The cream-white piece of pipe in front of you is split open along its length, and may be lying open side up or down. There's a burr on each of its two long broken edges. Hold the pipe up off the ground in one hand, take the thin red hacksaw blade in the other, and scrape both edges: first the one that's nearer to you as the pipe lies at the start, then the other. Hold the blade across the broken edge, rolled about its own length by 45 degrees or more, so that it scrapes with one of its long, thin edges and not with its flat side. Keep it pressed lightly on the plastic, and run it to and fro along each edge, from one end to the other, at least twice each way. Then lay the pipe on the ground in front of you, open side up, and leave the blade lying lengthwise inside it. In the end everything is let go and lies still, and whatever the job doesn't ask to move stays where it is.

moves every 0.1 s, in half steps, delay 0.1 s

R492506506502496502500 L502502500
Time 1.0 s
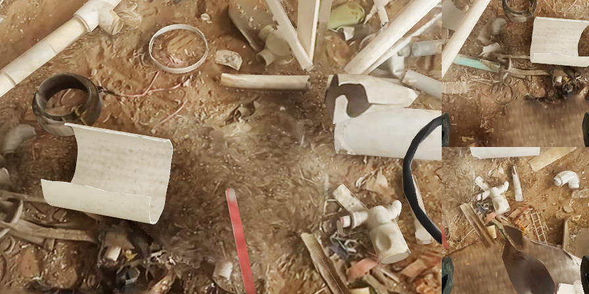C561 R565599281506589545599500487098 L426598291506590543599499487098

R485512511504490502500 L506504500
R465528526512478505495 L512510499498498500500
R446534537518466507495 L518514501
R430534547526458509492 L526518501496496500493
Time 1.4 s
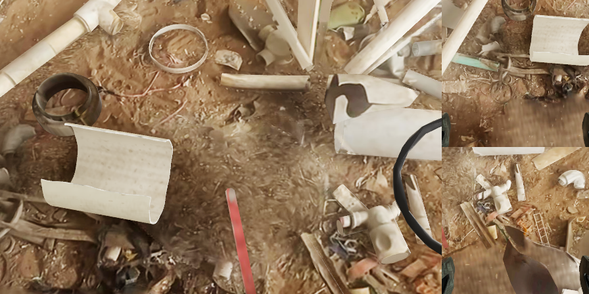C561 R563604282503590544600501491095 L427600291506591542599499487098

R427526558533454510495 L528518501496494500493
R442512551530464509500 L520512501498494500495
R443510553532462508495 L522516501498492500494
R437512553532460508495 L528522501496490500494
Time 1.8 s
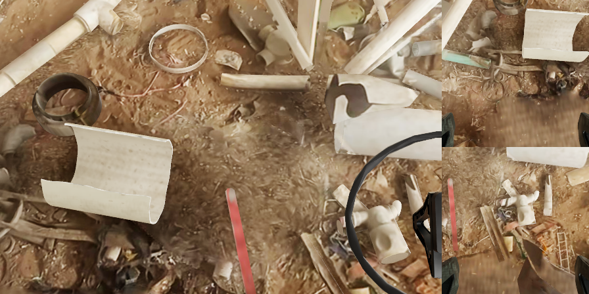C561 R554613288490586550599506510088 L431603291507592539599498486091

R442510543528464509500 L526520501498492500500
R438512547530462509495 L528522501498490498494
R436512551533460510495 L528524503496488500494
R442510543528464509500 L528520503498490500500
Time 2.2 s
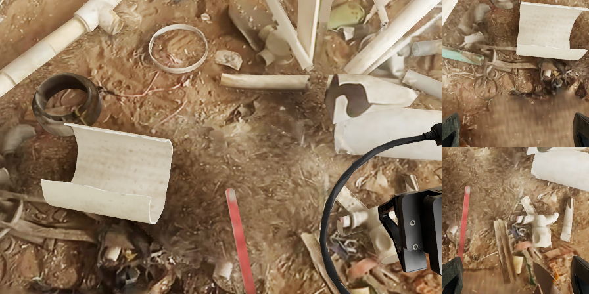C561 R547619294478580555596508526082 L436607291506593536599498488083

R438510545529462511495 L530522503496490500494
R434516551531460511495 L530530505494488500494
R442520545525464511500 L526528505494490500500
R438524545525462511495 L528530505494490500494
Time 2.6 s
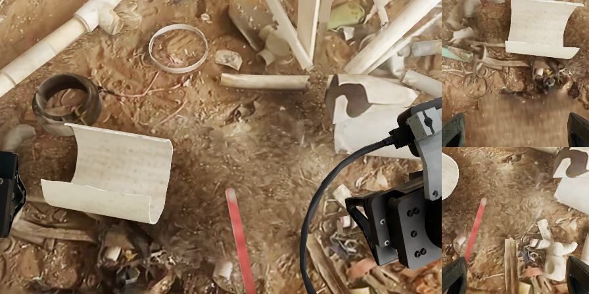C561 R538625300464573558589509544077 L443611290506594533599497490076

R434520549529458511495 L530530505494488500495
R440514541526462509500 L526526503496490500500
R436520541527460511495 L528530505494490500494
R432522545529458513495 L530532505494490500494
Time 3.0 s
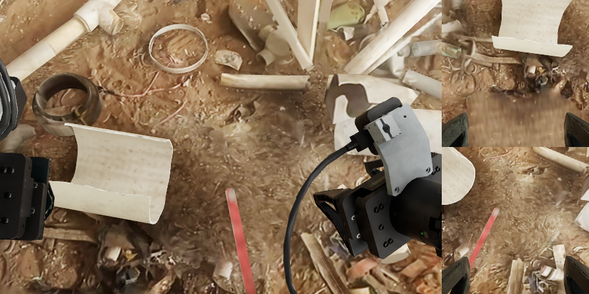C561 R532630305454568557582508556072 L448614290506595531600497492070

R440516539525462511500 L526526503494492502500
R436522537525460511495 L530530503494490502494
R432520539529458513495 L530532503494488502494
R440514533527462511500 L526528501494490502500
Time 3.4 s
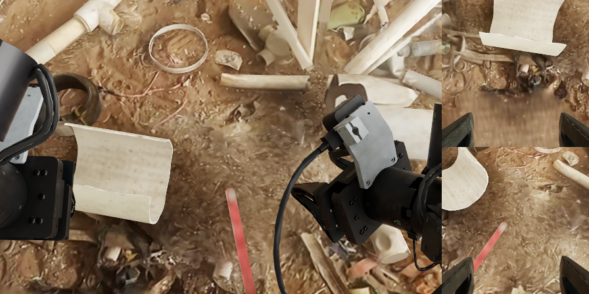C561 R523637312441559554570505571064 L454619291505596528600496495061

R436524533525460513495 L528532501494490502494
R432522535527458513495 L530532503494490502494
R439516529525462513500 L526528501494492502500
R436514533527460513495 L528530501492490502494
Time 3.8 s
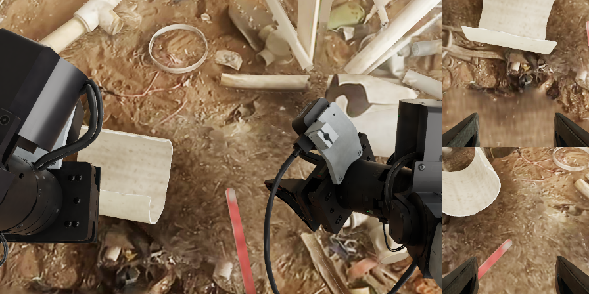C561 R516644316431554548559504581060 L459622291505597525600496497056

R434504541533458514495 L528532501492490502494
R440496541531462513500 L524528499494492502500
R436508537529460513494 L522528499494492502500
R436510533529458513495 L520526499494492502500
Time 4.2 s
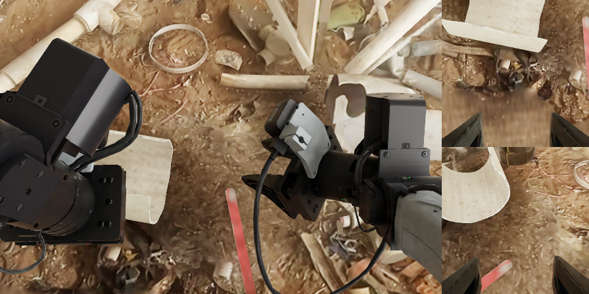C561 R509650322422547541545498589055 L464626291504597522600496499050

R441508531525462513500 L518522499494494502500
R443510523521466513500 L514520497494494504494
R449504515517472511500 L510514498496494502494
R453502514517476511500 L508512498496496502500
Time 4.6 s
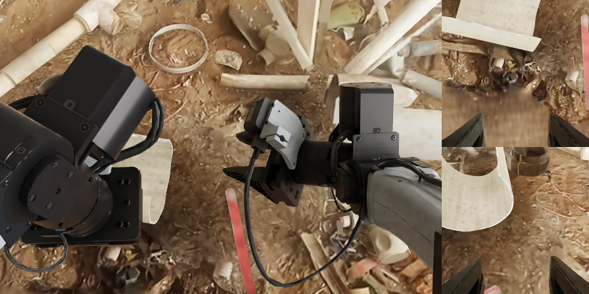C561 R502654327415541533532491594051 L467629291504598520600496501046

R456502510512478509500 L506510498
R462502508510480508500 L506510498
R470498505506484508500 L504508496
R472496501504488506500 L502508496
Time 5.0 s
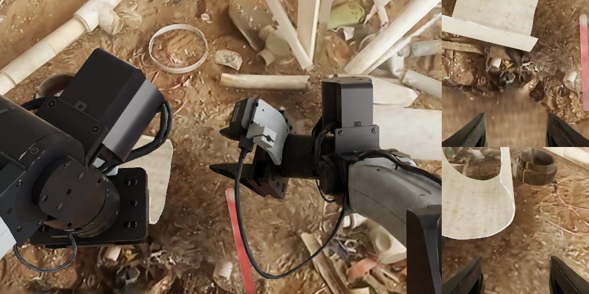C561 R497656330412538528525487596051 L469630291504598519600495502045

R474500499502488506500 L502508496
R472502499502490506500 L502508496
R470504501502490506500 L502510494496498504500
R472502501502490506500 L502510494496496504500
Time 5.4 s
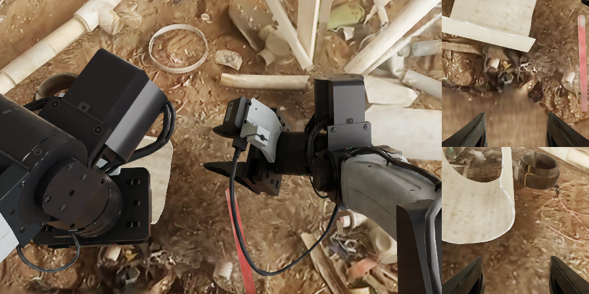C561 R495657330411537527523485596051 L469630291504598520600495502045

R478498501502492506500 L500510494496498504500
R484496501500492506500 L498508496
R486494499500494506500 L498506496
R488496497498494506500 L498506496
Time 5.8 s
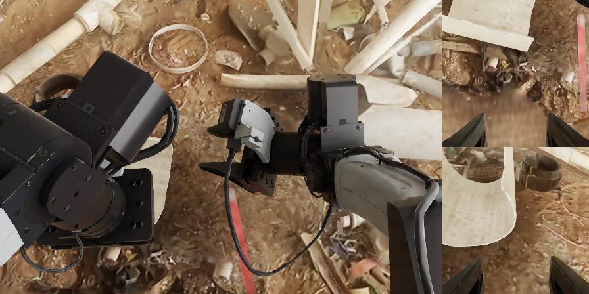C561 R493658331411536526522484596051 L470631291504598519600495502045

R488496497498494506500 L498506496
R488498495498494504500 L496506496
R488498497498494504500 L496502496
R492498496 L496500496
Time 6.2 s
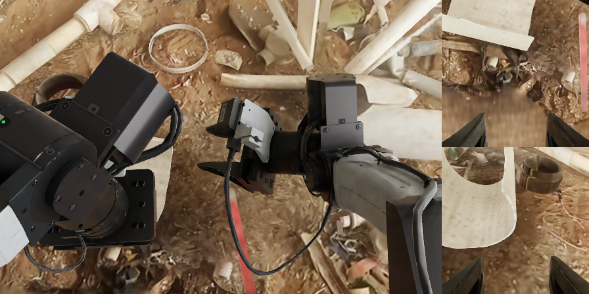C561 R493657331410535525521483596051 L470631291504598519600496503045

R496498496 L496500496
L496500496
L498500498
hold
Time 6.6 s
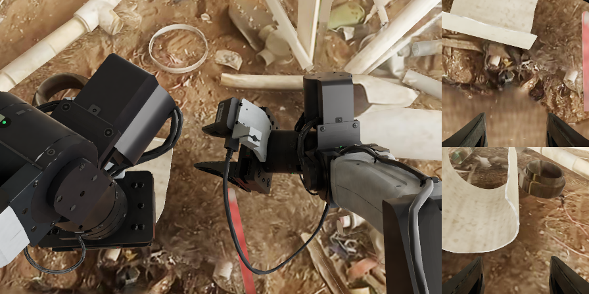C561 R491657331409534524519484597051 L469631291503598518600497503045

hold
hold
R494500502
R484498503
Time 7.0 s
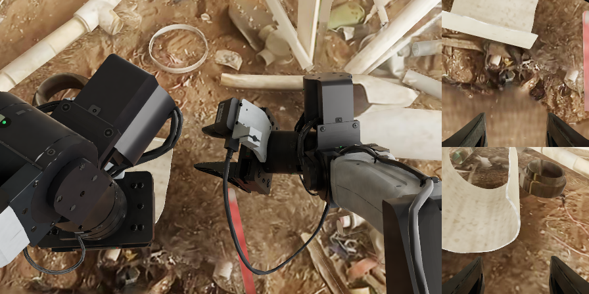C561 R491657330409534523519484597051 L469631290502598518600497503045

R466498508502500500500
R451500512504498500500
R445506519
R449508523506502500500
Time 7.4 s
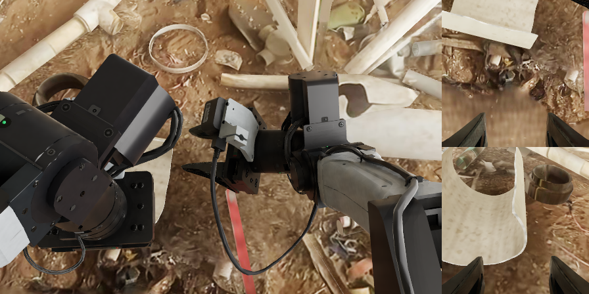C561 R486657330408533521517486598051 L469631290502598518600497503045

R463508524506506498500
R473508523506508498500
R479506525506508498500
R481504523508506498500
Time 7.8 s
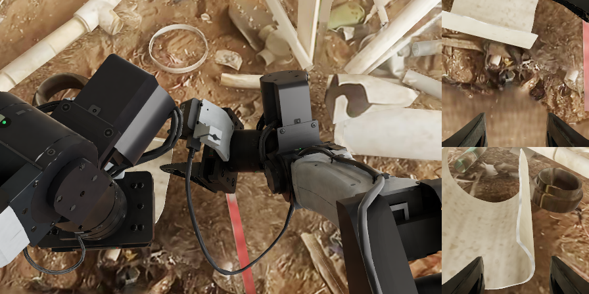C561 R479659331408533520516486598051 L469631290502598518600497503045

R483504521508506498500
R485504519506506498500
R485502519506506498500
R483504519506506498500
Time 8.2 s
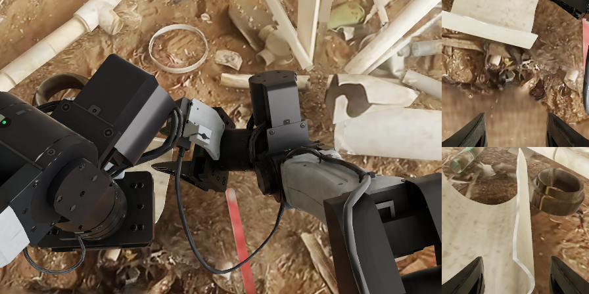C561 R476660332408534520516486598051 L469631290502598518600497503045

R489502519506506500500
R493500516506504500500
R499498516506504500500
R501496514508504498500
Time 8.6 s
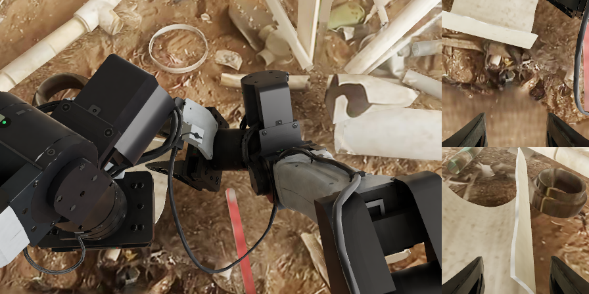C561 R474661333408534520516486598051 L469631290502598518600497503045

R501496512508504498500
R501498512506504498500
R500498510506504498500
R500498508506504500500
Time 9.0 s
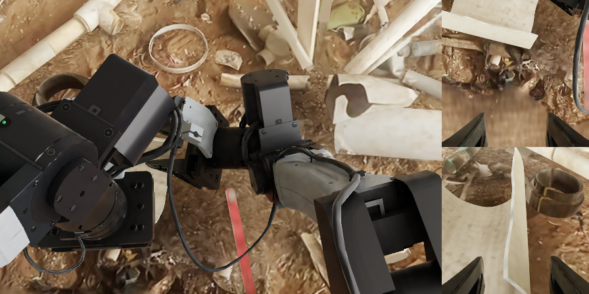C561 R474661334408534522517485597051 L469631290502598518600497503045

R500498506
hold
R500502498
R500504496
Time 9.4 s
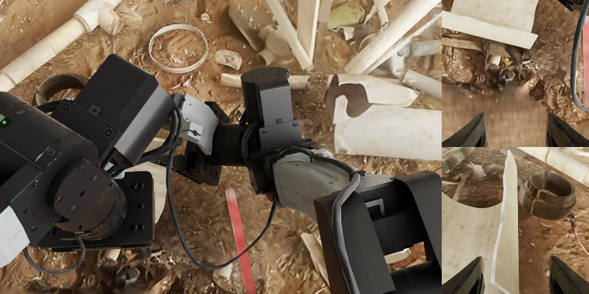C561 R474660335409533524518481597051 L469631290502598518600497503045

R500506494
R500506494
R502506494
R502506496
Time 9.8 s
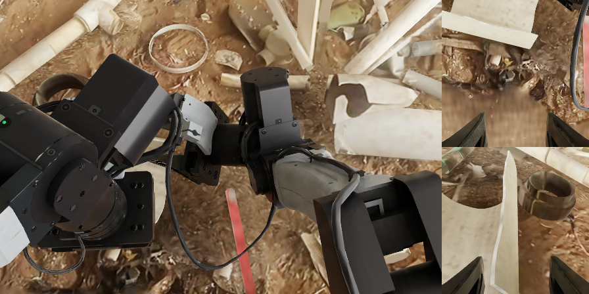C561 R474660335409533524519482597051 L469631290502598518600497503045

R502504496
R500500498
hold
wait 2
R500498500500498500460
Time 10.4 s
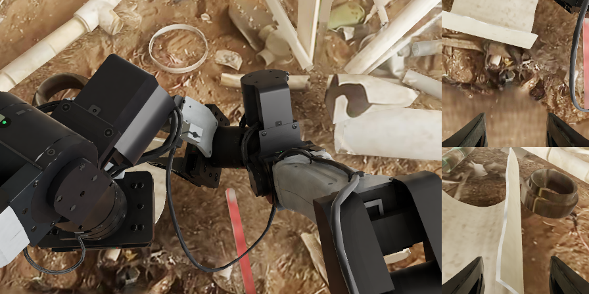C561 R474661334409533524519483597051 L469631290502598518600497503045

R500498500500498500460
R500498500500498500467
R500498500500500500487
R500498500500498500494
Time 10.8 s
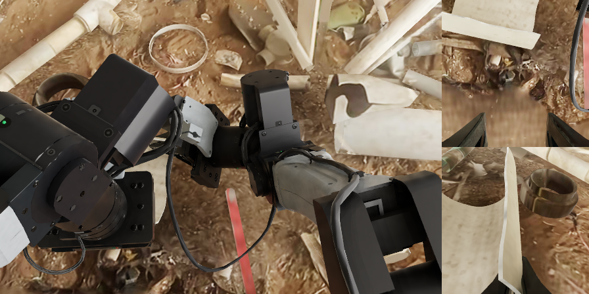C561 R474661334409533524519483597006 L469631290502598518600497503045

R500498500500498500495
R500498500500498500495
hold
hold
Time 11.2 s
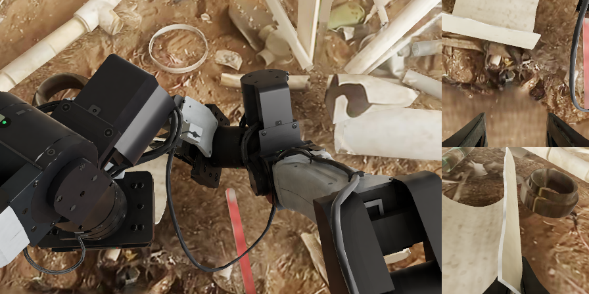C561 R474661334409534523519483597005 L469631290502598518600497503045

hold
hold
hold
R502490500 L504502502
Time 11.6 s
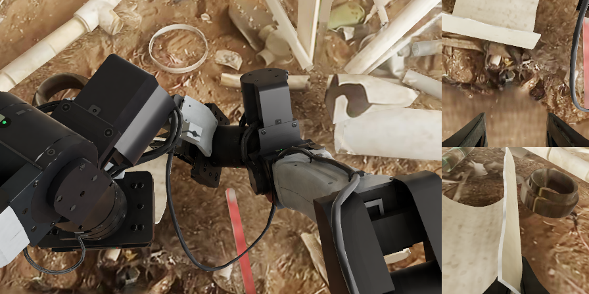C561 R474661335409534523518483597005 L469631290502598518600497503045

R502482500 L508506502498498500500
R524464507504504500496 L518514501
R545446514508506498496 L526522501494496500500
R565436519514508497496 L534528502494496500500
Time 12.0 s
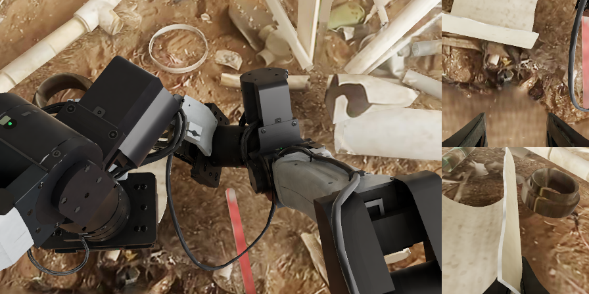C561 R475660334409535522518484597005 L471633290502598517600497503045

R585426526520512495496 L536530504492494498500
R592420530524512497496 L538526506494492498500
R587420524526510497496 L542524508494492496500
R583424516526508495496 L546526506494492496500
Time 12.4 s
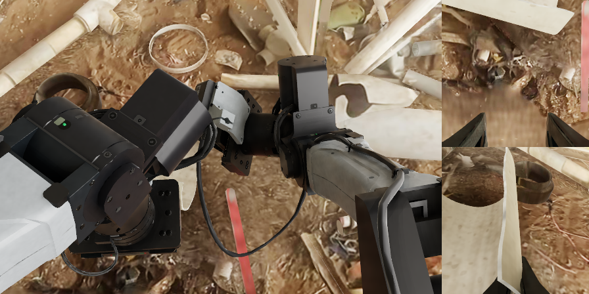C561 R487656339411536530523479595005 L475637290501599513600499505045

R581428512526508495496 L548528506494492496500
R554438505522504497496 L534520502496494496500
R558438503522506497496 L534520504494494496500
R564436503524506497496 L536520504494494496500
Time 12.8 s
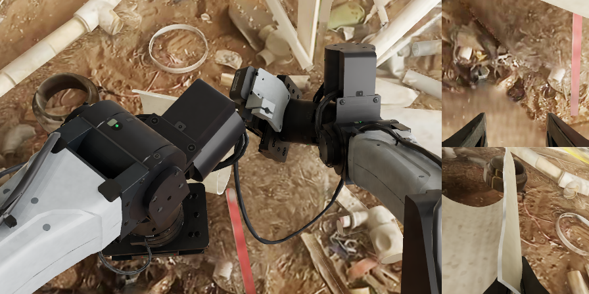C561 R500651342414536537527470592005 L481641290501599511600498507045

R576430504526508497496 L544528504492494496500
R558432503522504499496 L534524500492494498500
R564430503524506497496 L532522500492494498500
R564432501524506497496 L536522502494492496500
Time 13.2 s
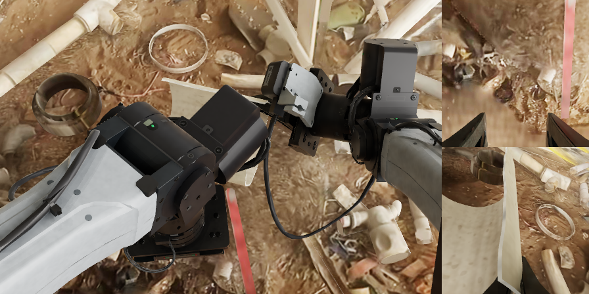C561 R510647344417535543530464588005 L486645291501600508600498509045

R576426502526508495496 L542528500492494496500
R554430497522504497496 L532524498492494498500
R562430497524506497496 L534524498492494498500
R564430497524506495496 L536524500492494498500
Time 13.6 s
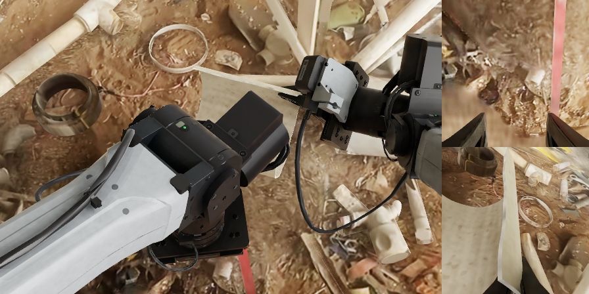C561 R521643345420534549533458584005 L491649291502600506599498511045

R576424496526508495496 L542528500492494498500
R556432495524504495496 L532524498492496498500
R562428495524506495496 L530524497492494498500
R564424493526506495496 L530522499492494498500
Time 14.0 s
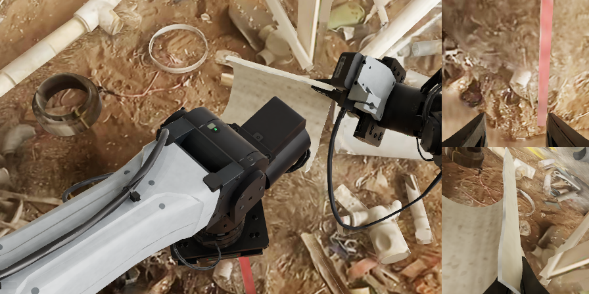C561 R531639345423533554536452580005 L497652291502600503599497513045

R574418492528508495496 L536526500492494498500
R554422493526504495496 L528524497492496500500
R554424493526506495496 L522522495492496500500
R546428492524504495496 L516516495492496500500
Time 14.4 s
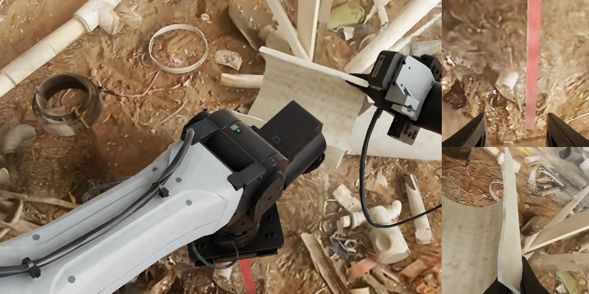C561 R542635345426530560538446575005 L501655291503600501599497514045

R542428492524504495496 L516514497494496500500
R538428492524502493496 L514514497494496500500
R536430492522502493496 L512514495494498500500
R530432493520502495496 L510512496494498500500
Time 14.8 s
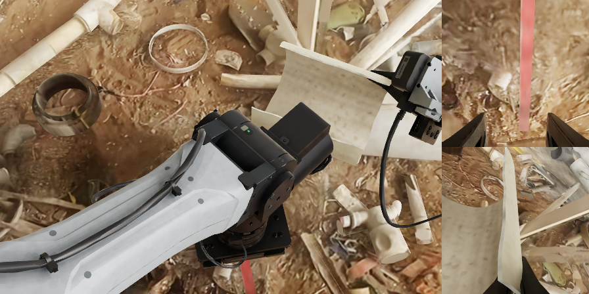C561 R548633344427529563539443572005 L503657292503600500599497516045

R522434495520502495496 L510512496494498502500
R518434493518502495496 L510510496494498502500
R518436495518502495496 L508510496494498502500
R520436495520502495496 L504512494494498502500
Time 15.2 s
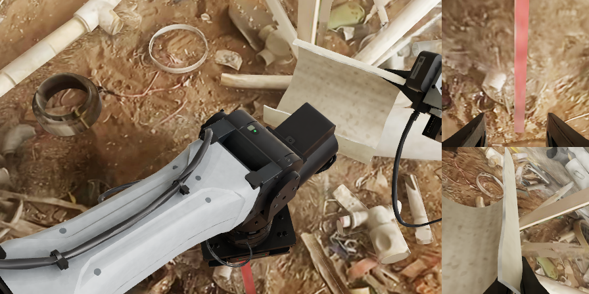C561 R551631344428528564540440570005 L505657292504600500599496516045

R522436495520502495496 L504512492492498502500
R518436495518502495496 L502512492492498502500
R512438495518500495496 L502510494494498502500
R506438498518500495496 L500508492494500502500
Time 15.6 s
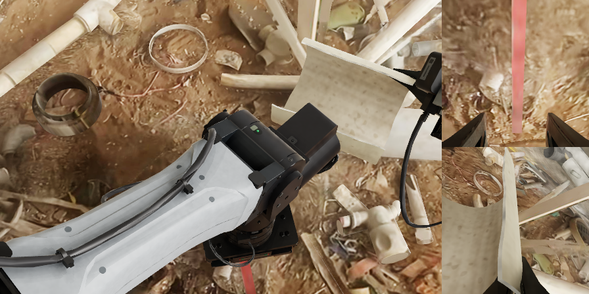C561 R554631344429527565540440569005 L505658292504600499599496517045

R504440498516500495496 L500508492494500502500
R504440498516500495496 L500508492494500502500
R504440498516500495496 L500508494494500502500
R504446498514500495496 L498504494
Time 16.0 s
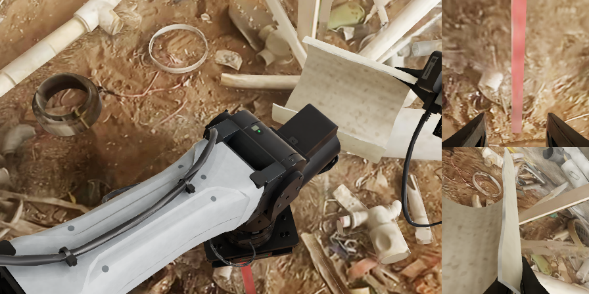C561 R554629344429526565540438568005 L505658292504600498599496517045

R504464500510500498496 L498502496
R502490500 L498498496
R502508502
R502512502
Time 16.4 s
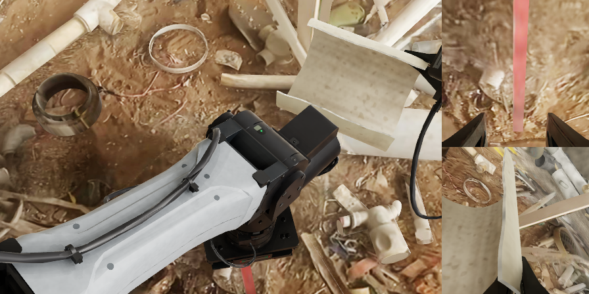C561 R554622343429523567538433564005 L505659291503600496599498517045

R500514500
R500512500
R500512500
R500514500
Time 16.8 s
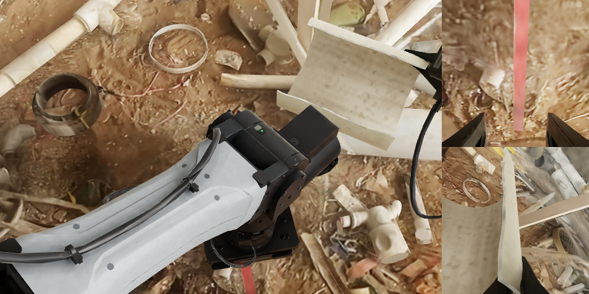C561 R554621343429523567538433563005 L505659291503600496599498517045

R500514500
R500514500
R500512500
R500512500
R502510502
R500508502
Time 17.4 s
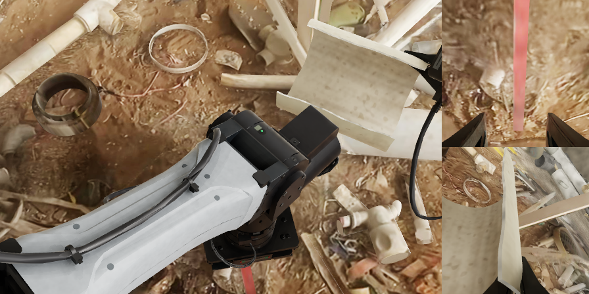C561 R554622343429523567539433564005 L505659291503600496599498517045

R502508502
R502508502
R502508502
R500504500
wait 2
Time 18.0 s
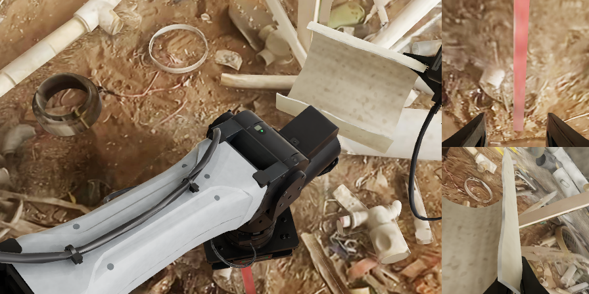C561 R554623343429523567539434564005 L505659291503600496599498517045

hold
L498512506
L499522512
L497548520
L493566526
L493566520500502502500
L489562519
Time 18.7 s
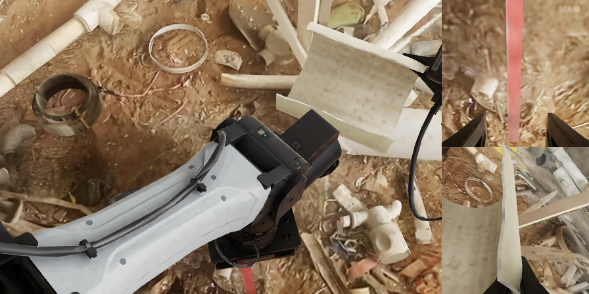C561 R554623343429523567539434564005 L506663292503600497599497517045

L489552517
L491550516
L489540515
L489538511
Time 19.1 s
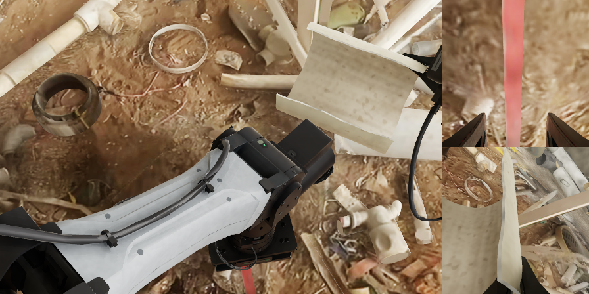C561 R554623343429524567539434564005 L507670293504600497599497516045

L486534509
L484536507
L484538505
L484534505
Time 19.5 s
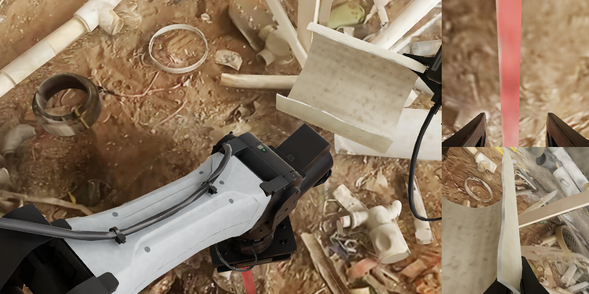C561 R554623343429524567539434564005 L507672294504600497599496516045

L484532505
L484532507
L484530505
L484526505
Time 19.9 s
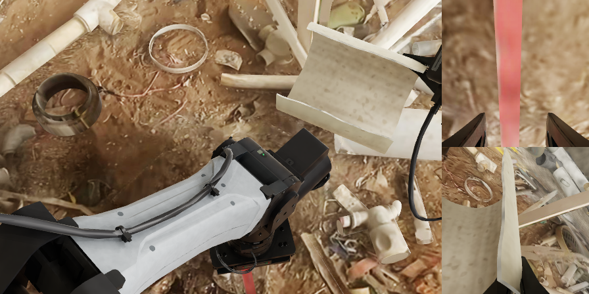C561 R554623343429524567539434564005 L507674294504600498599496516045

L482526503
L482526503
L482526503
L482526503
L482526503
L482526503
L482526503
L482526503
L482526503
L482526503
L482526503
L482526503496502504460
L482526503496502504460
L486526503498502502476
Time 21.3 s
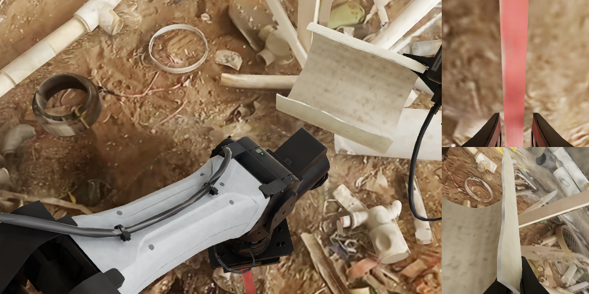C561 R554623343429524567539434565005 L506674294503600497599497516019

L490524500498502502487
L490524500498502502487
L490524500498500502487
L490524500
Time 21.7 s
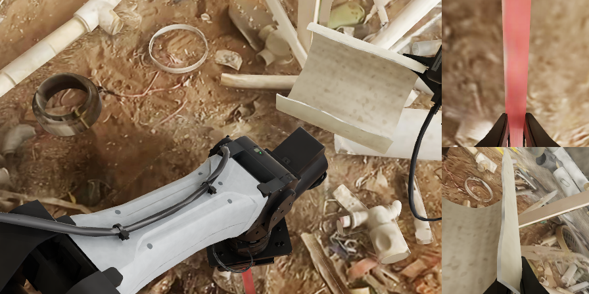C561 R554623343429524567539434564005 L506674294504600497599497515013

L490524500
L490524500
L490524500
L490524500
L490524500
L490524500
L490524500
L490524500
L490524500
L490524500
L490524500
L490524500
R498502502 L490514500
R496502504 L490504500
R490506510500496500496 L486476501502502496490
R485510515 L480448503508506490490
R479514519500492500496 L474422503513512479490
R469518526500490500496 L474394507521514469490
R471520527500490500496 L493390512522514467490
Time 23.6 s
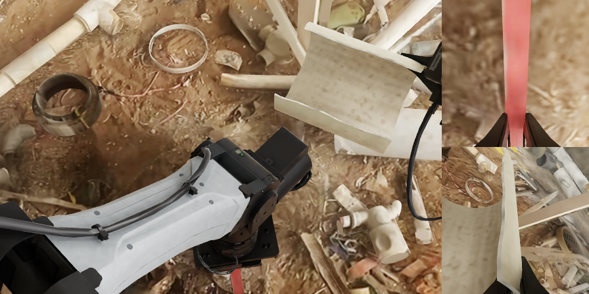C561 R553623344429523566538434565005 L501673293506600497599494512013

R465532530498486500496 L503380516528518459490
R460542532498484500496 L503384514530520456490
R467540528498486500496 L500410506522518467490
R457540522498484502496 L500402510524518463490
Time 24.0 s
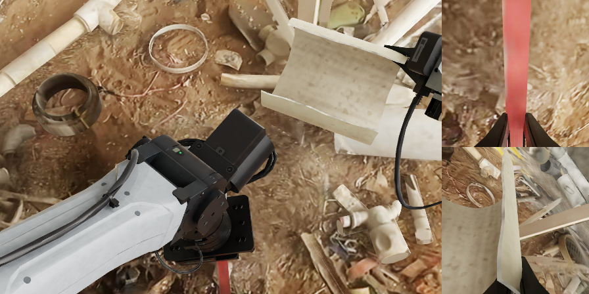C561 R547624348425524562534433566005 L496660294523597507597477504013

R451538520498482502496 L503396514528522457490
R441534521500478502496 L492392506530524452490
R431534517500474502496 L490382510536526448490
R428534508498472502496 L496382510537528446490
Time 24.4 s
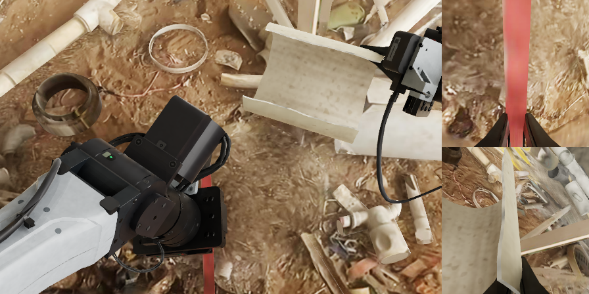C561 R540627350421524557529433569005 L492651295540591513592461494013

R430532499498472504496 L500390508537530446490
R431530491498474504496 L500396506539530446490
R431528487498474504496 L500398506539532444490
R433524481496474504496 L500400504541532444490
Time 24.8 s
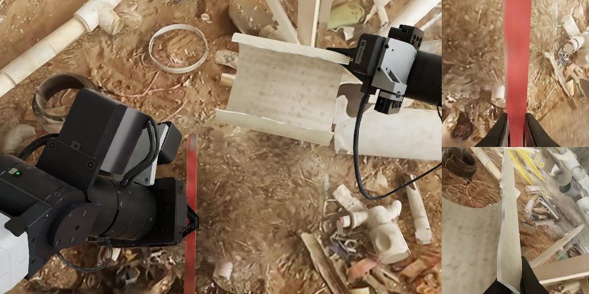C561 R530628349415524548521433571005 L487643296559578519580443481013

R433520477496474504496 L500400506543532444490
R437516473496476504496 L502404502545534444490
R441512471498478504496 L502406500545534444490
R457510476498482504496 L508414498540528456490
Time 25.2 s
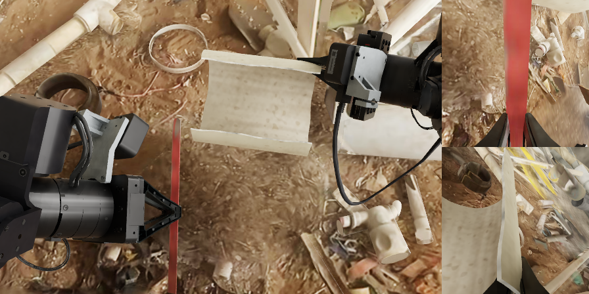C561 R521628345411524539515434574005 L483639298577561521564430468013

R461506474500484504496 L508420496540528458490
R465504472498484504496 L508424496540528460490
R469502473500486504496 L504430496536522464490
R469494475500486504496 L506442496533520470490
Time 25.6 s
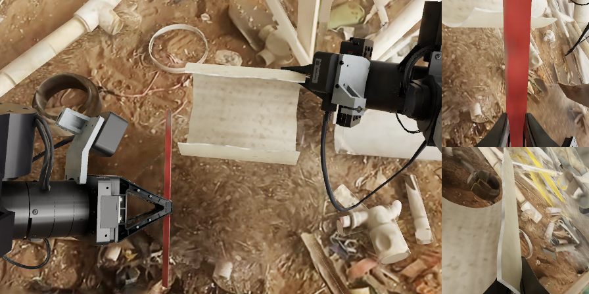C561 R518630343410525535512435575005 L482637299586548520551425459013

R473490477502488504496 L510454496531518476490
R477488479502488504496 L508462496527514481490
R477490479502488504496 L508470498523512483490
R479492481502490504496 L508474500519510487490
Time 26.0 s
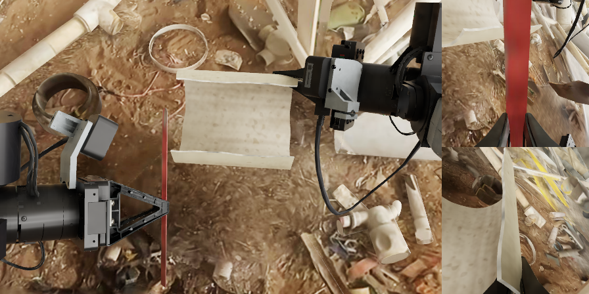C561 R515629341409525533510435575005 L482636298590539519543424452013

R479492483500490504496 L508476500517510489490
R481492483500490504496 L508474500518508491490
R483492487502490504496 L506470500518508491490
R485492489502492504496 L506466500516506491490
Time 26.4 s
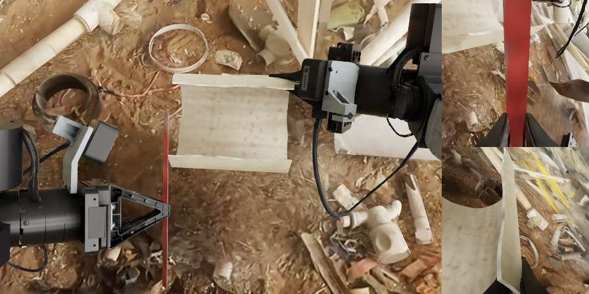C561 R514630340409525532509436576005 L482638298591537518541424450013

R485490489502492506496 L506464500516506491490
R486490491502492506496 L506466498514506491490
R486490491502492506496 L506466498514506493490
R488492493502494504496 L506468498512506493490
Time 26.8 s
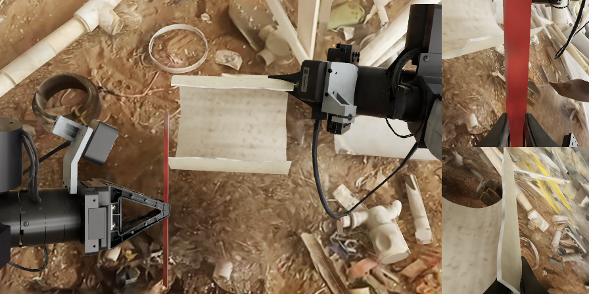C561 R514629339408524531508435576005 L483638298591536518540425448013

R492494494 L504472500510504496490
R498496498 L502476500508502498490
L502482502506502498490
L500490504
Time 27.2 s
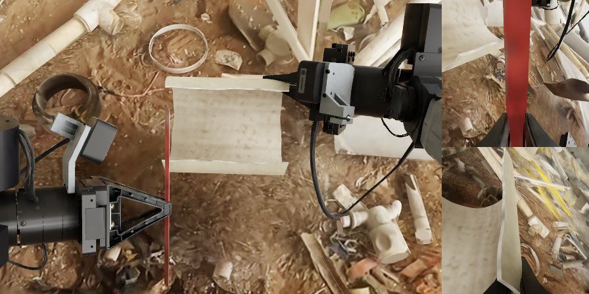C561 R512628339407523529508435576005 L483635298593533518537425445013

L500494504
L500496504
L500498504
hold
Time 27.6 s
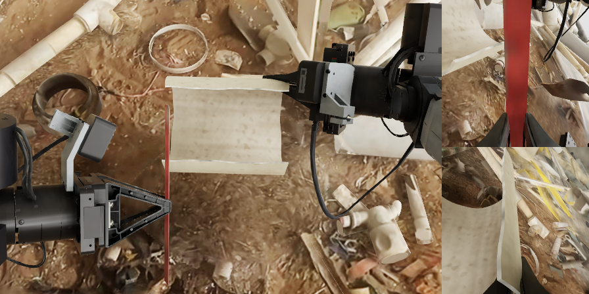C561 R512628339407523529508435575004 L483634298593532518536426443013

hold
hold
L500504500
L500504500
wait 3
L502534504502500502490
L504564506506502502490
L504568504506502504490
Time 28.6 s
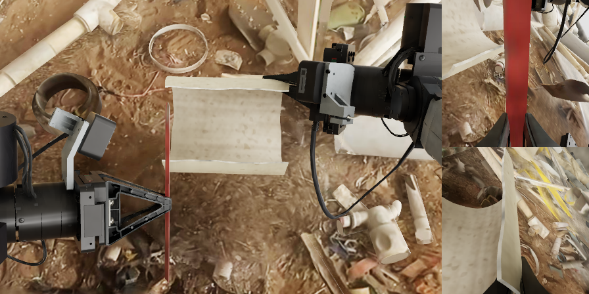C561 R512628339407523529508435575004 L483635299593532518536427442013

L502564508
L503540518508500502490
L517528517508500502490
L528520509
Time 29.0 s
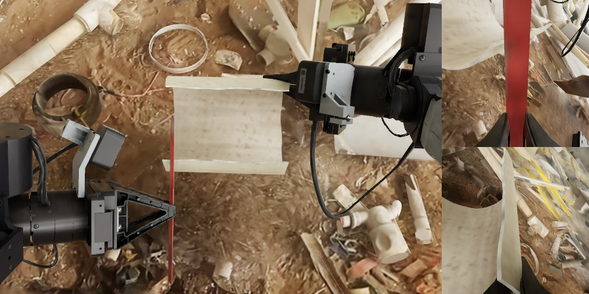C561 R513628339408524530507434575004 L484644301593532518536428441013

R498498496 L552514503
R496498494 L572514500
R496498494 L586516500
R496498496 L588516504496492500490
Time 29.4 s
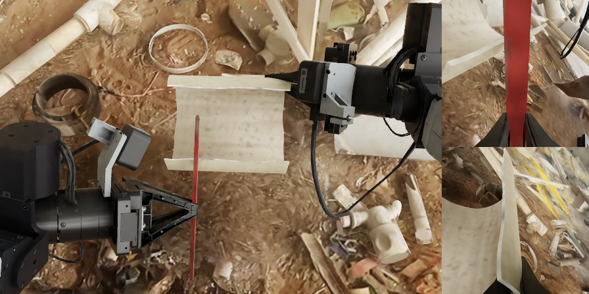C561 R513628339408523530507434574004 L492644301593532516535430438013

R496498496 L559512509496490500490
R496498496 L559508513496488500490
R496498496 L565506515496488502490
R496498496 L573508512496488502490
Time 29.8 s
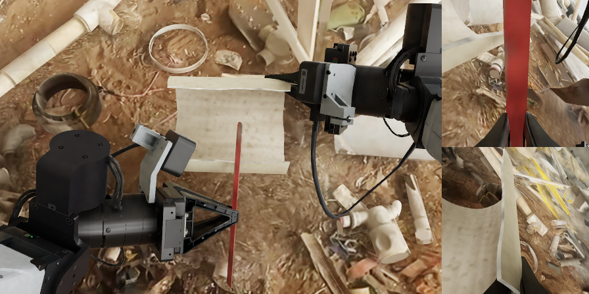C561 R513629339408523530507434575004 L503644300594531515533430437013

R496498496 L571510509494488502490
R498498498 L545514510494488502490
L529514513494488504490
L499516512494488504490
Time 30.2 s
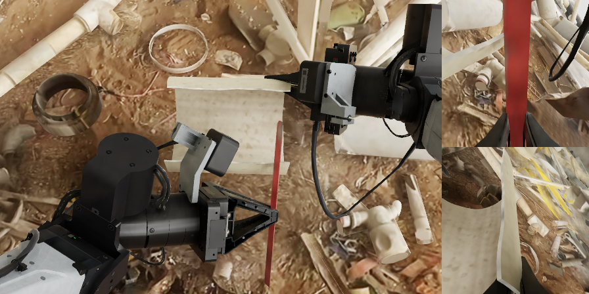C561 R513628339407523529508435575004 L514643300594531515533430436013

L477516511494488504490
L448516509494490504490
L422518506492492504490
L400518507492490504490
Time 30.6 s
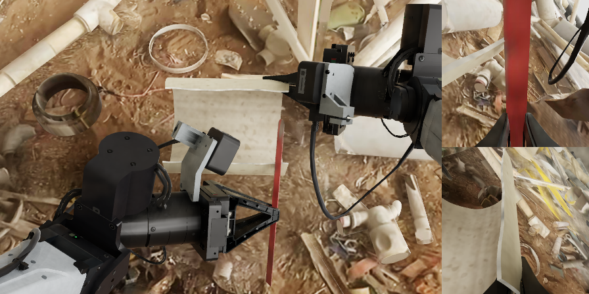C561 R512628338407523529507435576004 L512643300594530515532430436013

R506500504 L392522505492490506490
R508498504 L424526496490492506490
R506498504 L426528492490496508490
R504498502 L421530490490496508490
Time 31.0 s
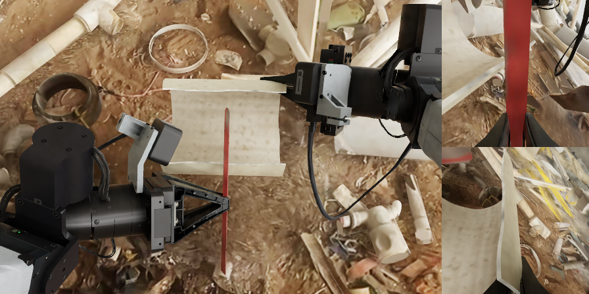C561 R511629338407523528507435576004 L498642302594529518533430436013

L433530491490496506490
L437530489490496506490
L443532487488498507490
L447530489488496507490
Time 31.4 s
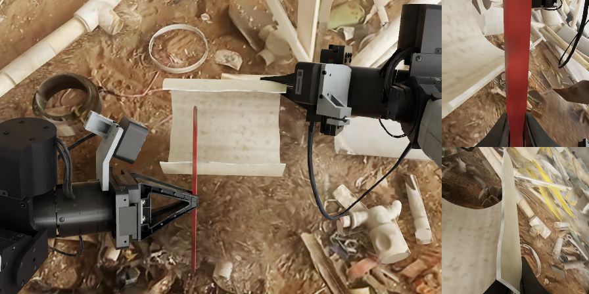C561 R511629338407523529507435576004 L488642303594529518533431436013

L457528490488496507490
L490526490490496506490
L514524491490494506490
L544522494490494506490
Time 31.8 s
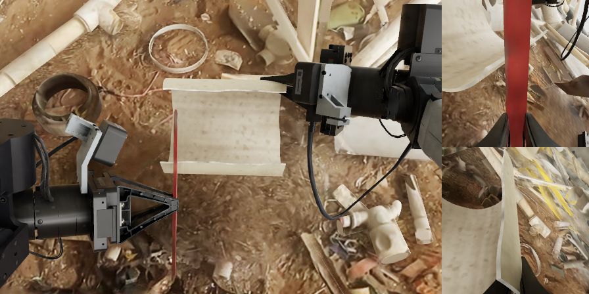C561 R512629338407523529507435576004 L485643303594529517533431436013

L568522495490494506490
R496498498 L586522494490494504490
R494500500 L586522500490492504490
R494500500 L558520507492488502490
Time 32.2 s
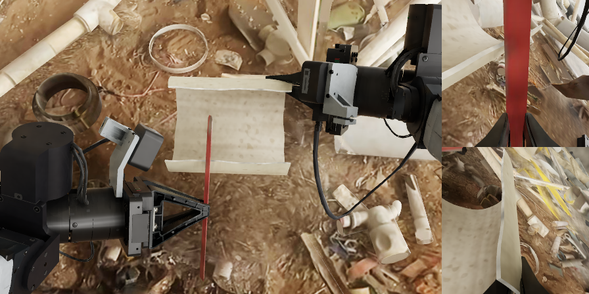C561 R513628339407522529508435575004 L495643301594531515533431436013

R494502500 L559516511492486502490
R496502500 L567514513494486502490
R496502500 L555516511494488504490
R496502498 L551514510492488504490
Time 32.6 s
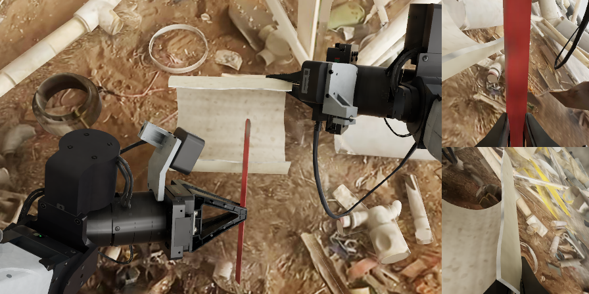C561 R513628339407523530508434575004 L506644300594531515533430436013

R496502498 L545514510492488504490
L541514510494488502490
L535516510494488504490
L500518508494490504490
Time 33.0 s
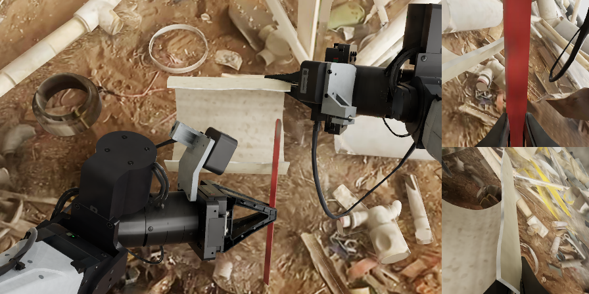C561 R513628339407523529508434575004 L513643300594531515533430436013

L478518509492490504490
L448518509492492504490
L422518506492492504490
R506502502 L400520505494490504490
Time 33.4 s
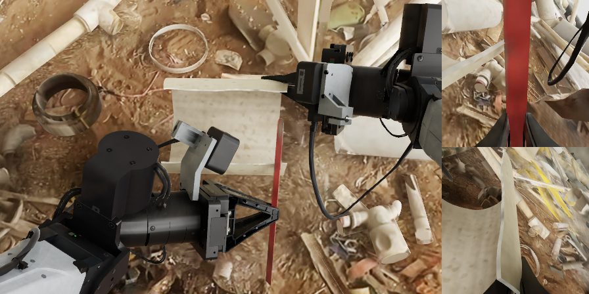C561 R511628338407523528507435575004 L511642300594530514532430436013

R510500504 L392522503492490506490
R510500504 L424526498492492506490
R508498502 L428528494490496506490
R504498502 L421528490490496506490
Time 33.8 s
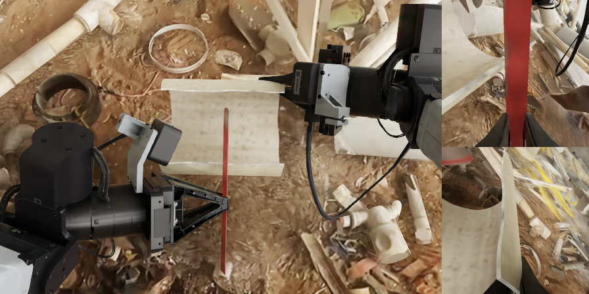C561 R511629338407523528507435576004 L498642303594529518533430437013

R504498502 L433528491490496506490
R504498502 L439528489490496506490
R502496500 L445530487490498506490
L449528488488498507490
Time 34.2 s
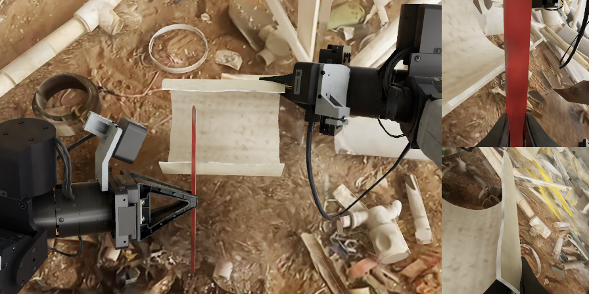C561 R511629338407524529507435576004 L489642303594529518534431436013

L457526490488496507490
L490524490490496506490
L514522493490494506490
L544520494490494506490
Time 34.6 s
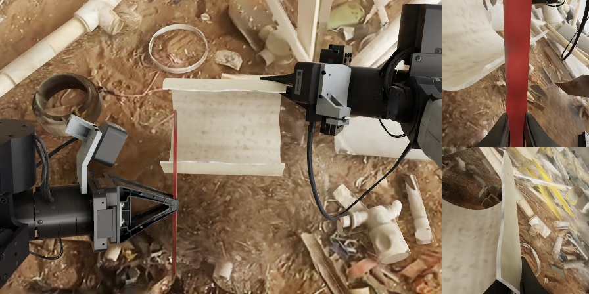C561 R512629339407524529507435576004 L484643303594529517533430437013

L568520495490494506490
R494498498 L586520494490494504490
R492500498 L588520500492492504490
R492502500 L558518507492488502490
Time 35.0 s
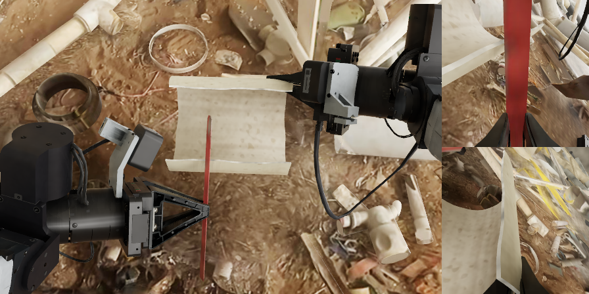C561 R513628339407522529508435575004 L495644301594531515533430436013

R494502500 L559514513494486502490
R494502500 L567514513494486502490
R494502500 L555514513494488504490
R494502498 L553514509492488504490
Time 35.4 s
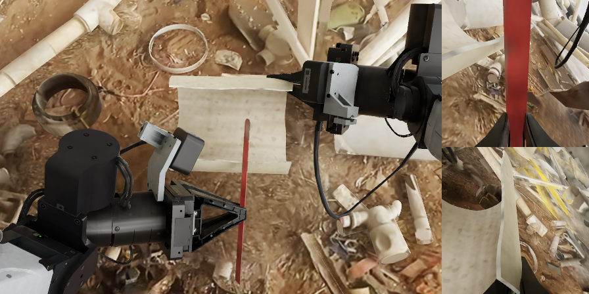C561 R513628339407522530508434575004 L506644300594531515533430436013

R496502498 L545514510492488504490
L541514510494488502490
L533518510494488504490
L500518510494490504490
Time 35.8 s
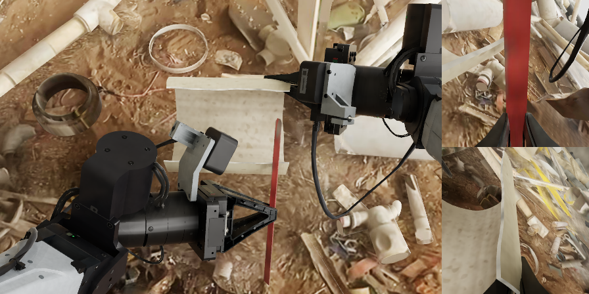C561 R513628339407523529508435575004 L514643300594531515533430436013

L478518509492490504490
L448518509492492504490
L424518506492492504490
R504500502 L400520505494490504490
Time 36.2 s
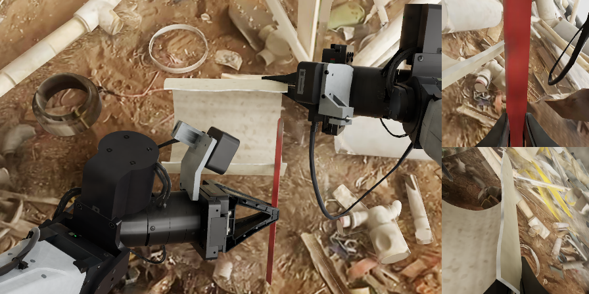C561 R511628338407523528507435576004 L512643300594530514532430436013

R510500504 L392524505492490506490
R510500504 L424526498492492506490
R508498502 L428526494490496506490
R504498502 L421528490490496508490
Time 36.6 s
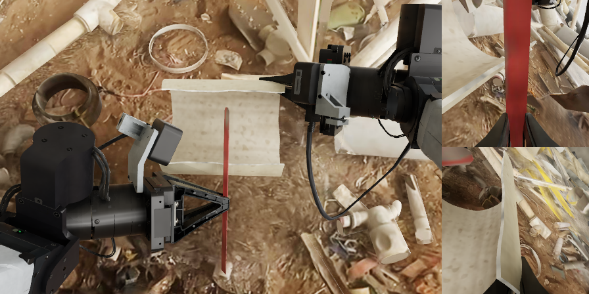C561 R511629338407523528507435576004 L499642303594529518533430436013

L433528491490496506490
L437528489490496506490
L443532487488498507490
L449530486488496507490
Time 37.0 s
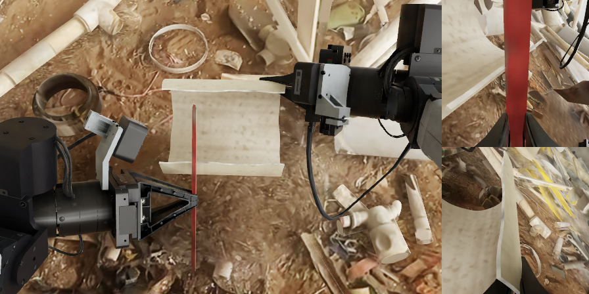C561 R511629338407523529507435576004 L489642304594529518534431436013

L459528488488496507490
L476502469490496506490
L484476451490496506490
L492444468486496505490
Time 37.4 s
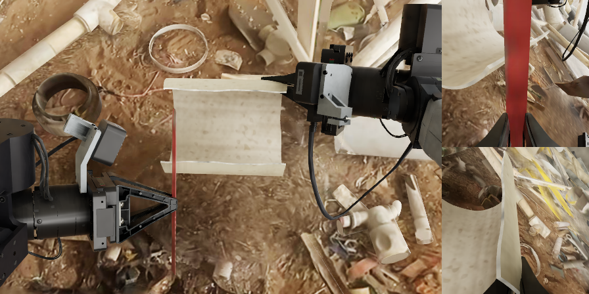C561 R512628338407523528507435576004 L484642302594530518535430437013

R498504502 L500426492480498505490
R500508504 L502454506478498505490
R500508504 L500486498480498505490
R500508504 L497520484480498505490
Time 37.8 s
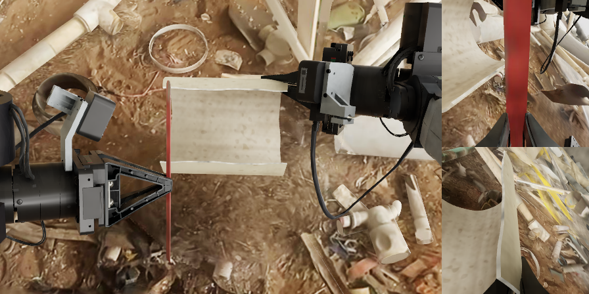C561 R511627338406521527507435576004 L484629303593531518535429438013

R500508504 L497524484484498503490
R500508504 L499518488488498503490
R500508504 L500516490492498502490
R500506502 L500516492492498502490
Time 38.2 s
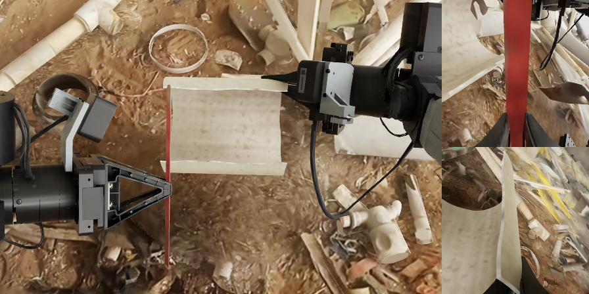C561 R512628338407522528507435576004 L483630301593533517536427442013

R500504502 L500512494494498502490
L500504496
hold
hold
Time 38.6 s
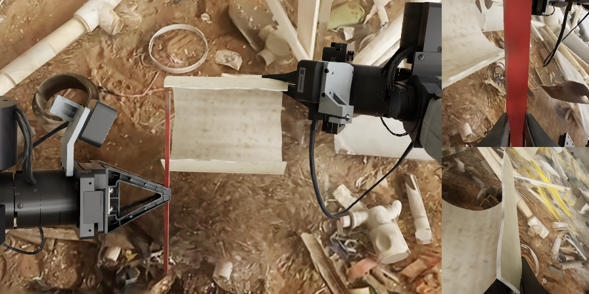C561 R512628339407523529507435575004 L483632301593534517537426444013

hold
L500496500
L500496500
hold
hold
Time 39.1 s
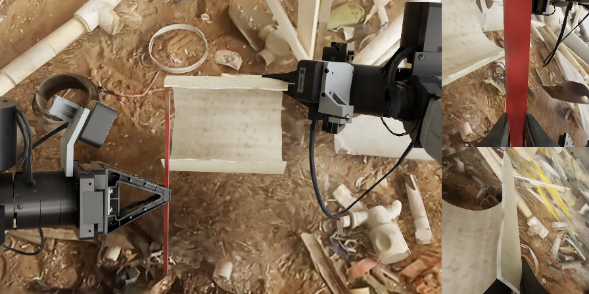C561 R512628339407523529507435575004 L483632300592534517538426445013

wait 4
L501492512502502498490
L501484522502502496490
L503466552502506492490
L504450578501510488490
L503440600501514484490
L501438602501516482490
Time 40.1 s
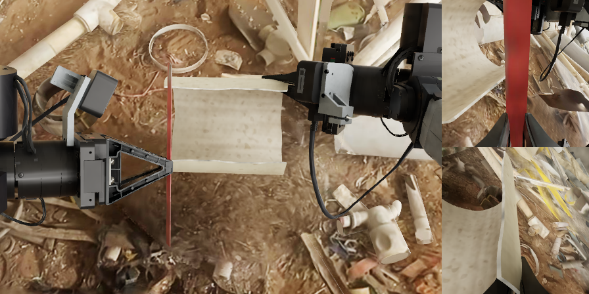C561 R512628339407523529507435575004 L484625312594530516534426442013

L503438598501518482490
L502440592501518482490
L500448576507516484490
L499456562511514485490
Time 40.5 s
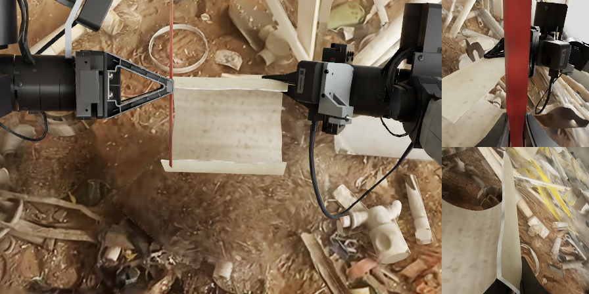C561 R512628339407523529507435575004 L485614329597522511524427437013

L498478542511510489490
L497492530510508494490
L497502524510506496490
L497504524510504496490
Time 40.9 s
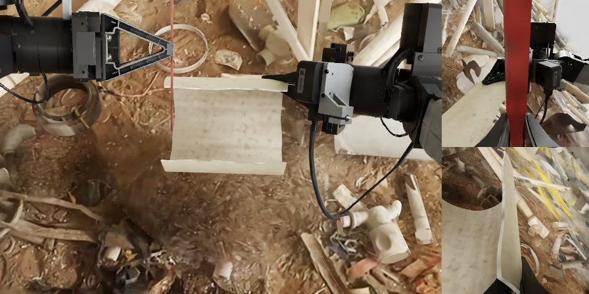C561 R512628339407523529507435575004 L485610334598519509520429433013

L497510522508502496490
L497512524506502498490
L497514520
L497514518
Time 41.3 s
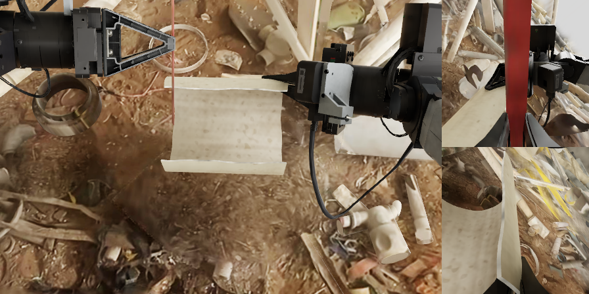C561 R512628339407523529507435575004 L485610336598518510520431430013

L495510514
L495508512
L495508512
L495508512
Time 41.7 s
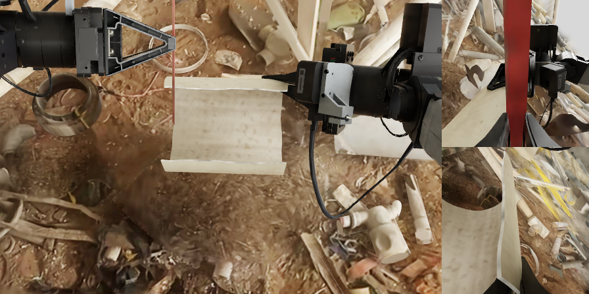C561 R512628339407523529507435575004 L485611336598518510520431430013

L496508510
L498504504
hold
hold
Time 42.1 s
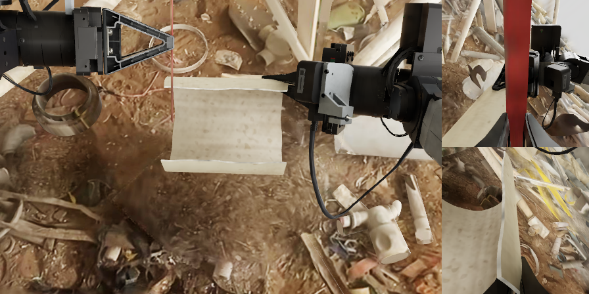C561 R512628339407523529507435575004 L485612338598518509519431430013

hold
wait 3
L500510510
L501518518
L501530530
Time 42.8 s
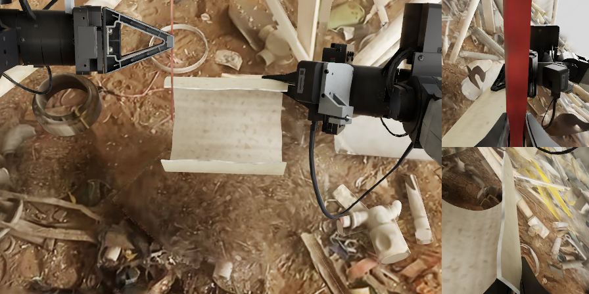C561 R512628339407523529507435575004 L485612338598517509518431430013

L502536536
L515526527
L529512517
R500496496 L553506509
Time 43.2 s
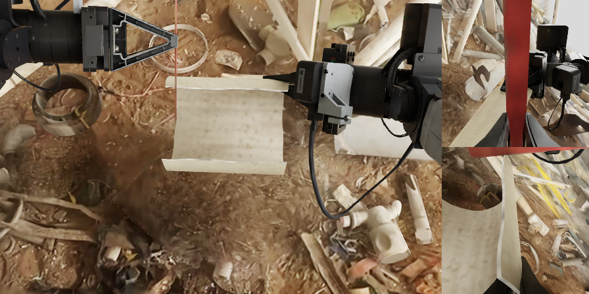C561 R512629339408524530508435575004 L485616341598516507517430431013

R498496496 L574508508504496502490
R496496496 L594512505502496504490
R494496494 L602516505500494504490
R494498496 L571518511498492504490
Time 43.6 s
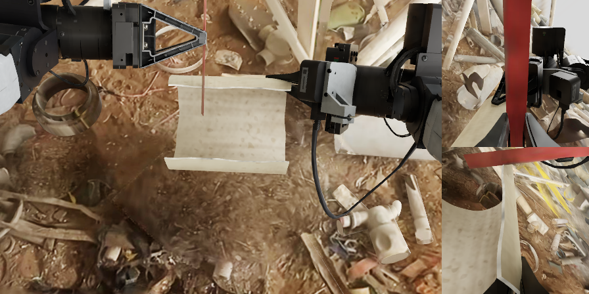C561 R513629339408523530508435575004 L496614341599516505515432429013

R496498496 L567520513498488504490
R496500498 L569518515498488504490
R496500498 L575518514498488504490
R496500498 L579518512500488504490
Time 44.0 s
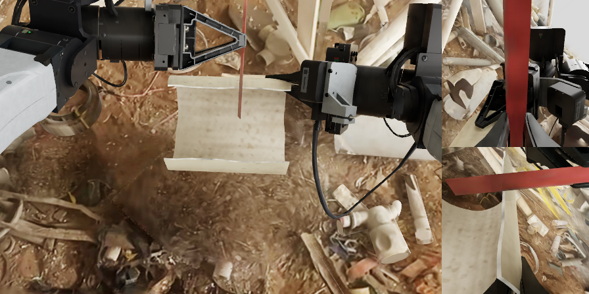C561 R513628339407523530508435576004 L508614340599516504513431429013

R496500498 L561516515500488504490
R496500498 L541514520500486504490
L507512524500486504490
L485512523502486504490
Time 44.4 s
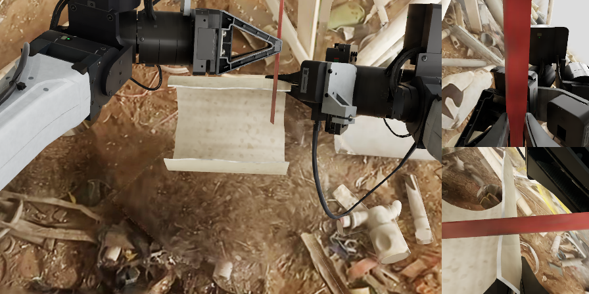C561 R513628339407523530508435576004 L514615339599516503513430429013

L457514522502488502490
L435514519502488502490
L409514520502488504490
R512498503 L391512523504486506490
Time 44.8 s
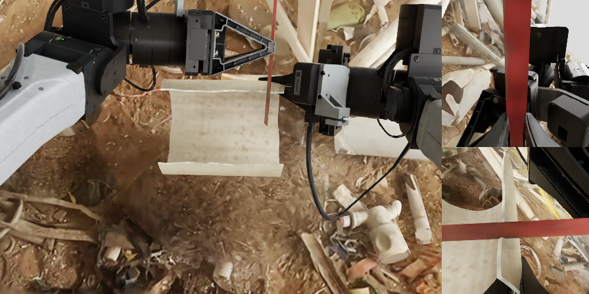C561 R510629338407523527506435576004 L511615338599515501511429430013

R516496505 L409512526506484506490
R518496505 L407516527506484508490
R514494503 L409520520504486508490
R506494502 L429518515504486508490
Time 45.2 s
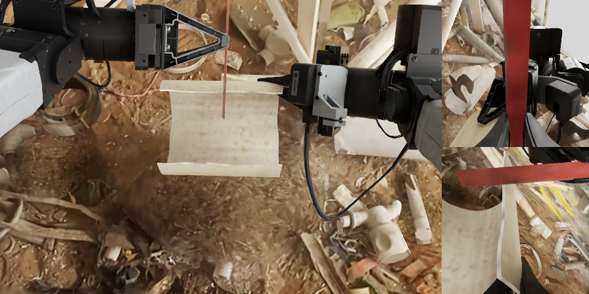C561 R512629339407524529507435576004 L497615340599513502511429430013

R500494498 L431514515504486508490
R496494498 L437510515506488508490
R496494498 L445510515506488510490
R496494498 L451508516506488510490
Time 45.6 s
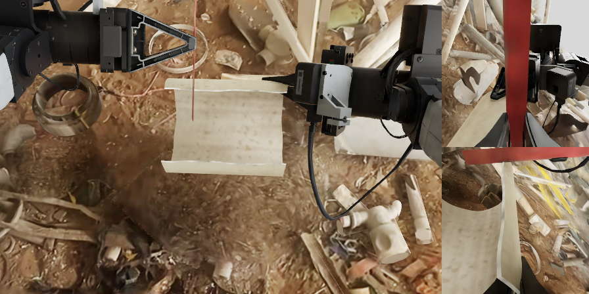C561 R512629339407524529507435576004 L490616341599513502511429431013

R496494498 L483510515504488510490
R496496500 L509514514504488510490
R496496500 L541514512502488508490
R498496500 L569512511504490508490
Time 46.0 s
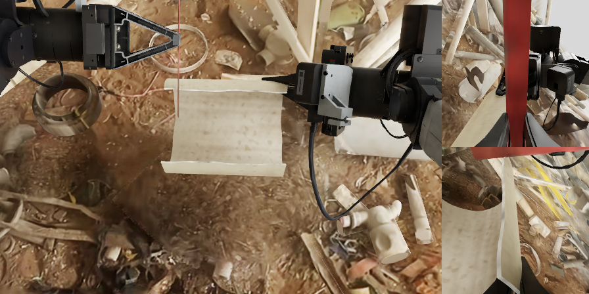C561 R512629338407523529507435576004 L487615341599513504512429430013

R496496500 L589510510504488508490
R490496498 L604510505504490508490
R484498497 L578512508502488508490
R484498499 L573510512502486506490
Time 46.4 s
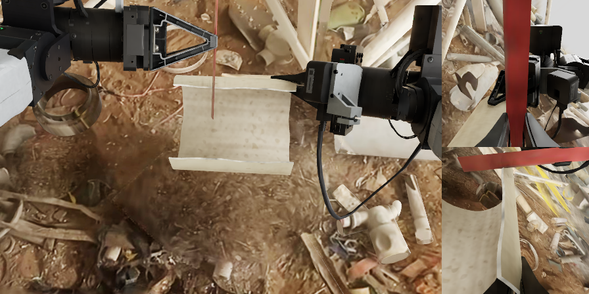C561 R514629339407523530509435576004 L499615340599514502511430429013

R488500501 L573512516500484506490
R494500502 L555516521502482506490
R498502502 L563518519502484506490
R500502504 L561518521502484506490
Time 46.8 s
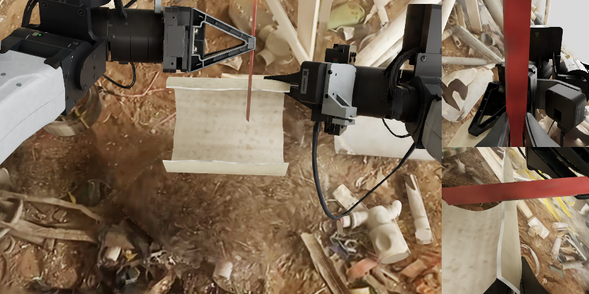C561 R512628338407522528508435576004 L508614339599515502512431429013

R506504506 L549520524500484506490
R506504506 L541520524500484506490
R506502504 L513520523500486506490
R506502504 L487520525502486504490
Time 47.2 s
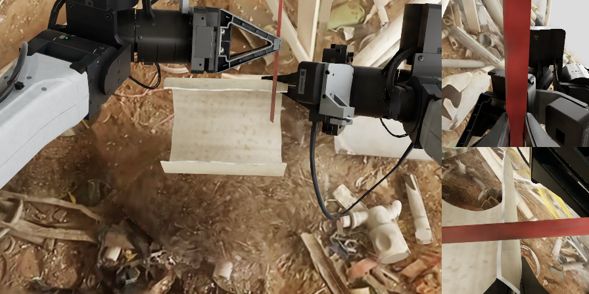C561 R512628338407522528507435576004 L514614338599515502512430429013

R506502504 L457520524502486504490
R506504504 L435520521502488504490
R506504504 L409522522502488504490
R510502504 L391520525502486506490
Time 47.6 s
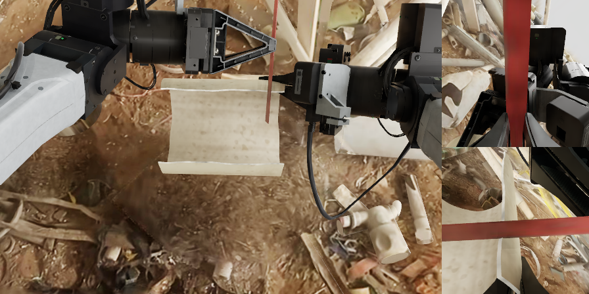C561 R510628338407523528506435576004 L510614338599514500510430429013

R510500502 L409518524502484508490
R510498500 L409518522502484508490
R508496498 L409518518504486508490
R508496498 L429518515504486508490
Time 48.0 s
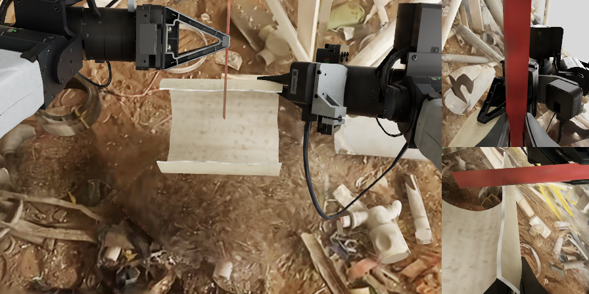C561 R511629339407524529507435576004 L499615340599513502511429430013

R504496496 L431516515504486508490
R500496496 L437512515504488510490
R496496494 L443510515504488510490
R496498494 L451510516504486510490
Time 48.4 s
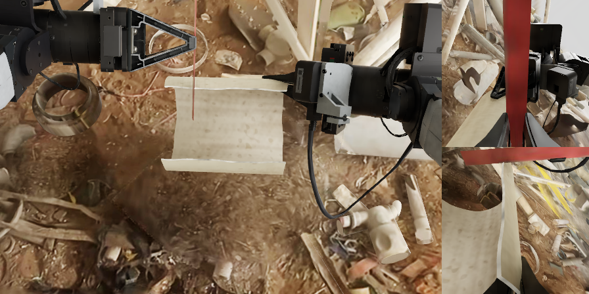C561 R512629339408524530507435575004 L490616341599513502511429430013

R496498496 L483514513504488508490
R496500496 L511516511504490508490
R496500498 L541514510504490508490
R496500498 L569514509504490510490
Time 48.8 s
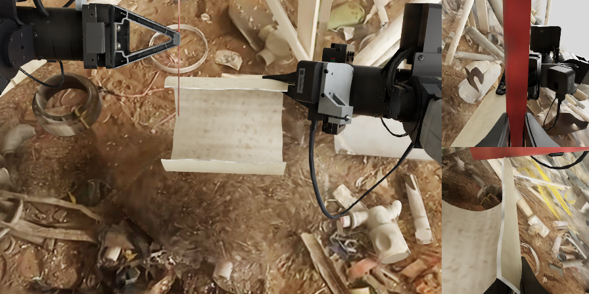C561 R512628339407523529508435575004 L487615342599513503512429430013

R494500498 L589512510504488510490
R490500496 L604512505502488508490
R482500495 L578514508500486508490
R482502495 L573512512500484506490
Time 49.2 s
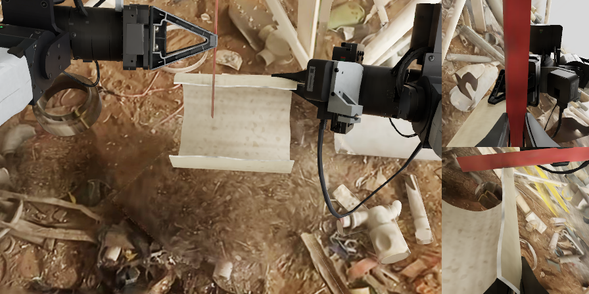C561 R515628339408523531509435575004 L499615340599514502511430429013

R486502497 L573512516500484506490
R492504498 L557516519502482506490
R496504500 L563518519502484508490
R502504502 L559518521502484506490
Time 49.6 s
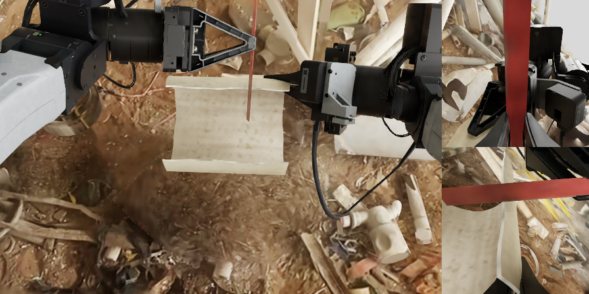C561 R512628338407522528507435575004 L509614339599514502511430429013

R506506504 L549520524502484506490
R506506506 L541522524502484506490
R506504506 L513522525502484506490
R506506504 L489522527502484506490
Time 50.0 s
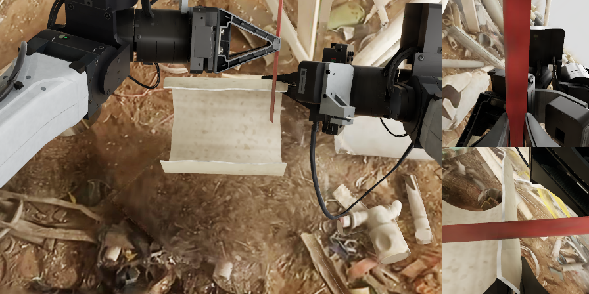C561 R512628338406522528507435575004 L514613338599515502512430429013

R506504504 L457522526502486506490
R506504504 L435522523502486506490
R506504504 L409524524500486504490
R512504505 L389524525500486506490
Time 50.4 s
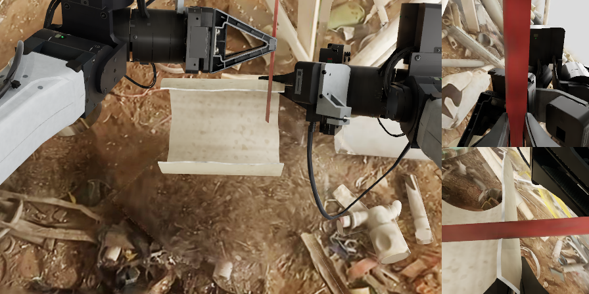C561 R510628338407523528507435575004 L511614338599514501511431429013

R512500501 L409520526502484508490
R512498499 L409518524502484508490
R510496500 L411518520504484508490
R508496498 L429516517504486508490
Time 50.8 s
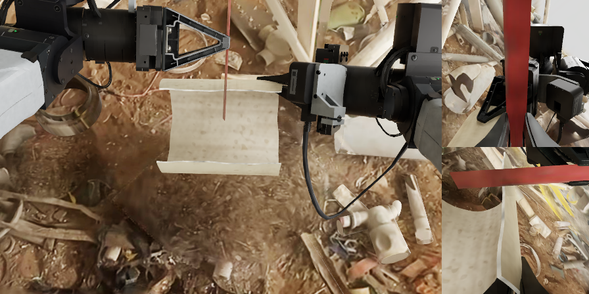C561 R511629339408524529507435575004 L499615340599513501511429430013

R502496496 L429514517504486508490
R498496494 L435512515506488510490
R496496494 L443510515506488510490
R496496494 L451510516506488510490
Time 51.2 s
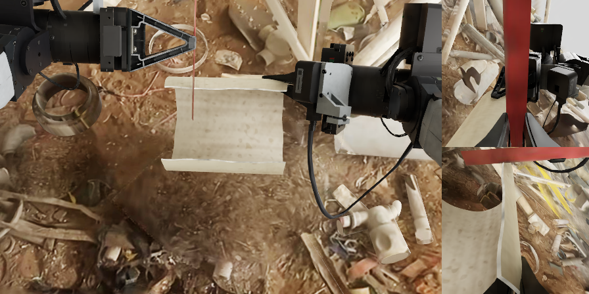C561 R512629339408524530507435575004 L490616341599513502511429430013

R496498496 L468492492504488508490
R496498496 L478470467504488508490
R496500498 L482456453504488508490
L485444449504490508490
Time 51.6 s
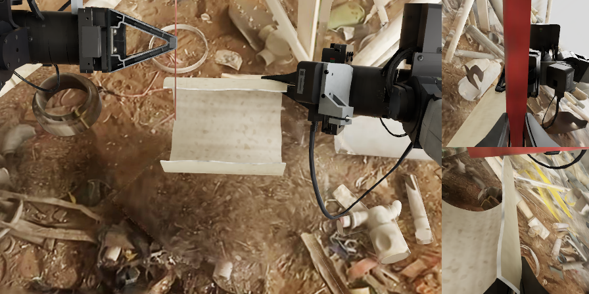C561 R511628338406521527507435575004 L485614339599514505513429430013

R502508508500504494496 L492456464504492506490
R504512510500506492496 L497478476500494506490
R505512512500506492496 L497500488496494506490
R505512512500506492496 L498508492494496504490
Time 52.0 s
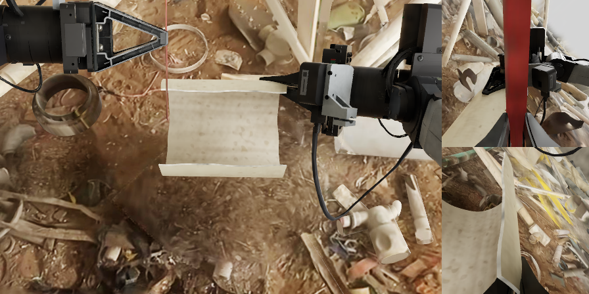C561 R511627337405520526507435576004 L484607335599515507515432428013

R505510512500506494496 L498504492498496504490
R502506510502504496496 L498502494
R500502508 L498500494
R500500506 L500494494
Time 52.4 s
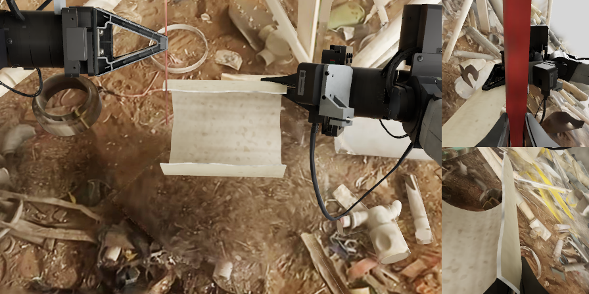C561 R512628338407523528507435576004 L484609334598517508517431430013

R500498504 L500490494
L500492496
hold
hold
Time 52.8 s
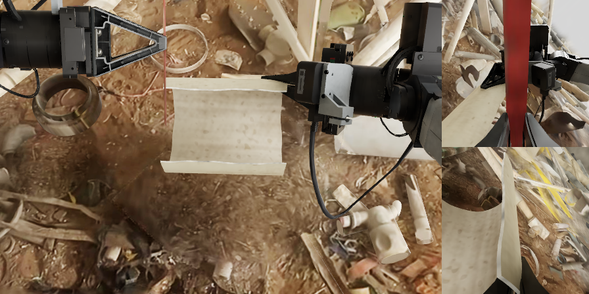C561 R512628338407523528507434575004 L483608334598517509518432429013

hold
hold
hold
hold
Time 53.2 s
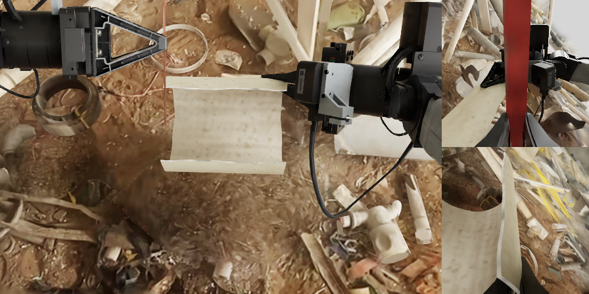C561 R512628339407522528507434575004 L483608334598517509518432429013

hold
R496510494494502502496 L500506500502502504490
R492518490490506502496 L500510498504506508490
R483538479480512505496 L498518494511512517490
R476548469472518507496 L498526492515516525490
R464544466468522508496 L495548486516520533490
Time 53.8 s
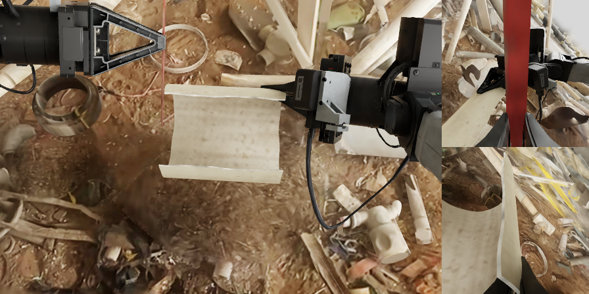C561 R511634337407523530511441580004 L483606333598521507519438424013

R456534468470524509496 L495568476512524537490
R457532472472528509496 L495572470512526541490
R461534474470530509496 L494572464512528543490
R463538476470532509496 L494566462514528543490
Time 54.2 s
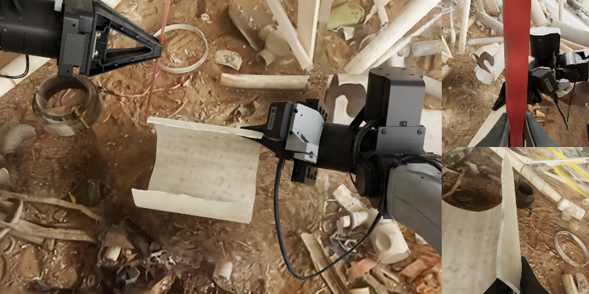C561 R505645328409526534521460589004 L481611334593537502521452415013

R465538478470532509496 L498562462516530543490
R467534482474532509496 L498562464516530543490
R471530485478530509496 L496562468516530543490
R482522495486524507496 L495562472516528543490
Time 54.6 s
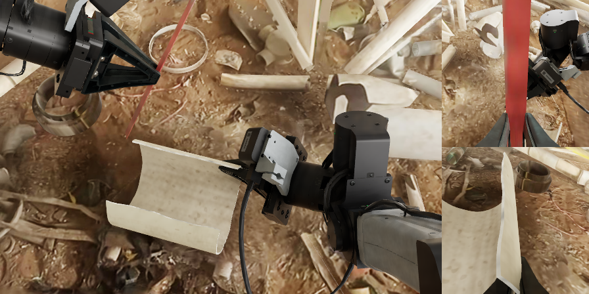C561 R498655322413531539534480592004 L479616330583555497519468407013

R490520500492520504496 L495562474516528543490
R498520506498514502496 L495560476516528543490
R500528504502510500496 L493556476518528543490
R500532502 L493554474518526543490
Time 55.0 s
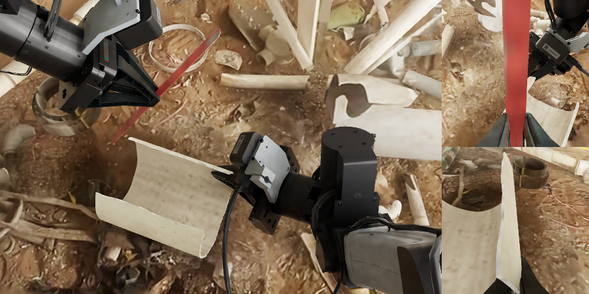C561 R497657322415530544542486590004 L478622328570572495511483402013

R498530498 L491552472518526543490
R498522496 L489540475522526543490
R498516496 L489526481528526541490
R498514496502502498534 L489522483530526541490
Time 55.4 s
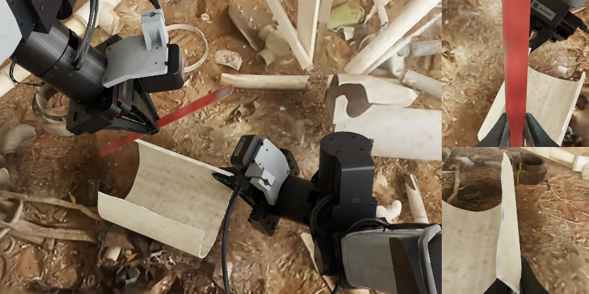C561 R497659322416530545543486589004 L477631324550586494499493400013

R498516494500502498534 L489524485530526541490
R507514488500502498523 L489528487530526541490
R519512481 L489530489530526543490
R543502470 L488528491528524541490
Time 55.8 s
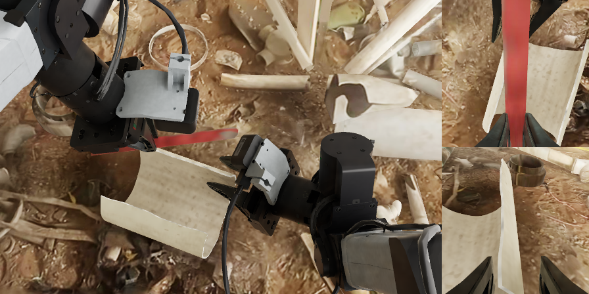C561 R497659322416529545543485589036 L476635322534594499486504401013

R562484463 L490524494528524539490
R562474467 L490514498523518529490
R556466467506498498500 L490510500519514525490
R542472464504496498500 L492506500517510521490
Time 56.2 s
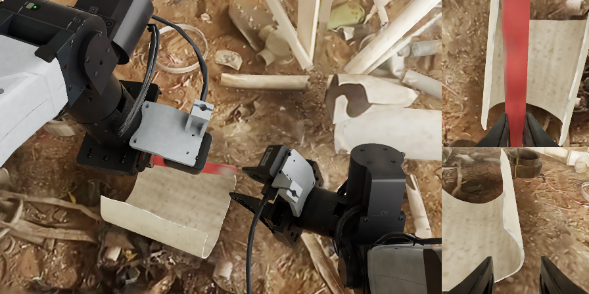C561 R507657318417529548546486588036 L475639320517598508472512405013

R538482460500494498500 L494504498515510519490
R532486462500494498500 L498504496513508515490
R531488468 L498500496511508511490
R523494471 L498498496508504510490
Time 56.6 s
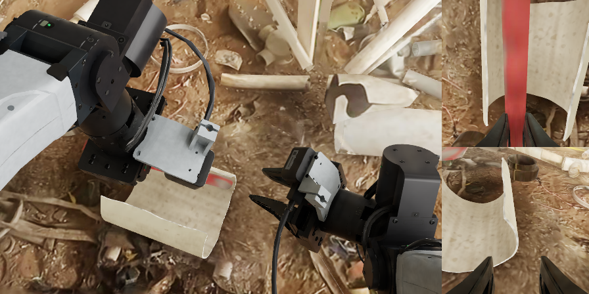C561 R511653315416529547545486588036 L475640320510599513467515407013

R517494473 L500498496506504508490
R515494475 L502498496504504508490
R515494477 L502498494504504506490
R517494477 L502498494504502506490
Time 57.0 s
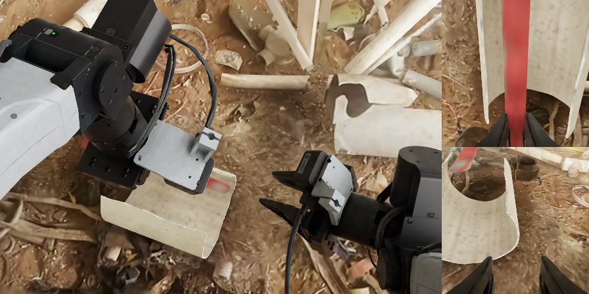C561 R514652313416529546544486589036 L474641320507599515464517408013

R517494477 L502500492504502506490
R515496477 L504498494504502506490
R509498480 L504496494
R503500482 L504494496
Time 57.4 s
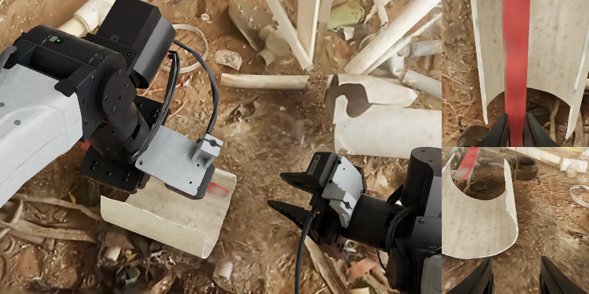C561 R517651312416529546544485589036 L474641320505598517462518409013

R501502484 L502494494
R501500486 L502494494
R502498490 L504494494
R502498494 L504494494
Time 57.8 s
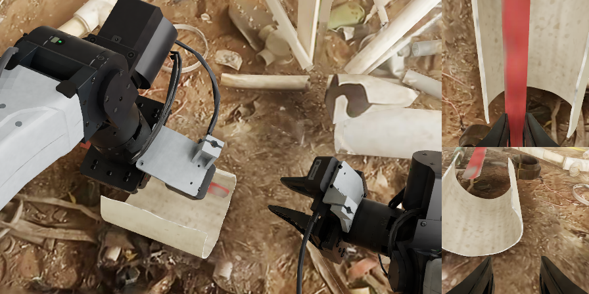C561 R516651311416529545543486589036 L474641320504598518462518409013

R502500498 L502496494
L498498496
L498500496
hold
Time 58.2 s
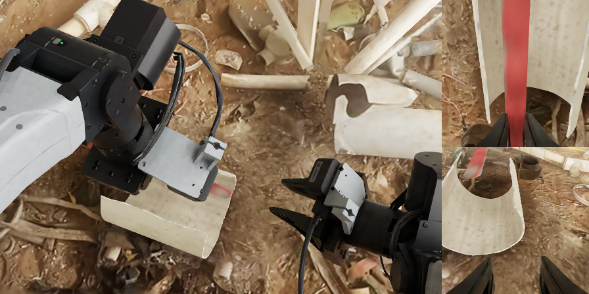C561 R517651310416530545543485589036 L475641319504598518461519410013

hold
hold
hold
hold
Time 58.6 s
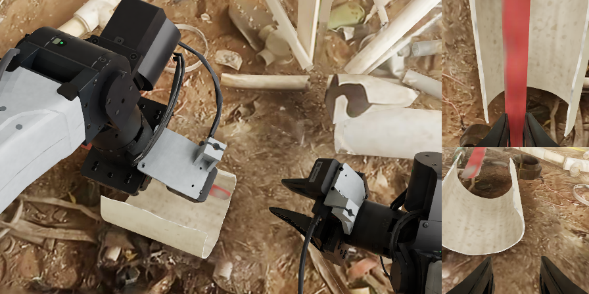C561 R517651310416530545543485589036 L475641319504598518461518409013

hold
L504510500496500500490
L510518498494500502490
L522544495486500505490
L534570492480498509490
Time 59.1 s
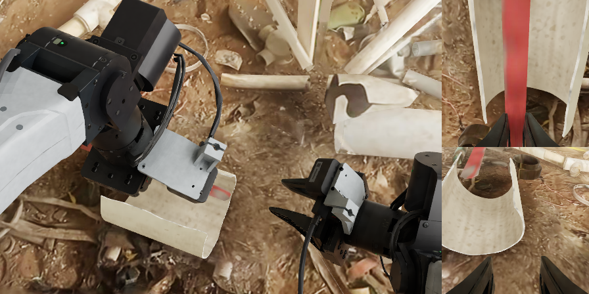C561 R517651310416530545543485589036 L475641318503598517462517409013

L534596494477498511490
L526604495475498513490
L516582499480498509490
L508568506488498507490
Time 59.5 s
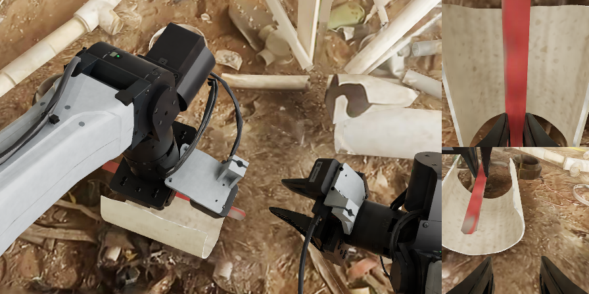C561 R517651310416530545543485589036 L480653316499600506461505408013

L506558508490498504490
L506558508492500504490
L506558506492500504490
L504554506494500504490
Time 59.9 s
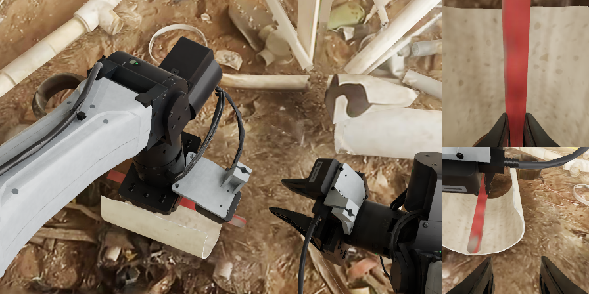C561 R517651310416530545543485589036 L480660317496600502462500407013

L504548504
L502548502494500502490
L500552498492500504490
L500552496492500504490
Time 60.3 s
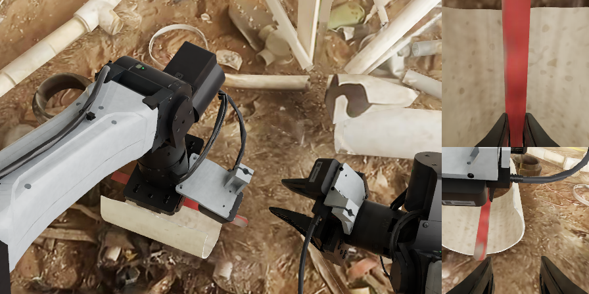C561 R517651310416530545543485589036 L481662318496600503462501407013

L498550496492500504490
L498548496492502504490
L500542496494502502490
L498540494494502502490
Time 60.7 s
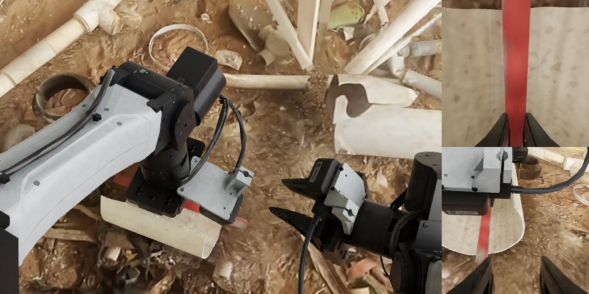C561 R517651310416530545543485589036 L481664318496600502463501407013

L498536494492502502490
L500532496494502502490
L500530496494502502490
L500530496494502502490
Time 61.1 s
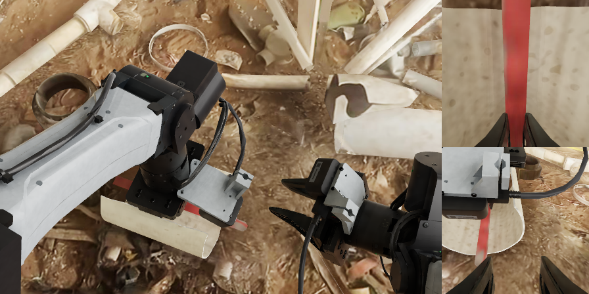C561 R517651310416530545543485589036 L481666318496600502463501407013

L498526496494502502490
L498518496
L500508496
hold
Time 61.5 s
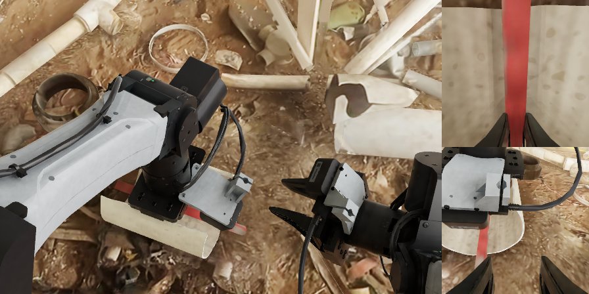C561 R517651310416530545543485589036 L480669317495600500463498407013

hold
L500500498498500500514
L500500498498500500511
L500500498498500500509
hold
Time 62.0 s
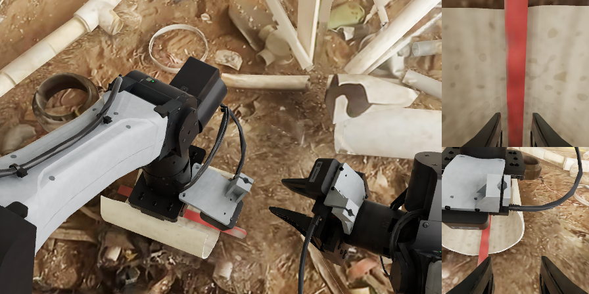C561 R517651310416530545543485589036 L481669318495600500462499407023

hold
hold
L500482500
L500466502
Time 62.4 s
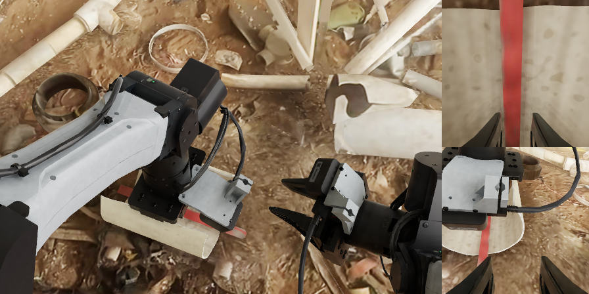C561 R517651310416530545543485589036 L480669317495600499462497407023

L502424504506500498500
L502388506512500493500
L494358502519500489500
L488334499527500487500
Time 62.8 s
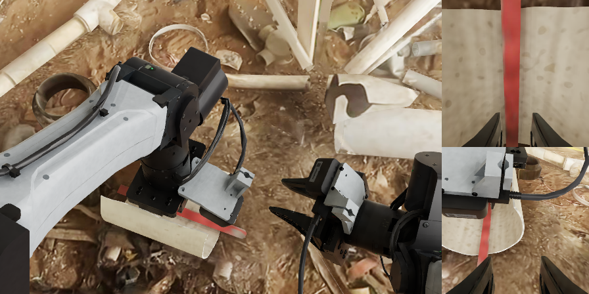C561 R517651310416529545543485589036 L480661317495600500462498407023

L455344488529500487515
L429370479527500489515
L413414476520498495523
L417448480514498499516
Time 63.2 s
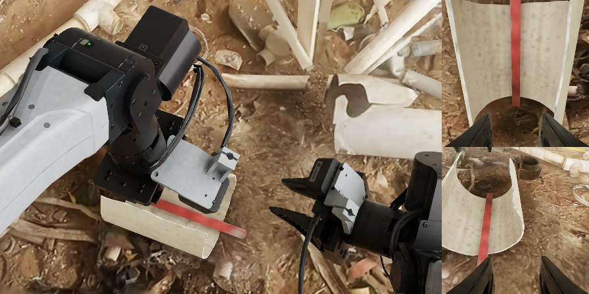C561 R517651310416529545543485589036 L475642314501599511462511408041

L439466487512500499509
L453474490510502500500
L460470496512502499500
L468468500514500497500
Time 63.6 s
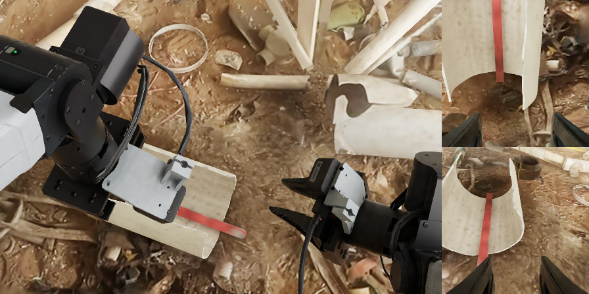C561 R517651310416529545543485589036 L465639311500599512462511408052

L472470499514500497506
L476472501514500497506
L478472503512500497500
L478472503512498497500
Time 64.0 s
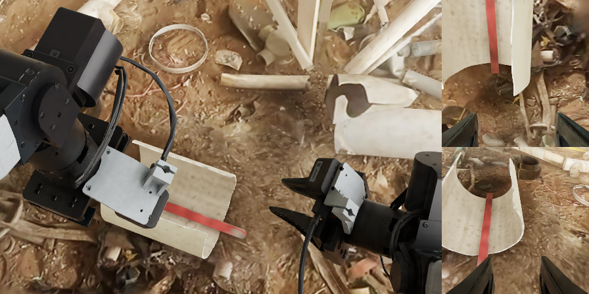C561 R517651310416529545543485589036 L461637309500599513461512409058

L476472501512498497500
L480474501512498497500
L486474503512498497500
L492478504512498497500
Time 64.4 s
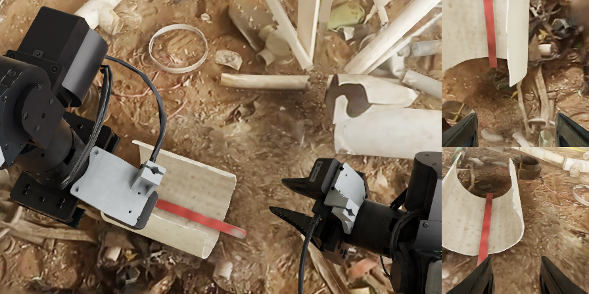C561 R517651310416529545543485589036 L459636309500599514461513409058

L492480504510498498500
L492480504510498498500
L492478506510498498500
L494480506510498498500
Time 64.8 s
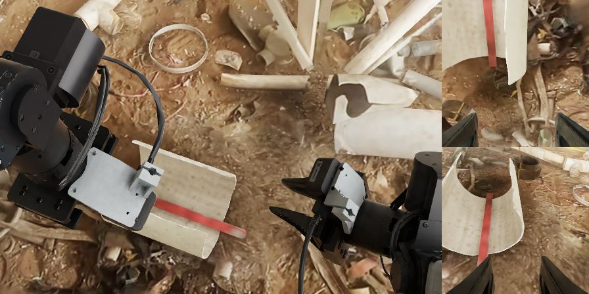C561 R517651310416529545543485589036 L458636309500599515461514409058

L496488506508498498500
L498496504
L500502504
hold
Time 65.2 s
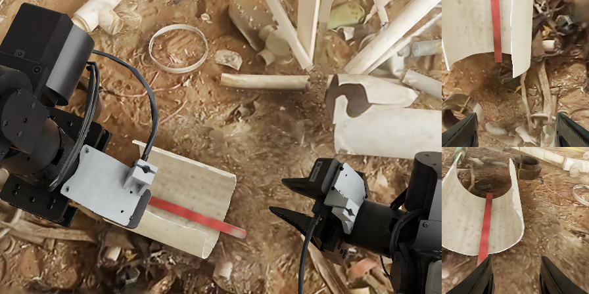C561 R517651310416529545543485589036 L458633309501598518462518409058

hold
hold
hold
hold
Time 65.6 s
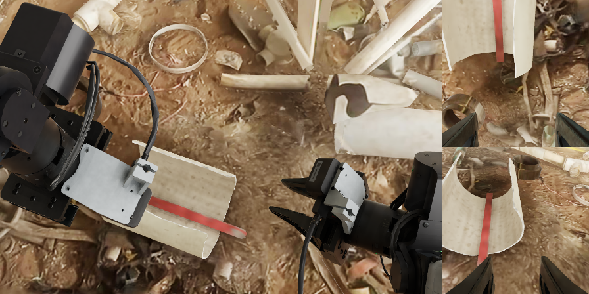C561 R517651310416529545543485589036 L458633309502598519462518409058

hold
hold
hold
hold
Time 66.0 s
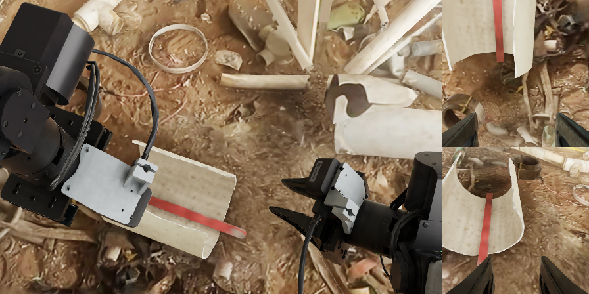C561 R517651310416529545543485589036 L458633309502598519462518409058

hold
hold
hold
hold
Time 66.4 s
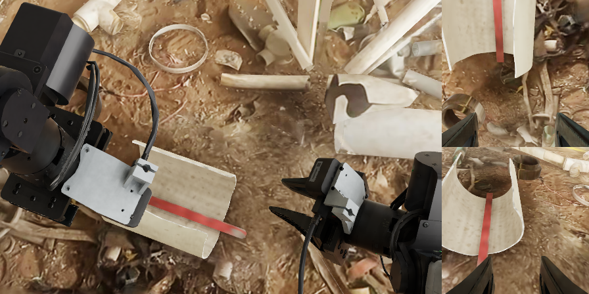C561 R517651310416529545543485589036 L458633309502598519462518409058

hold
hold
hold
hold
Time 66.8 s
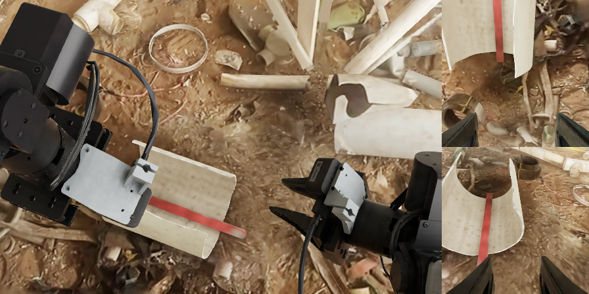C561 R517651310416529545543485589036 L458633309502598519462518409058

done
